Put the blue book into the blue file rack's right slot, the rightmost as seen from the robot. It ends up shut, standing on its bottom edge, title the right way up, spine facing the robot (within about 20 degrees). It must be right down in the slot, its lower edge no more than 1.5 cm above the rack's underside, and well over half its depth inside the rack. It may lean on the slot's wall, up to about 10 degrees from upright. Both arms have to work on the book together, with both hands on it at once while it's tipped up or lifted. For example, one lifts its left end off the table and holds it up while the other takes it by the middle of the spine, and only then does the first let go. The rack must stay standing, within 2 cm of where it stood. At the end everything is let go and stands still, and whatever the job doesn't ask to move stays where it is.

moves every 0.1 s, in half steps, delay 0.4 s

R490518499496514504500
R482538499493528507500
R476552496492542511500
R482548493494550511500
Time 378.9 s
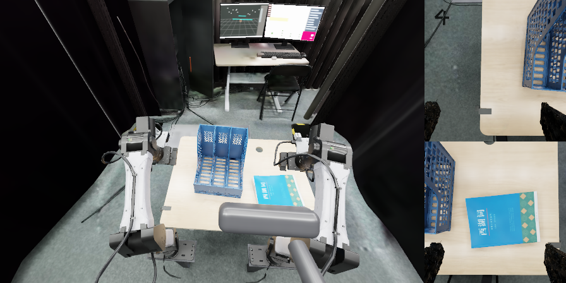C548 R581642345502590544600502492094 L450642352504590544600499494094

R490536493497556511500
R493532493499558510500
R493534493497560511500
R491536492496560513500
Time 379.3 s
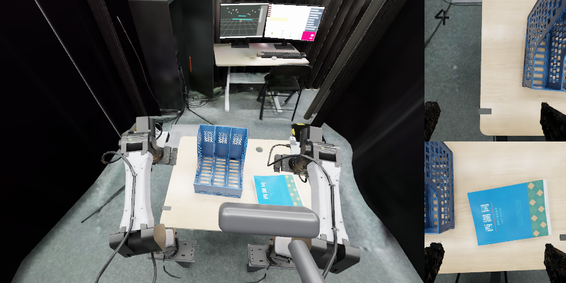C548 R578650344501593537598506483094 L450642352504590544600499494094

R491536492496560513500
R490538490496558513500
R487542490494558511500
R487544490494558511500
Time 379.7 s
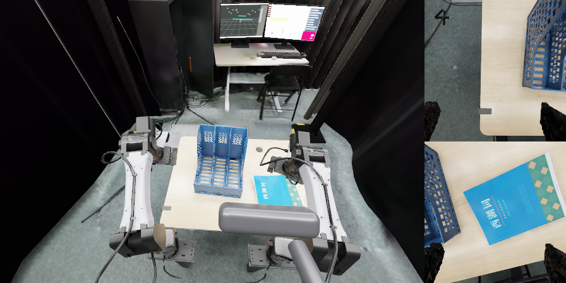C548 R575657343504595531591509459094 L450642352504590544600499494094

R483544492493558510500
R480548495492558511500
R476552496489558511500
R473560499486558512500
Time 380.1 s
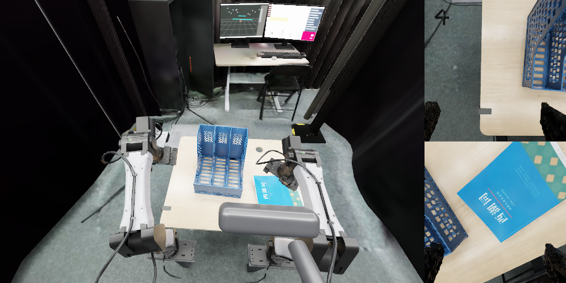C548 R573664341505597524576512437094 L450642352504590544600499494094

R466564500486558512500
R460566501486558512500
R456564502487556510500
R456560505486552509500
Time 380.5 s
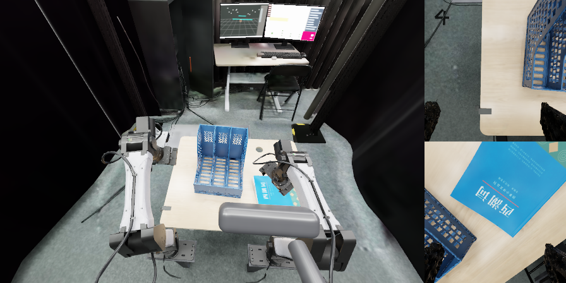C548 R569672340504598518558513419094 L450642352504590544600499494094

R460550503489544509500
R465542502490538507500
R469536498490530507500
R472530495490526507500
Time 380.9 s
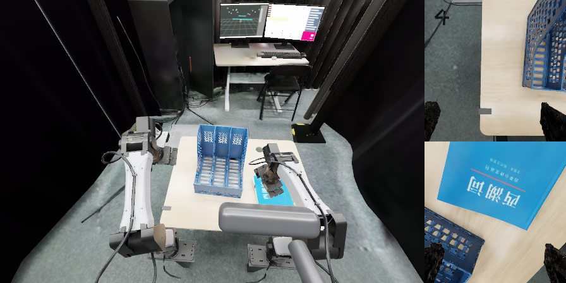C548 R563682341502599510536509407094 L450642352504590544600499494094

R474528492489520506500
R479524490490518504500
R480524489490514504500
R481522488490514504500
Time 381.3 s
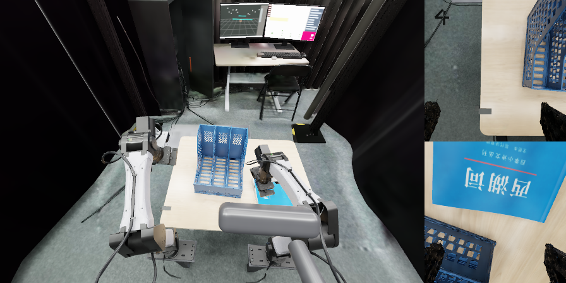C548 R558688343501600508521507402094 L450642352504590544600499494094

R483522486487512504500
R483522486489512503500
R487518485489510503500
R490512485492506503500
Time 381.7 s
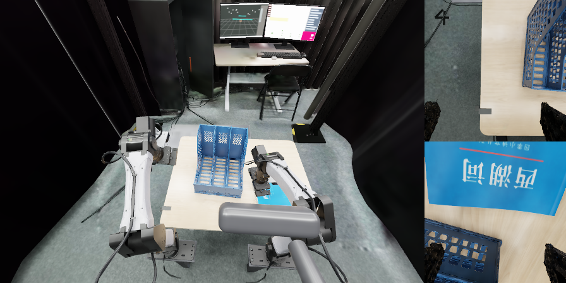C548 R555691344500600507514507401094 L450642352504590544600499494094

R493510482490504502500
R494510480490504502500
R495510479490504502500
R495510479490502502500
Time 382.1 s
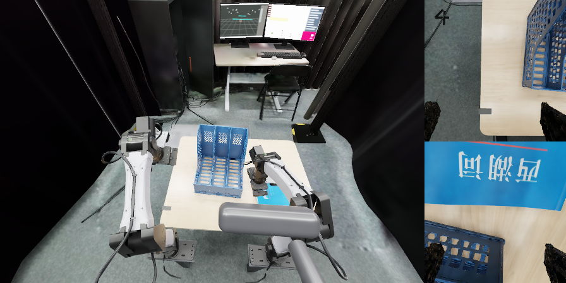C548 R554692345499600506510506401094 L450642352504590544600499494094

R496508482492502500500
R497506486492500500500
R498502487493500499500
R503502489
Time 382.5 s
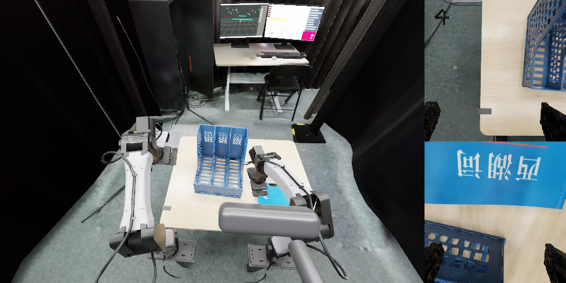C548 R553693345499600505508505400094 L450642352504590544600499494094

R503498491
R503498494
R503498497
hold
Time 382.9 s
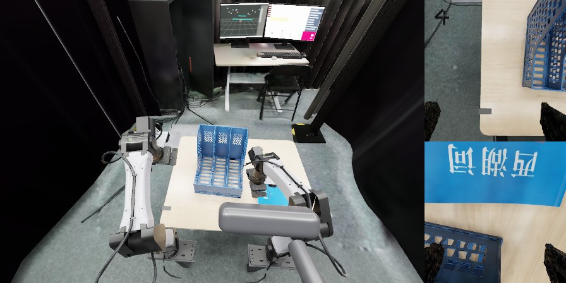C548 R553694344498600503508503400094 L450642352504590544600499494094

hold
hold
hold
hold
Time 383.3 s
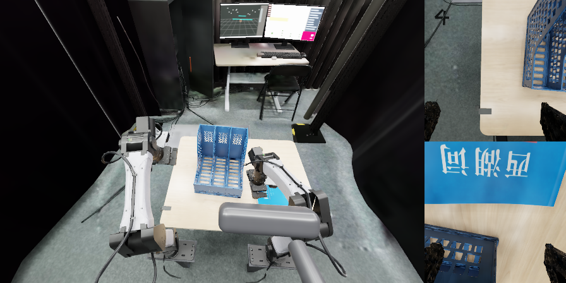C548 R553694342499600501508501400094 L450642352504590544600499494094

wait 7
R500522503
R501544504
R501568504
R502580507
R499582513
R497578520510498501500
R512554520510500498500
R526532519508500497500
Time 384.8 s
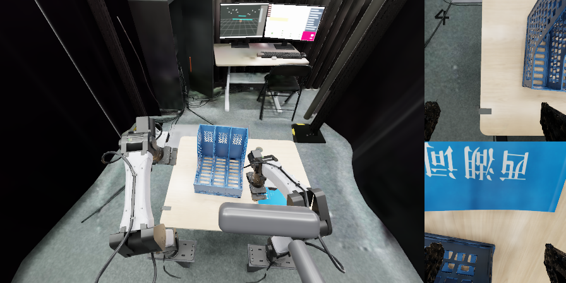C548 R553700341499600499508499400094 L450642352504590544600499494094

R538514515508494494500
R548510502507488490500
R561510489507478487500
R580506483508470483500
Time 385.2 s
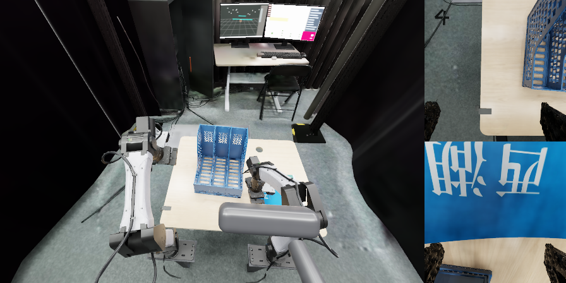C548 R554710341500600498508498400094 L450642352504590544600499494094

R602502487510464479500
R613500493510462476500
R617500505510464473500
R619500515510464473500
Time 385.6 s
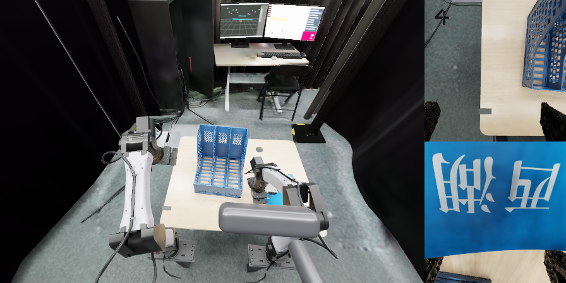C548 R558711340498600499512499401094 L450642352504590544600499494094

R618498528511470474500
R616498535511474474500
R610498548511482477500
R600498558511486477500
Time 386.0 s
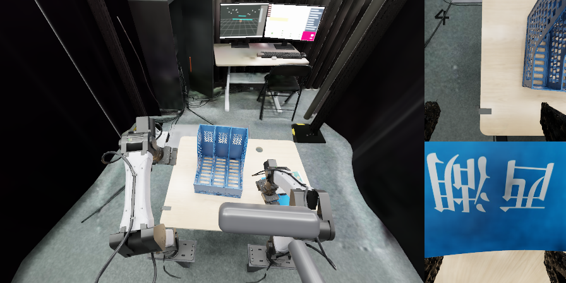C548 R571711338501600500525500403094 L450642352504590544600499494094

R589496561512490479500
R569494553514492480500
R562492551512496481500
R559492552513500484500
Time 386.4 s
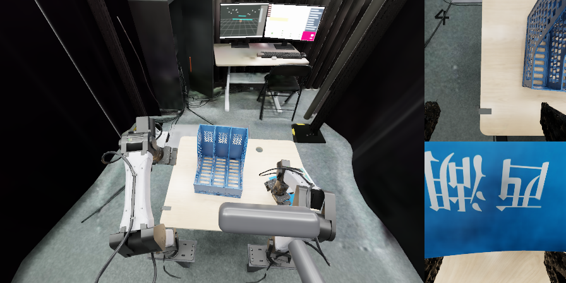C548 R584711338503600500533499406094 L450642352504590544600499494094

R560494553513502484500
R557494550513502484500
R553494546513502484500
R552494545511504483500
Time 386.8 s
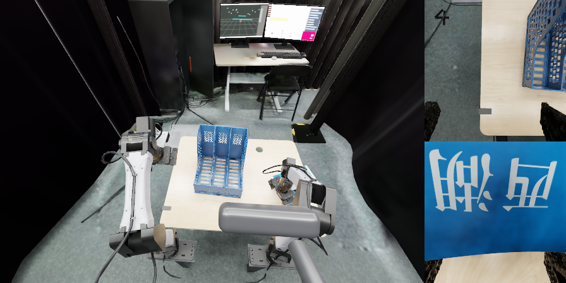C548 R589712342505600500536498407094 L450642352504590544600499494094

R553494543513504484500
R553494543511504486500
R549494539511504486500
R544494535510502484500
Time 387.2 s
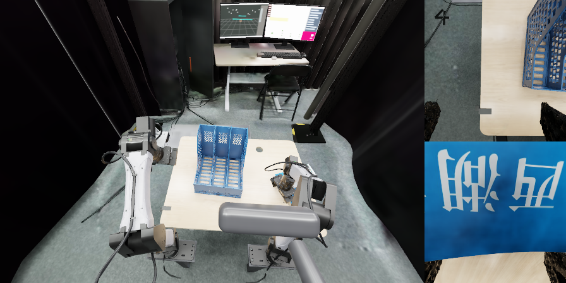C548 R592712344505600500535498406094 L450642352504590544600499494094

R537494531510502484500
R536494529510502484500
R536494529510502484500
R536494529510502484500
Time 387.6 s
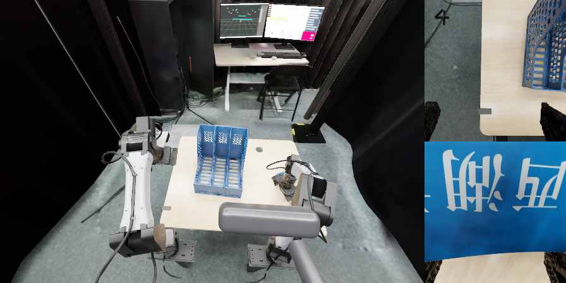C548 R595712346505600500534498406094 L450642352504590544600499494094

R534496528511502486500
R530496524510502487500
R524496521510500490500
R519498518508500491500
R512498514506500494500
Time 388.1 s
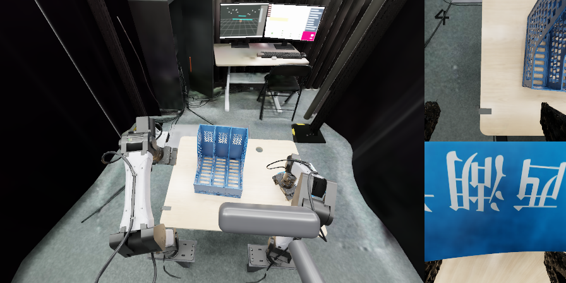C548 R596711347507600500533498406094 L450642352504590544600499494094

R507498510
R504498507
R500498506
R500500506
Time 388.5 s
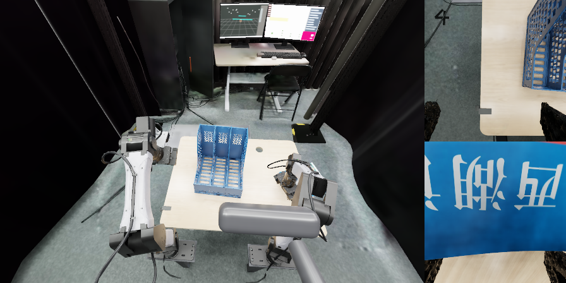C548 R599711349511599503533499406094 L450642352504590544600499494094

hold
hold
hold
hold
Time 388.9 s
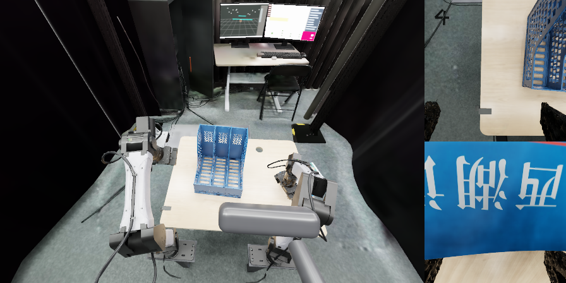C548 R599711350512599504533500405094 L450642352504590544600499494094

hold
R486498495
R476496490
R469450486
R467404482
R495370479506502506500
R522360469509502511500
R540404453506500520500
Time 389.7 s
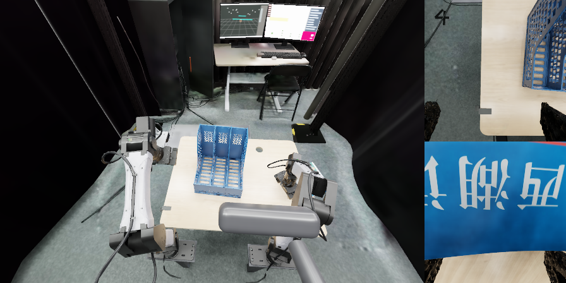C548 R599711350512599504533500406094 L450642352504590544600499494094

R543448444502496527500
R532474453503490531500
R501484467503486528500
R504490482507486527500
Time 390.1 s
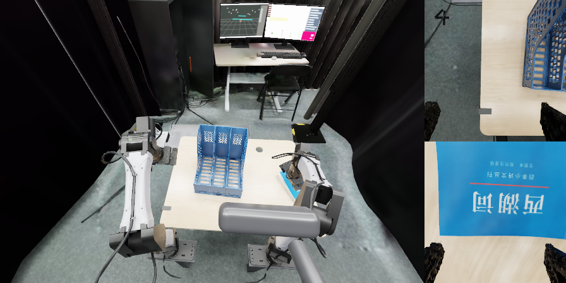C548 R606692356518597517532511406094 L450642352504590544600499494094

R513500484509486528500
R528500488513488530500
R515502487510490527500
R514504494514492525500
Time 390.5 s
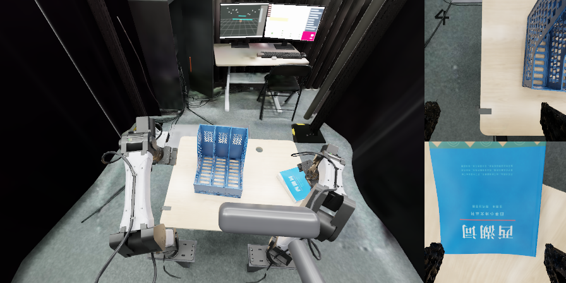C548 R620685351515596523529518406094 L450642352504590544600499494094

R516508501517492525500
R533510507520494525500
R523510505517496522500
R523514511520498520500
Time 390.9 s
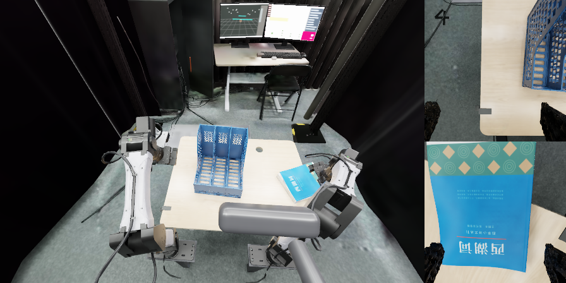C548 R631684349510595529528525407094 L450642352504590544600499494094

R524520515523500517500
R538526521527502515500
R527520518523502514500
R529526519521504512500
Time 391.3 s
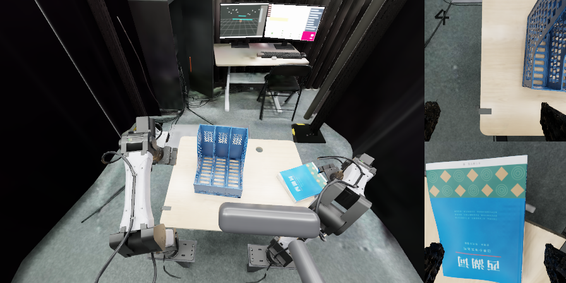C548 R641686348507594535524532409094 L450642352504590544600499494094

R529528525523506511500
R541540526524510510500
R526534522521508512500
R527536521524512512500
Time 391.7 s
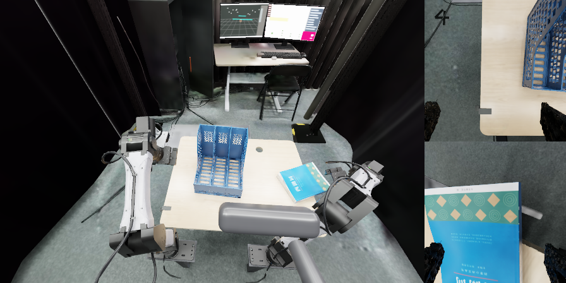C548 R651691349507591541519540410094 L450642352504590544600499494094

R529540525526512511500
R534552528528512511500
R517550522524510515500
R513554524529506519500
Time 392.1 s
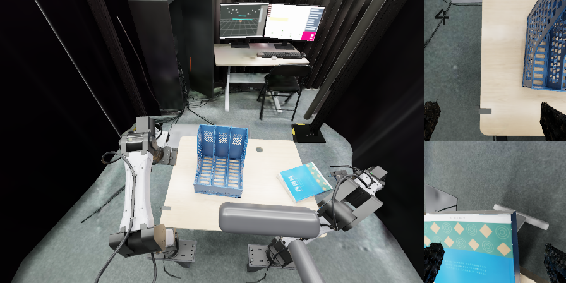C548 R660697350511588547516545412094 L450642352504590544600499494094

R513554530536500521500
R516562532537498522500
R509554534543488525500
R502528541550478526500
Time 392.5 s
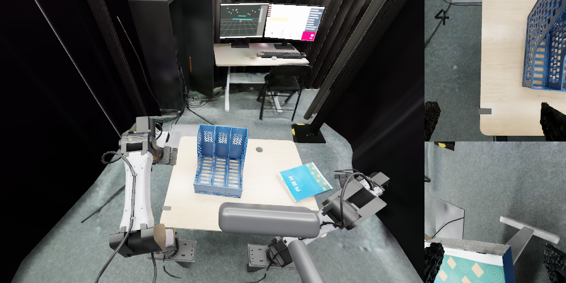C548 R669704352516583553511552415094 L450642352504590544600499494094

R491498547556468526500
R478484546556462526500
R457480542554456528500
R438480535551452533500
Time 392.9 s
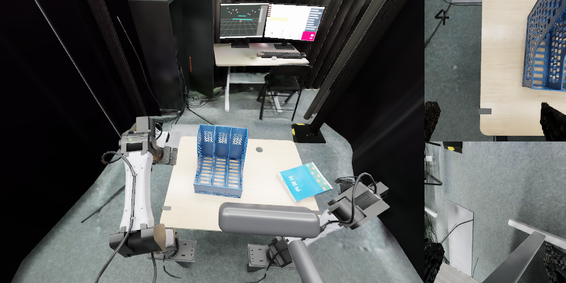C548 R675716353512577563506563423094 L450642352504590544600499494094

R423482528549450536500
R414480520547450540500
R403478511546450542500
R395472507547450543500
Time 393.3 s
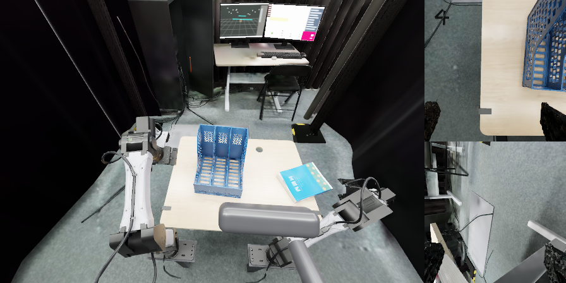C548 R681716358500561579513579439094 L450642352504590544600499494094

R390472499540460542500
R388474492533472543500
R395472487525482544500
R415468493522488538500
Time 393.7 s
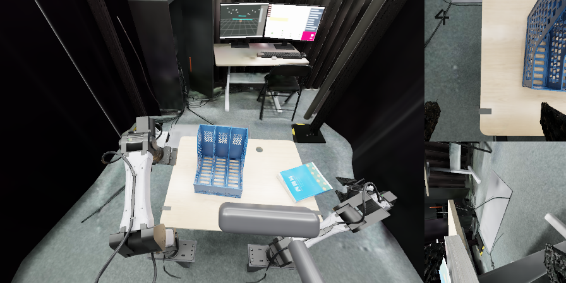C548 R678715362479546586522588458094 L450642352504590544600499494094

R429474495517492537500
R438478498516494535500
R443478501516496535500
R446474501515498534500
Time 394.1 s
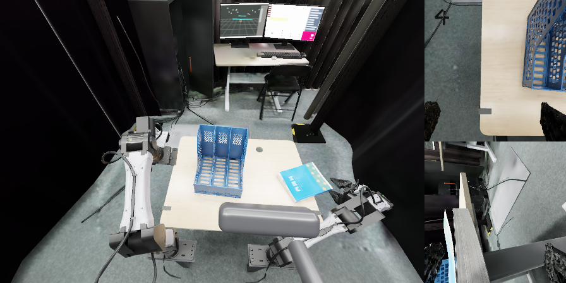C548 R668715361463536586523593471094 L450642352504590544600499494094

R449472501515500534500
R456470502512502534500
R460474503510502535500
R465476505509504537500
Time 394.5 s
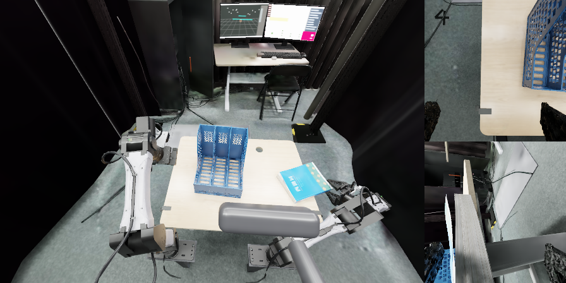C548 R663715359458532585523594476094 L450642352504590544600499494094

R468476505508506535500
R470474507508506535500
R472472506506506534500
R476472505506506531500
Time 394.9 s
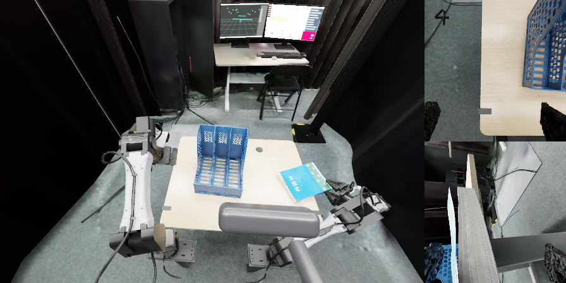C548 R661715359456530584524595479094 L450642352504590544600499494094

R480478503505506527500
R482484502503504523500
R487488502500502517500
R493490502500500508500
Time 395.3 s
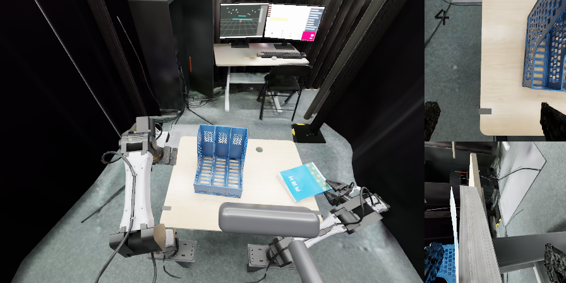C548 R660714359455527585520596480094 L450642352504590544600499494094

R496496501
hold
hold
R501502504
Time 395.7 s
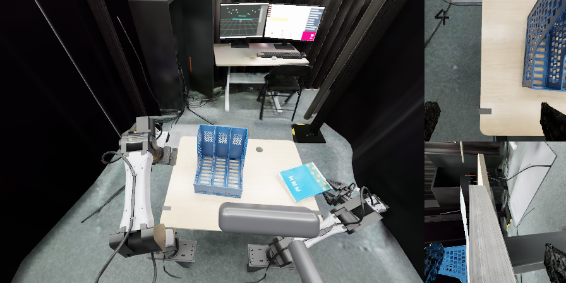C548 R658712359455521587509598482094 L450642352504590544600499494094

R503504503
hold
hold
hold
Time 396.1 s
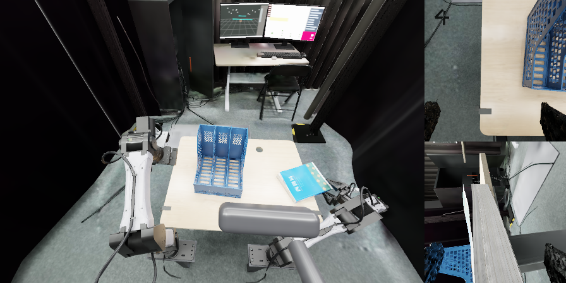C548 R658711359454520587507598482094 L450642352504590544600499494094

hold
hold
R487500499
R477500500
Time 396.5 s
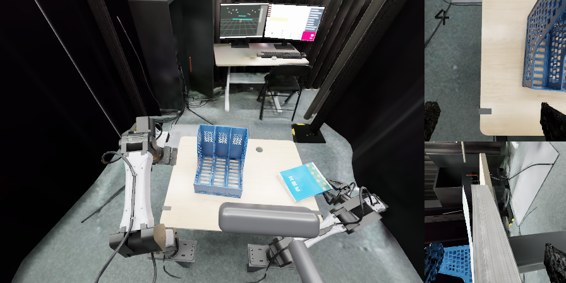C548 R658711359454520587508598482094 L450642352504590544600499494094

R470498502
R485476507501502493500
R499454510504502484500
R500454511504502484500
R497460509504502487500
R493468507504502490500
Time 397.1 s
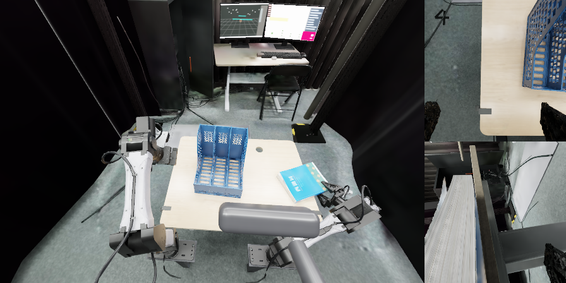C548 R653717358453519586502598479094 L450642352504590544600499494094

R493468507503502491500
R496464507504502490500
R503460508504502490460
R507460507506502489460
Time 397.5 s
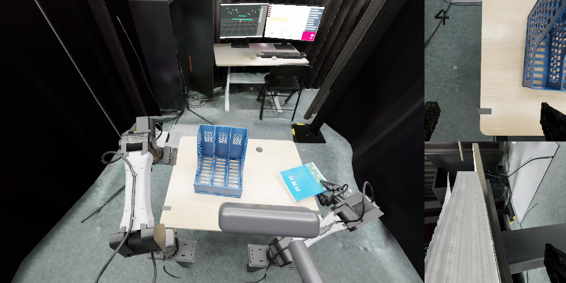C548 R651715359454520586504598480094 L450642352504590544600499494094

R510466504503500489460
R506488497498500493460
R503494494496500493460
R500508492489498492466
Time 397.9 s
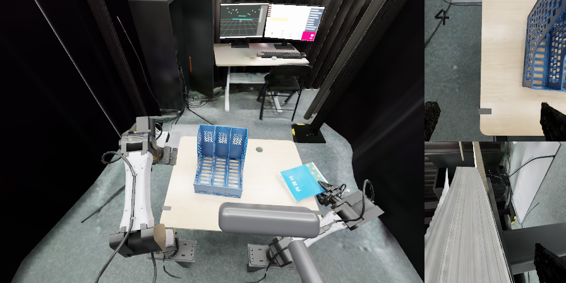C548 R649714360454519587504598481066 L450642352504590544600499494094

R500510492486496492466
R500510492486496492466
R500512492486496492490
R498512493487496490490
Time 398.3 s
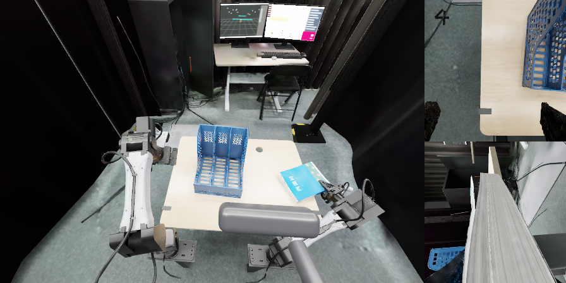C548 R650709361456513589504599488036 L450642352504590544600499494094

R497514492489496492490
R496516493491496494490
R496518493491496494490
R496518493493496496490
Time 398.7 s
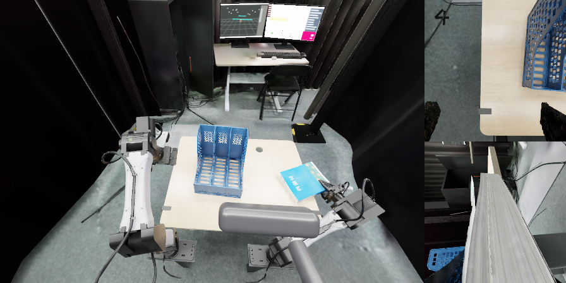C548 R650709361456515589505599486035 L450642352504590544600499494094

R496518493493496496490
R496516493493496496490
R491490492491498497490 L531498497504498496500
R487462490490500499490 L559498494506494491500
R483438486490502502490 L583496489510492487500
R489444492493502504490 L556488491513488490500
R486432495500508511490 L551480494515480490500
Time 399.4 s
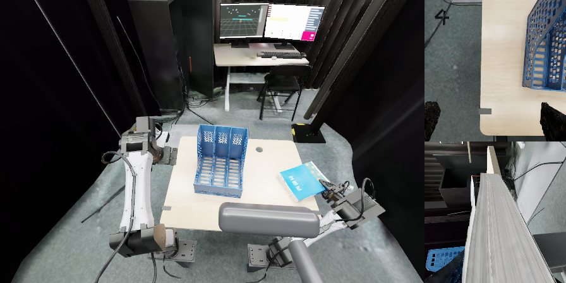C548 R650708362456516588506599485035 L450643352504590544600499494094

R480420495504512518490 L555478498517478491500
R472400492506516523490 L575480498517480488500
R482406502510514524490 L551482499515480490500
R477396503516516529490 L544480501515476490500
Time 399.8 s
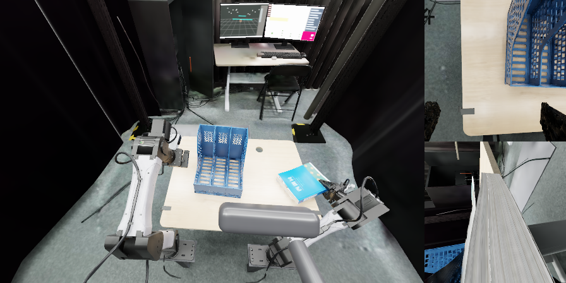C548 R648705359455527585510596475035 L463644350510589544599493491094

R472388503522520538490 L550478501517474488500
R459374499522522544490 L571476499517478488500
R468378505526518542490 L548478502515478490500
R470376507530518541490 L542476505515474490500
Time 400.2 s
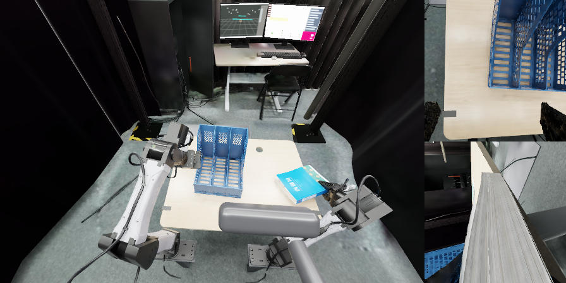C548 R644702355459538583512593464035 L475642349512587547599490494094

R463372506536520543490 L550474509517474488500
R451364502536520546490 L571472508518476487500
R459366508540514545490 L553472515515478487500
R461364512546510542490 L551470519517474486500
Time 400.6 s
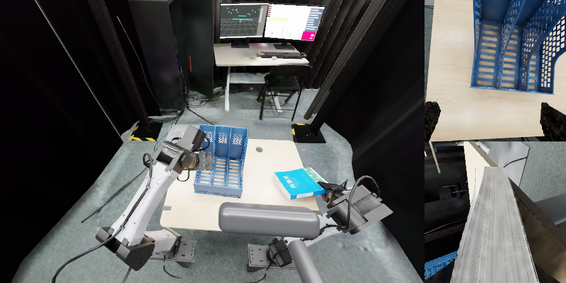C548 R640698352466544583504589455034 L486641346514585551599486497094

R455364512550508540490 L557466516518474484500
R444358506550508540490 L577464510521476484500
R451360513553500535490 L555468512518480487500
R464366523556492529490 L524472518515480490500
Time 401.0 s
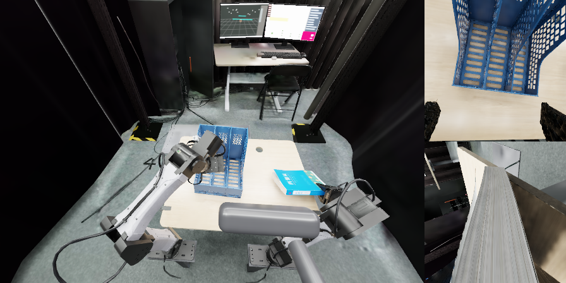C548 R635696348474549584491585448034 L496641345514584553599483501094

R464372520557492525490 L529472517515478487500
R451376513557494528490 L554468511517478486500
R438374507556496529490 L579470505518480484500
R446370515558490523490 L560476508515482487500
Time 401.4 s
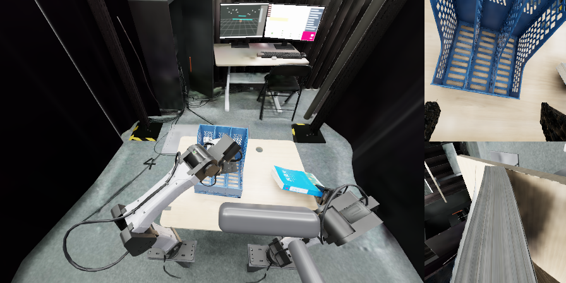C548 R631693345481549585477582447034 L508640343515581557598479504094

R451370519558488520490 L552476509517478486500
R449378518558486520490 L557472508520476483500
R439382511558486520490 L576470505521476481500
R445384516558482518490 L559476505517480486500
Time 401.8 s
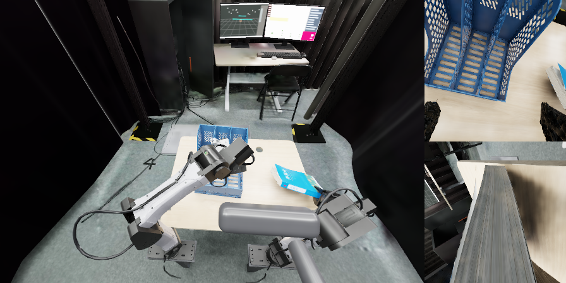C548 R628693342487549586468580449034 L517638342516578560597475507094

R444384518558482518490 L557480508517478486500
R442384519557482516490 L557480505520476483500
R432384515555482518490 L572478500521476481500
R439384519554478513490 L557484499517482486500
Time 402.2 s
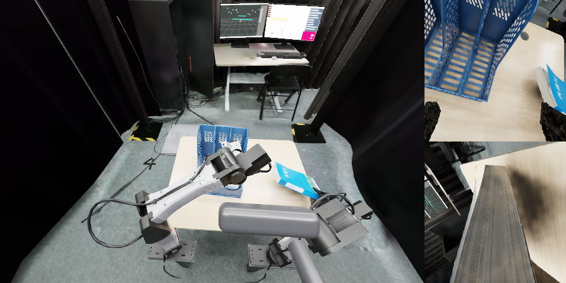C548 R624692340492547588459579454034 L528637341516575565595470511094

R435384521553476515490 L557486502518480484500
R430386521551478516490 L555486501520478483500
R418390518550478521490 L572486498522476480500
R427390524550474515490 L557490496518480484500
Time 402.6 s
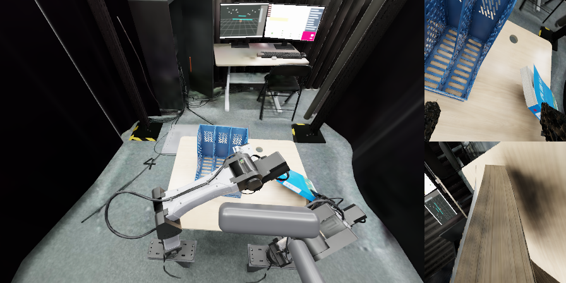C548 R619692337497545589450577460034 L539637339517571569592464515094

R421388527548474519490 L552496498518480484500
R417386528546474519490 L545492499518478484500
R413386527544474521490 L549490498520480483500
R420388528543470519490 L544494495518482487500
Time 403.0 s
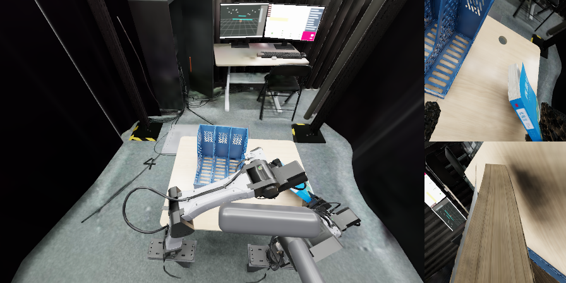C548 R614691335502543590440573467034 L550638336518566573588457518094

R421396527538470521490 L530500495517484491500
R423404525536470521490 L521496501515484493500
R423406525536468518490 L514496503515486496500
R428406525537468516490 L511496503514486497500
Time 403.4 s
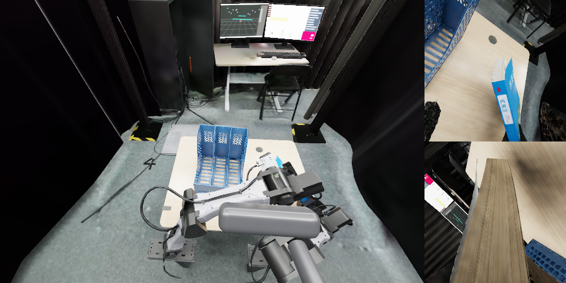C548 R608688335506541591433569473034 L560639334518561577583449520094

R434404528538466512490 L507498501513488498500
R435402529538466509490 L507498501513490501500
R435400529538464507490 L504500501513490501500
R435398529540466505490 L504500501513490501500
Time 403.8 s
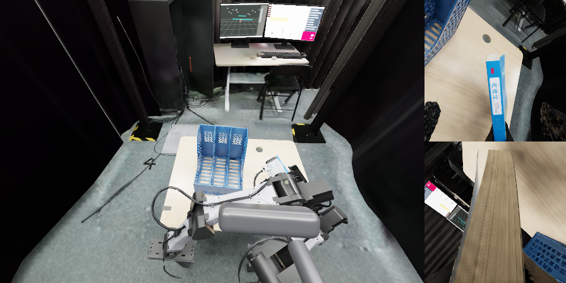C548 R604686334506542590425562476034 L566640333518557580580444522094

R440398531541464504490 L500500503511490503500
R445400530541462501490 L496498504510492504500
R452400532541460498490 L492496506509492506500
R455400532542460494490 L489496506510494507500
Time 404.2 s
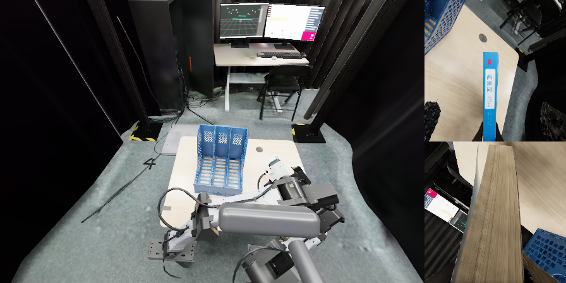C548 R601686334507544590420556478034 L569640332519555581577440522094

R455400532542460494490 L489498506509494508500
R455398532542460494490 L487500504509494508500
R455400532542460494490 L490502504507496507500
R455400532541460492490 L493500502506496506500
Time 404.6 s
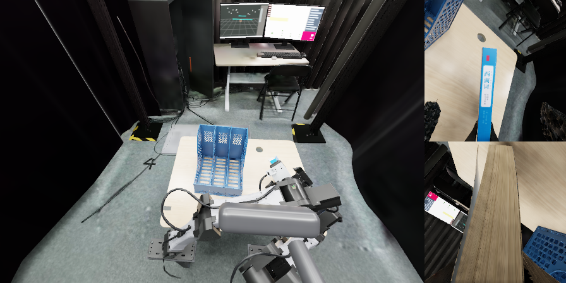C548 R599686333507544589418553479034 L570640332519554582576439523094

R455404532541460490490 L496500501
R457410527539460488490
R456428522534464491490
R458448515525466497490
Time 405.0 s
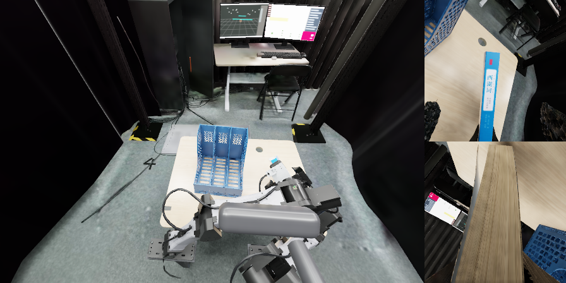C548 R599686334506544590417552480034 L569640332516552584576440523094

R461466509518472501490
R465478508514476503490
R470488505510482504490
R476496502506486506490
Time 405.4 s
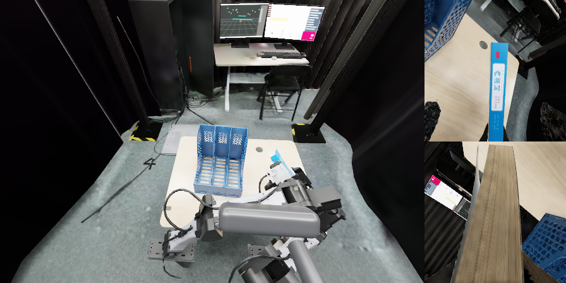C548 R598677337502534594421558481034 L569641332514551585577441523094

R480502500503490506490
R484506499500492506490
R491508497499496504490
R494510497
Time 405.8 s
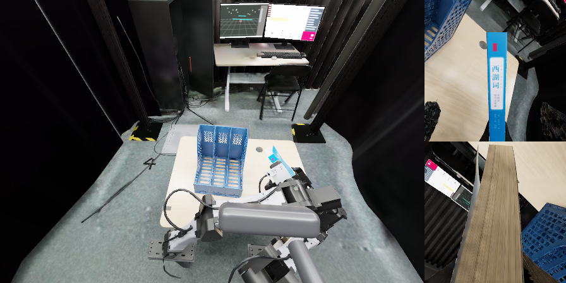C548 R596673338496528596424561479034 L569640332514551585577441523094

R497512497
R500512497
R500512497
R500512497 L499508521496502499500
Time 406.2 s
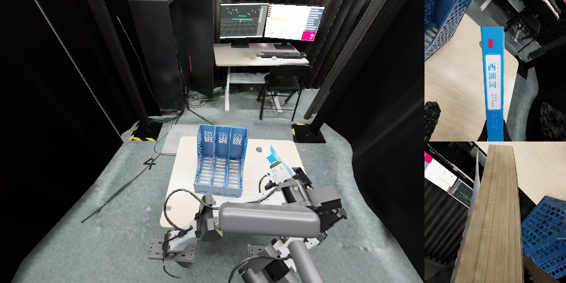C548 R594672338492526596424561477034 L569640332514551585577441523094

R500512497 L499514544494502497500
R500512497 L499524558491504497500
R500510497 L498512574491504492500
R501508499 L500496572493506485500
R501506499 L505484566494508480500
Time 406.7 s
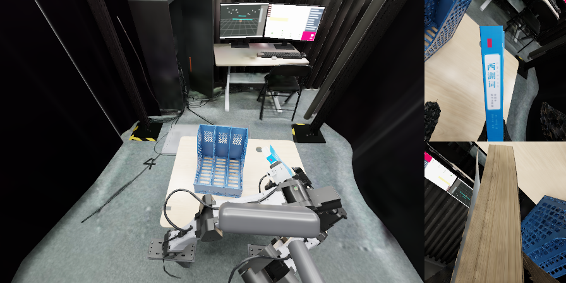C548 R594672338491526596424561477034 L569642333514551585578442523094

R501506499 L508476541496508482500
R501504499 L512480537497510483500
R500504500 L512484534498510487500
L509490537498508487500
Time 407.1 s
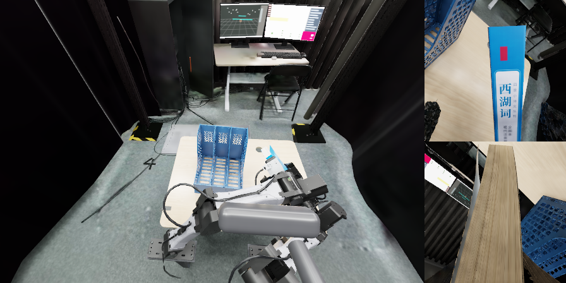C548 R593673338491526596424560476034 L568650344510556582579446527094

L505484530500506489500
R501504499 L505486527500506489481
L507488521501506490481
L506490523501506490490
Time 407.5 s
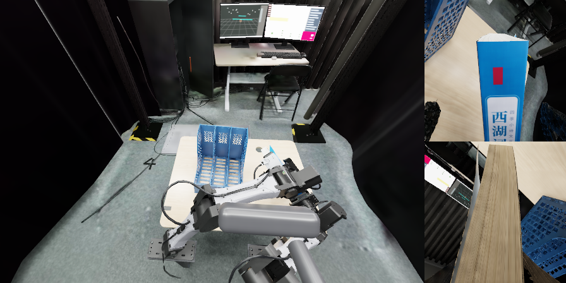C548 R593673338491527596424560476034 L569652350513557581578444527094

L505490524500506492500
L505490524500506492500
L506488525500506492500
L507492524500504492500
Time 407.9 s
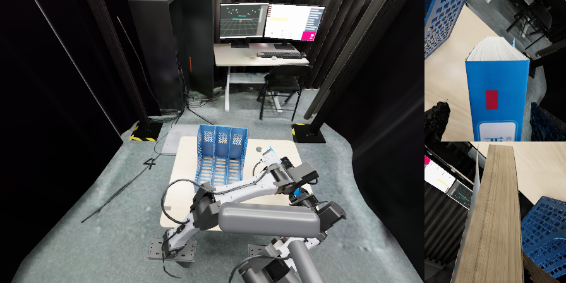C548 R593674338491527596423560476034 L569653353514557581578443527076

L507494518500504492500
L507492513500504492500
L509494508501506493500
L507494510500506494500
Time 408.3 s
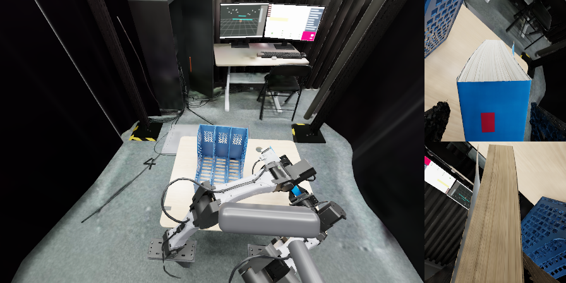C548 R594674338491527596423560476034 L569654356514557581577443527076

L506494508500506494500
L506490508500504494500
L503492508500504494500
L501488504
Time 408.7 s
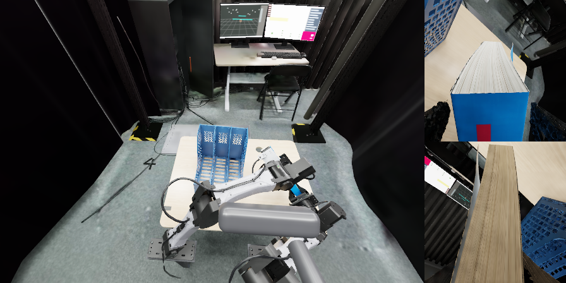C548 R594674338491527596423560476034 L569654356515557581577442527076

L499490501
L499482499
L497480497
L496482499
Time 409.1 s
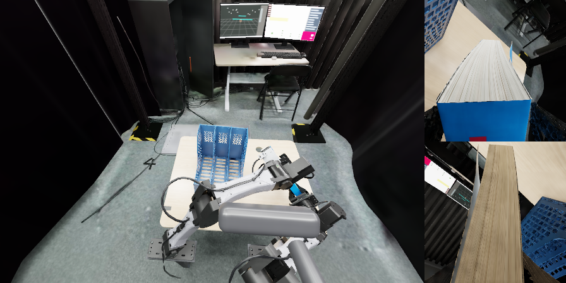C548 R594674338491527596423560476034 L570655358516558580577442526076

L497488500
L499494499
hold
hold
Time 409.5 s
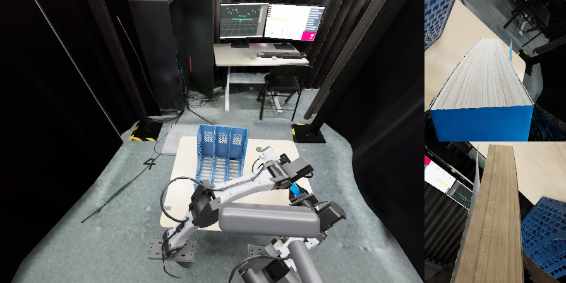C548 R593674338491527596423560476034 L570654358518558580576441526076

hold
L500502500501498501460
L500502500500498500460
L500502500500498500460
L500502500500498500463
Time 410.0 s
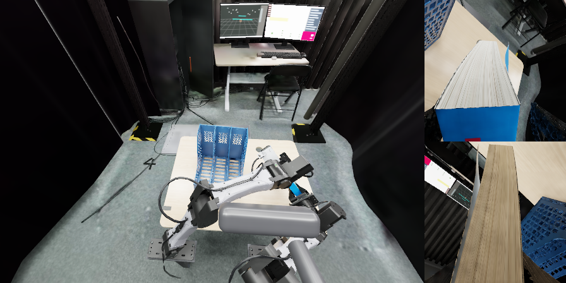C548 R593674338491527596423560476034 L570653358519557580576440525076

L500500500500498500465
L500500500500498500465
L500500500500500500465
hold
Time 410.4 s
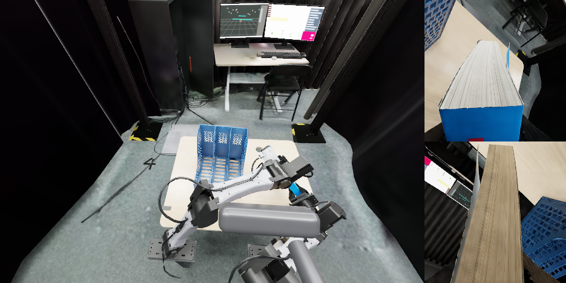C548 R593674338492527596423559476034 L570653357518557580576440525036

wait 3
R501500501500500500540
R501500501500500500540
R501502501500500500540
R506520497492506509515 L510488507506498494490
R508524497490508510510 L511486508506498491490
R507524496489508511500 L511482508507498490490
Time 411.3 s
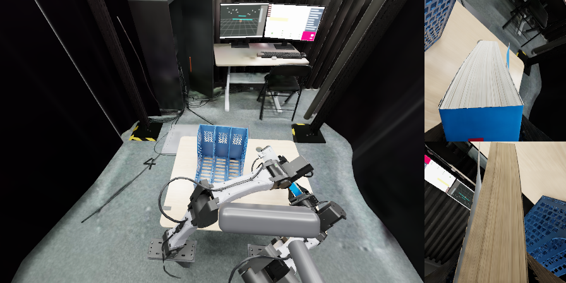C548 R593672338490525596425562477055 L569654357518559579577442526036

R506524497489508509500 L511476508508498489490
R506520497490506507500 L510476507508498489490
R506516497492506506500 L510476507507498490490
R505504469496504504500 L507480507506496491490
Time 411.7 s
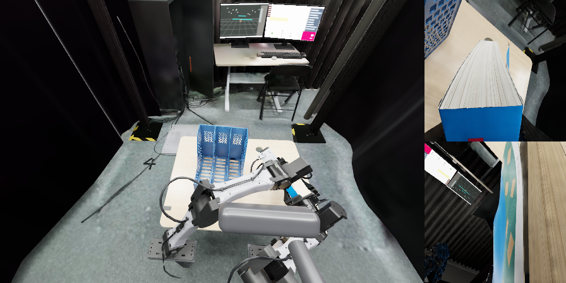C548 R593671338489522597427564477085 L569656356516561578579445527036

R506492442 L503482506506496494490
R503482431 L501484504504498496490
R489476428501488496500 L501486504504498496490
R478478425501480499500 L501488501
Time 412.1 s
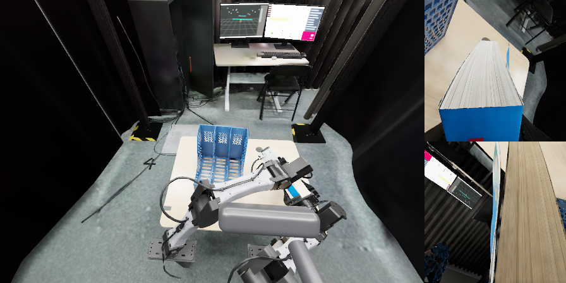C548 R593673338491526596424561477085 L570655357517560578578443526036

R475484431503480503500 L501490501
R484490437504480501500 L500492500
R503480436503482497500 L499492501
R516474443504486493500 L499494499
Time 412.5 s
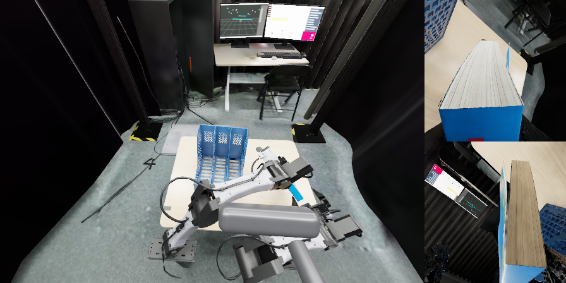C548 R601670327500530595423561481085 L570655357517558580577442526036

R507490467510486493500 L490468502507502504490
R484510496517486497500 L482440502516506513490
R473520513521488504500 L476420505521508515490
R476514513518494507500 L466404503527508518490
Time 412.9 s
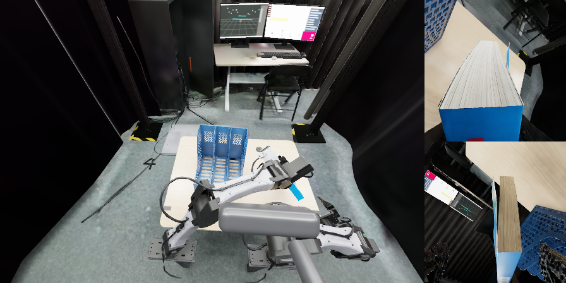C548 R605672317496535594422557476085 L570654358517557580577441525036

R479502513516498510500 L459392502527506518490
R483490512513502507500 L455376501530508515490
R485488513514502508500 L450354496531506511490
R486488512513502510500 L445344497533506507490
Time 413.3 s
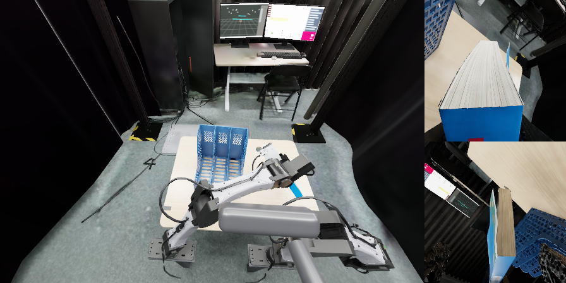C548 R608675313493533594426561473085 L570649359517553583580443520036

R486488512513504510500 L446344495534504505490
R486490509510504510500 L445350494533504507490
R492490506509502508500 L445354494533504507490
R494492503504502504500 L446360495531504505490
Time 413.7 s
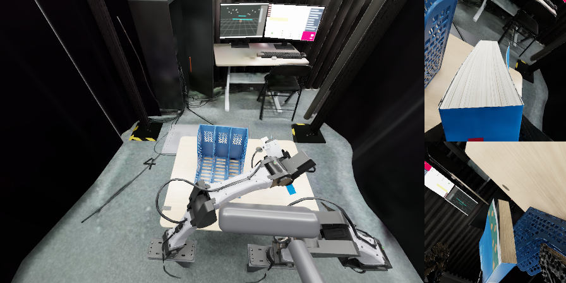C548 R607676314491532594427562473085 L567640361515546588586451511036

R499494501 L446362495531504505490
L442362497533504507490
L442364497533504507490
L439366497531504508490
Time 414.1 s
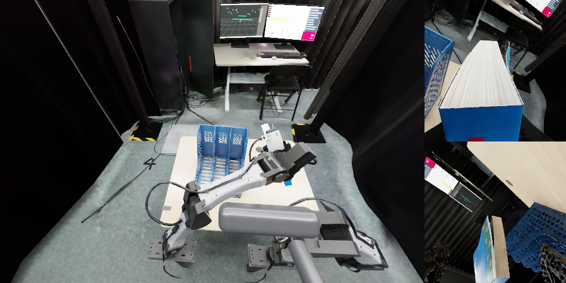C548 R606675315492527596424561476085 L562624361515534593589455502036

L435374498531502511490
L435386501530502512490
L429396504531502519490
L425404505530504524490
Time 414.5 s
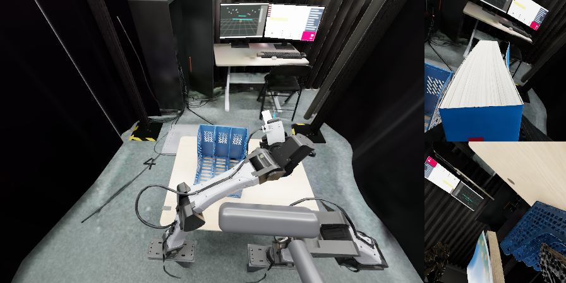C548 R606674315492526596424561477085 L558608361516522596592460494036

L436420505526504525490
L439436505523506528490
L448454502522508529490
L455472501517510531490
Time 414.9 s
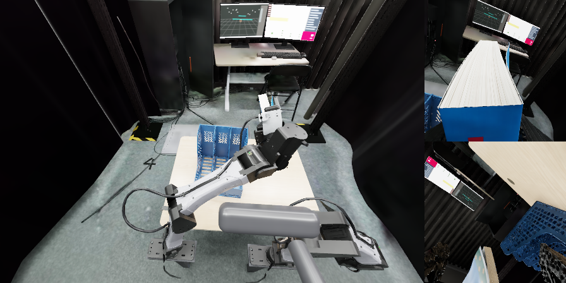C548 R606674315492526596424561477085 L549594361514509599594468490036

L476478499513512524490
L487486499512514520490
L494494497509516517490
L496504496507516518490
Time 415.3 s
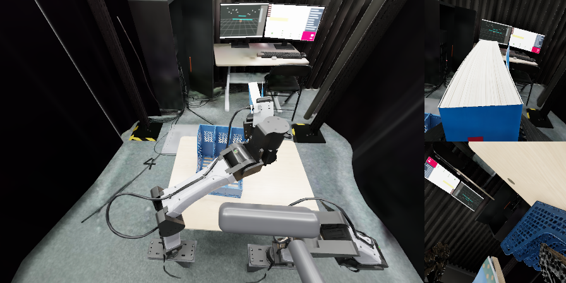C548 R606674315492526596424560477085 L538586363508502600598482492036

L494502497504516518490
L494498497504518515490
L494496497506518514490
L494500494506518514490
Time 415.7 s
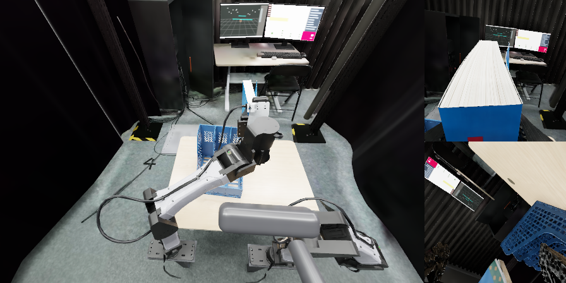C548 R606674315492526596423560477085 L533586364506499600599492494036

L500500494506518514490
L508496494506520511490
L513494496504520507490
L515494496504520504490
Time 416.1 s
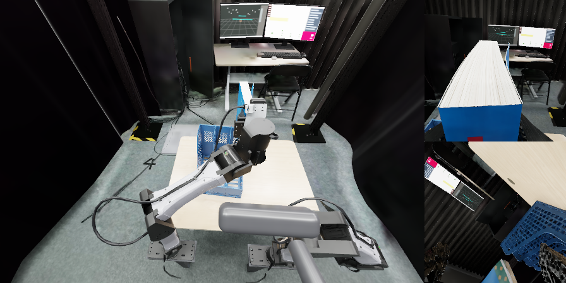C548 R606674315492526596423560477085 L530587364504500600600498496036

L515494496504520504490
L515494496504520504490
L515494496504520504490
L518494496503518503490
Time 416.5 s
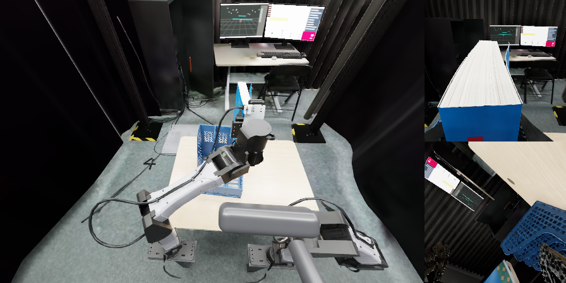C548 R606674315492526596423560477085 L529588364503499600600501497036

L520494497501516501490
L521498498501514501490
L517500500500510500490
L511502500
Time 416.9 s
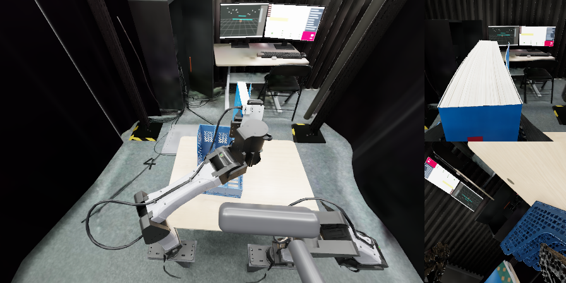C548 R606674315492526596423560477085 L528587364506499600600503495036

L504502501
hold
hold
hold
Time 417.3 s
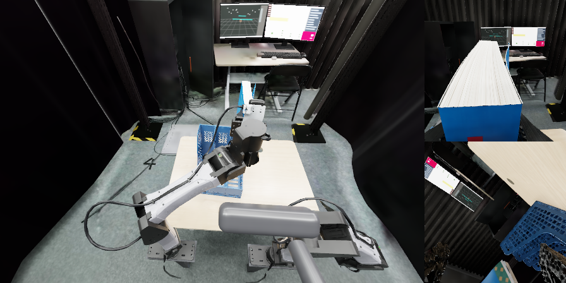C548 R606674315492526596423560477085 L530587364512498599599503488036

L497496497
L496490493
L496510493
L497530492
L497550492
L500558492
L498552493
L497542492504500493490
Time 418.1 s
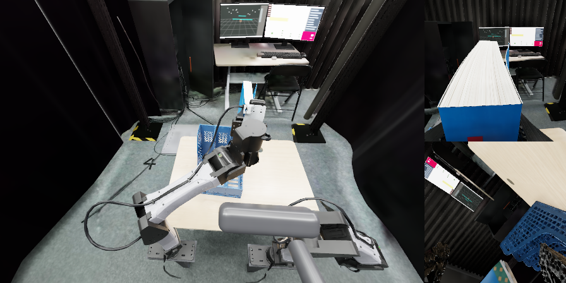C548 R606674315492526596424560477085 L531588364513498599599503487036

L491540492506500489490
L491540492507500487490
L493548493507500487490
L494556494506498489490
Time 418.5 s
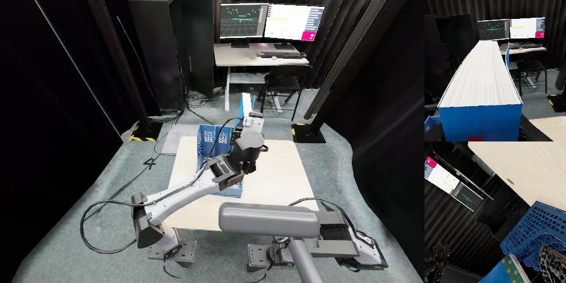C548 R606674315492526596424560477085 L531601364513502599599508487036

L494562497506498489490
L494564497506498489490
L493562499507498487490
L491558497507498487490
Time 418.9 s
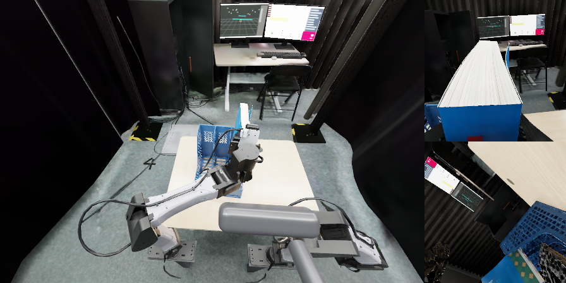C548 R606674315492526596424560477085 L531612363513501599599508487036

L493526499508498486490
L494530500507498487490
L496542501507498487490
L497538503506498491490
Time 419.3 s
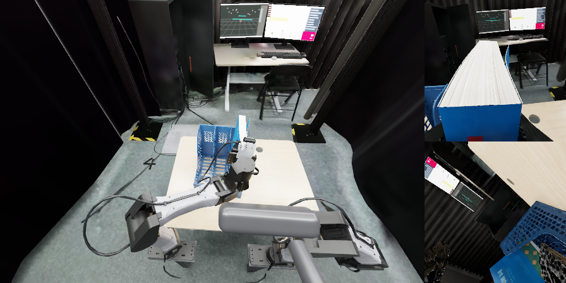C548 R606674315492526596424560477085 L531628363514502599599509486036

L500560503
L504570507
L507562507
L510578507
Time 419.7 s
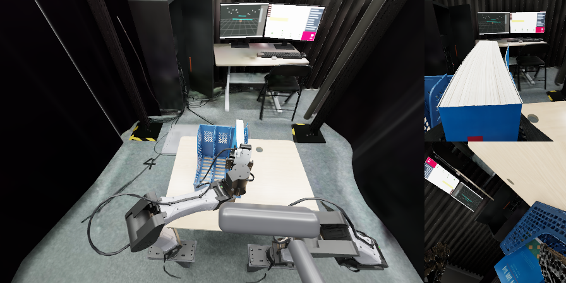C548 R606674315492526596424560477085 L529634362513499599599504487036

L509584506
L507564504
L506568506
L504560504
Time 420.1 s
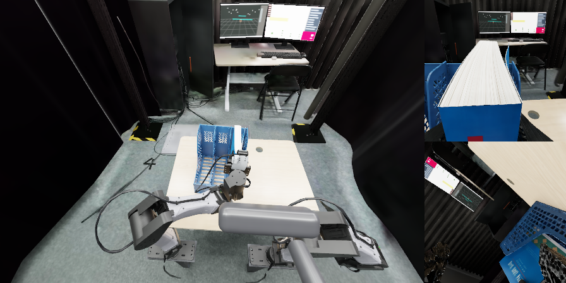C548 R606674315492526596424560477085 L528643362513498599599502487036

L503560503
L503552503
L503546503
L503542503
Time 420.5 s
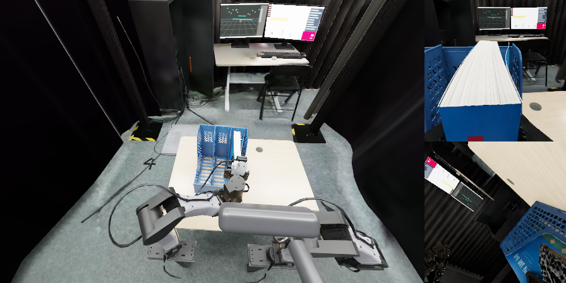C548 R606674315492526596424560477085 L529652362513499599599503487036

L503542503
L503546503
L501546501497498506490
L501544501497500506490
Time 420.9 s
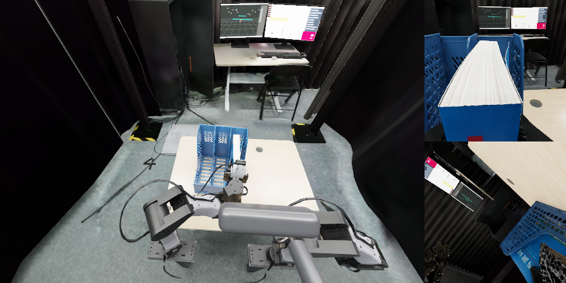C548 R606674315492526596424560477085 L529657362513498599599502487036

L501542501497500506490
L501544501497500506490
L503542503499500507490
L503538503499500507490
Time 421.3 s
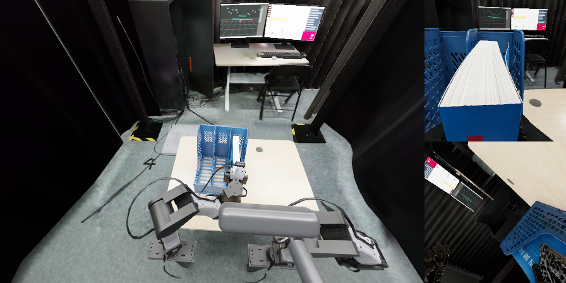C548 R606674315492526596424560477085 L529660363513497599599501487036

L501532501499500507490
L501528501497500506490
L503528500497500506490
L503528500496500507490
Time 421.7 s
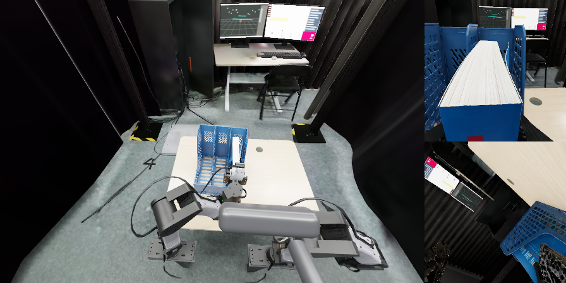C548 R606674315492526596424560477085 L529662363513497599599500487036

L503526500496500507490
L500520500497500506490
L500514500
L500514500
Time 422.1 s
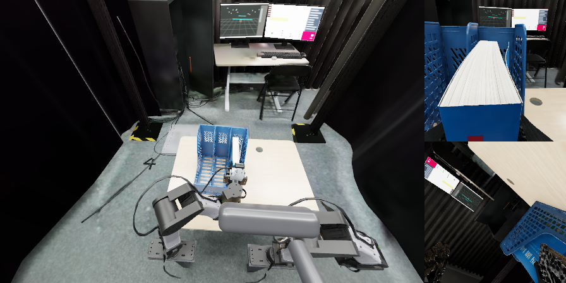C548 R606674315492526596424560477085 L529663363513497599599500487036

L500514500497500506490
L500512500497500506490
L503512500497500506539
L500512500497500506539
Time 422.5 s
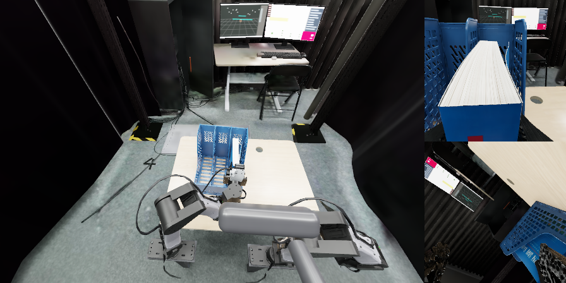C548 R606674315492526596424560477085 L529664363513497599599500487036

L500514500497500506533
L503524500493500513500
L503528500492500514500
L503528500492500514500
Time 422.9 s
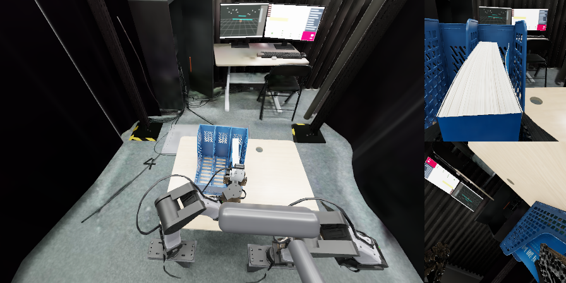C548 R606674315492526596424560477085 L529663363512495599599499487056

L503528500492500514500
L500524472493500513500
L495516442496500510500
L491510435496498507500
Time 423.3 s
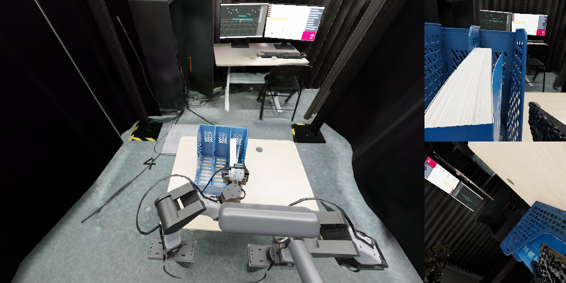C548 R606674315492526596424560477085 L529662363512494599599497487073

L483490425
L474470432501492496500
L469470434501492496500
L474480455500492497500
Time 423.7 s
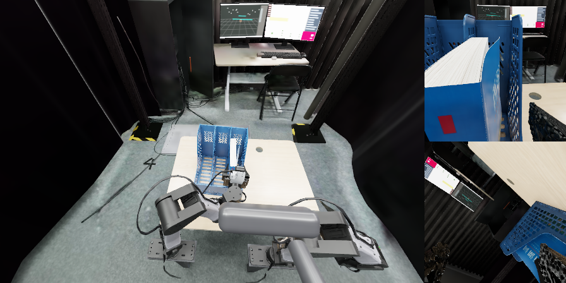C548 R606674315492526596424560477085 L530667359515498599599503485073

L474484464500490500500
L476486468500490500500
L478486465500494500500
L478484468
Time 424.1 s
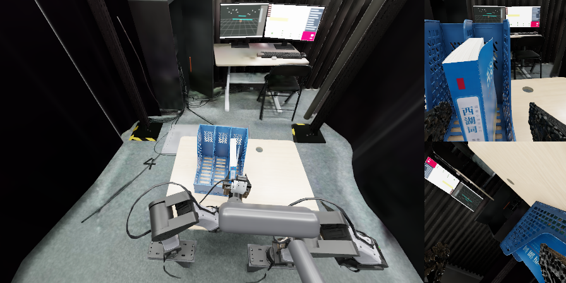C548 R606674315492526596424560477085 L530664348517497599599503484073

L478484473500494497500
L480486475500494497500
L481488476500494497500
L480488478500494497500
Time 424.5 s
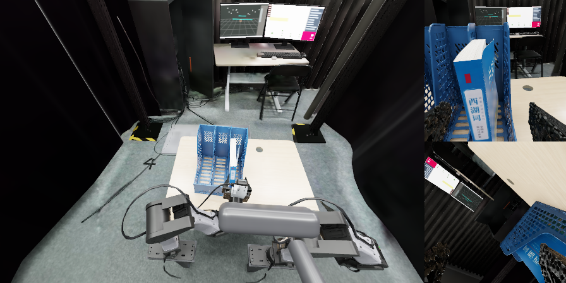C548 R606674315492526596424560477085 L529663343515497599599504485073

L481486479500494497500
L481486485500496494500
L483488489500496494500
L483490492500496494500
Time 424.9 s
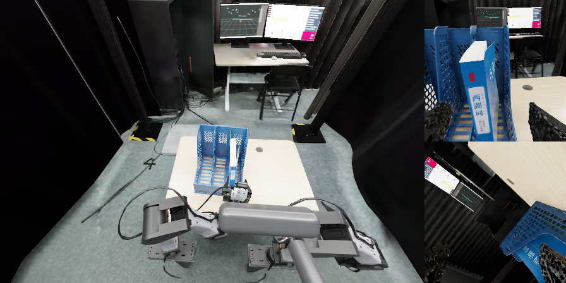C548 R606674315492526596424560477085 L528662340515497599599505485073

L484492493
L484492493
L487492493
L489492494
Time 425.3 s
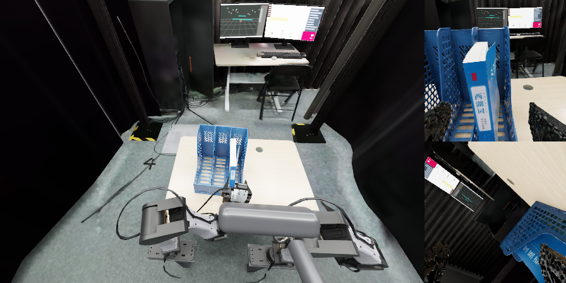C548 R606674315492526596424560477085 L528661339514497599599505486073

L494494497
L496498499
hold
hold
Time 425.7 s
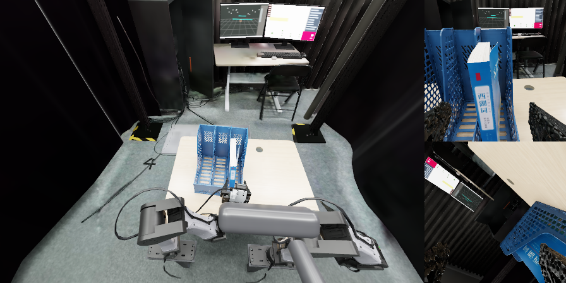C548 R606674315492526596424560477085 L526661338513497599599504487073

hold
hold
hold
hold
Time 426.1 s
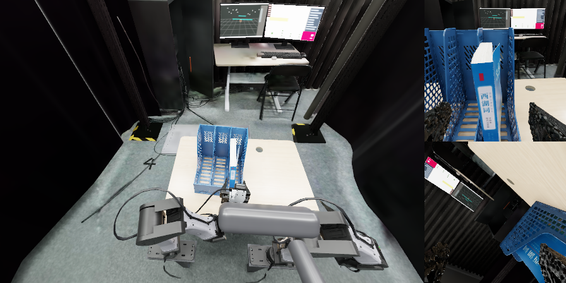C548 R606674315492526596424560477085 L526660338512497599599503488073

hold
hold
hold
hold
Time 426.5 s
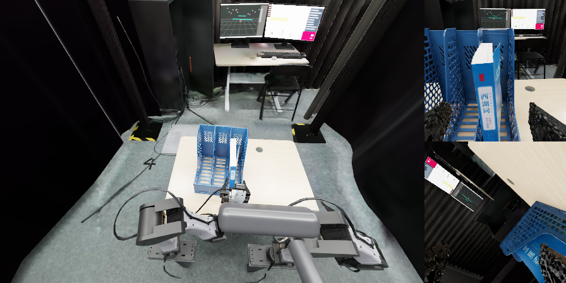C548 R606674315492526596424560477085 L526660338512497599599503488073

hold
hold
hold
hold
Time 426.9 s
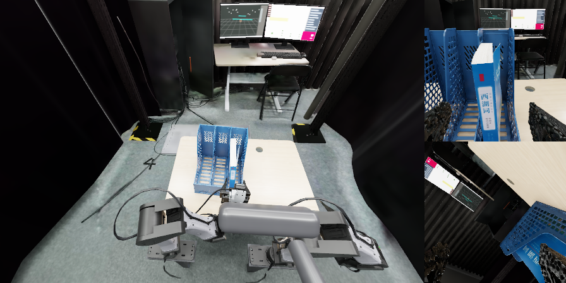C548 R606674315492526596424560477085 L526660338512497599599503488073

hold
hold
hold
hold
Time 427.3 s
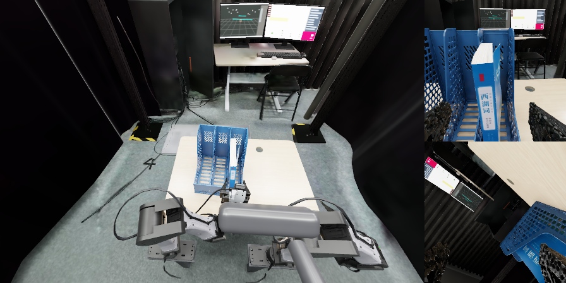C548 R606674315492526596424560477085 L526660338512497599599503488073

done
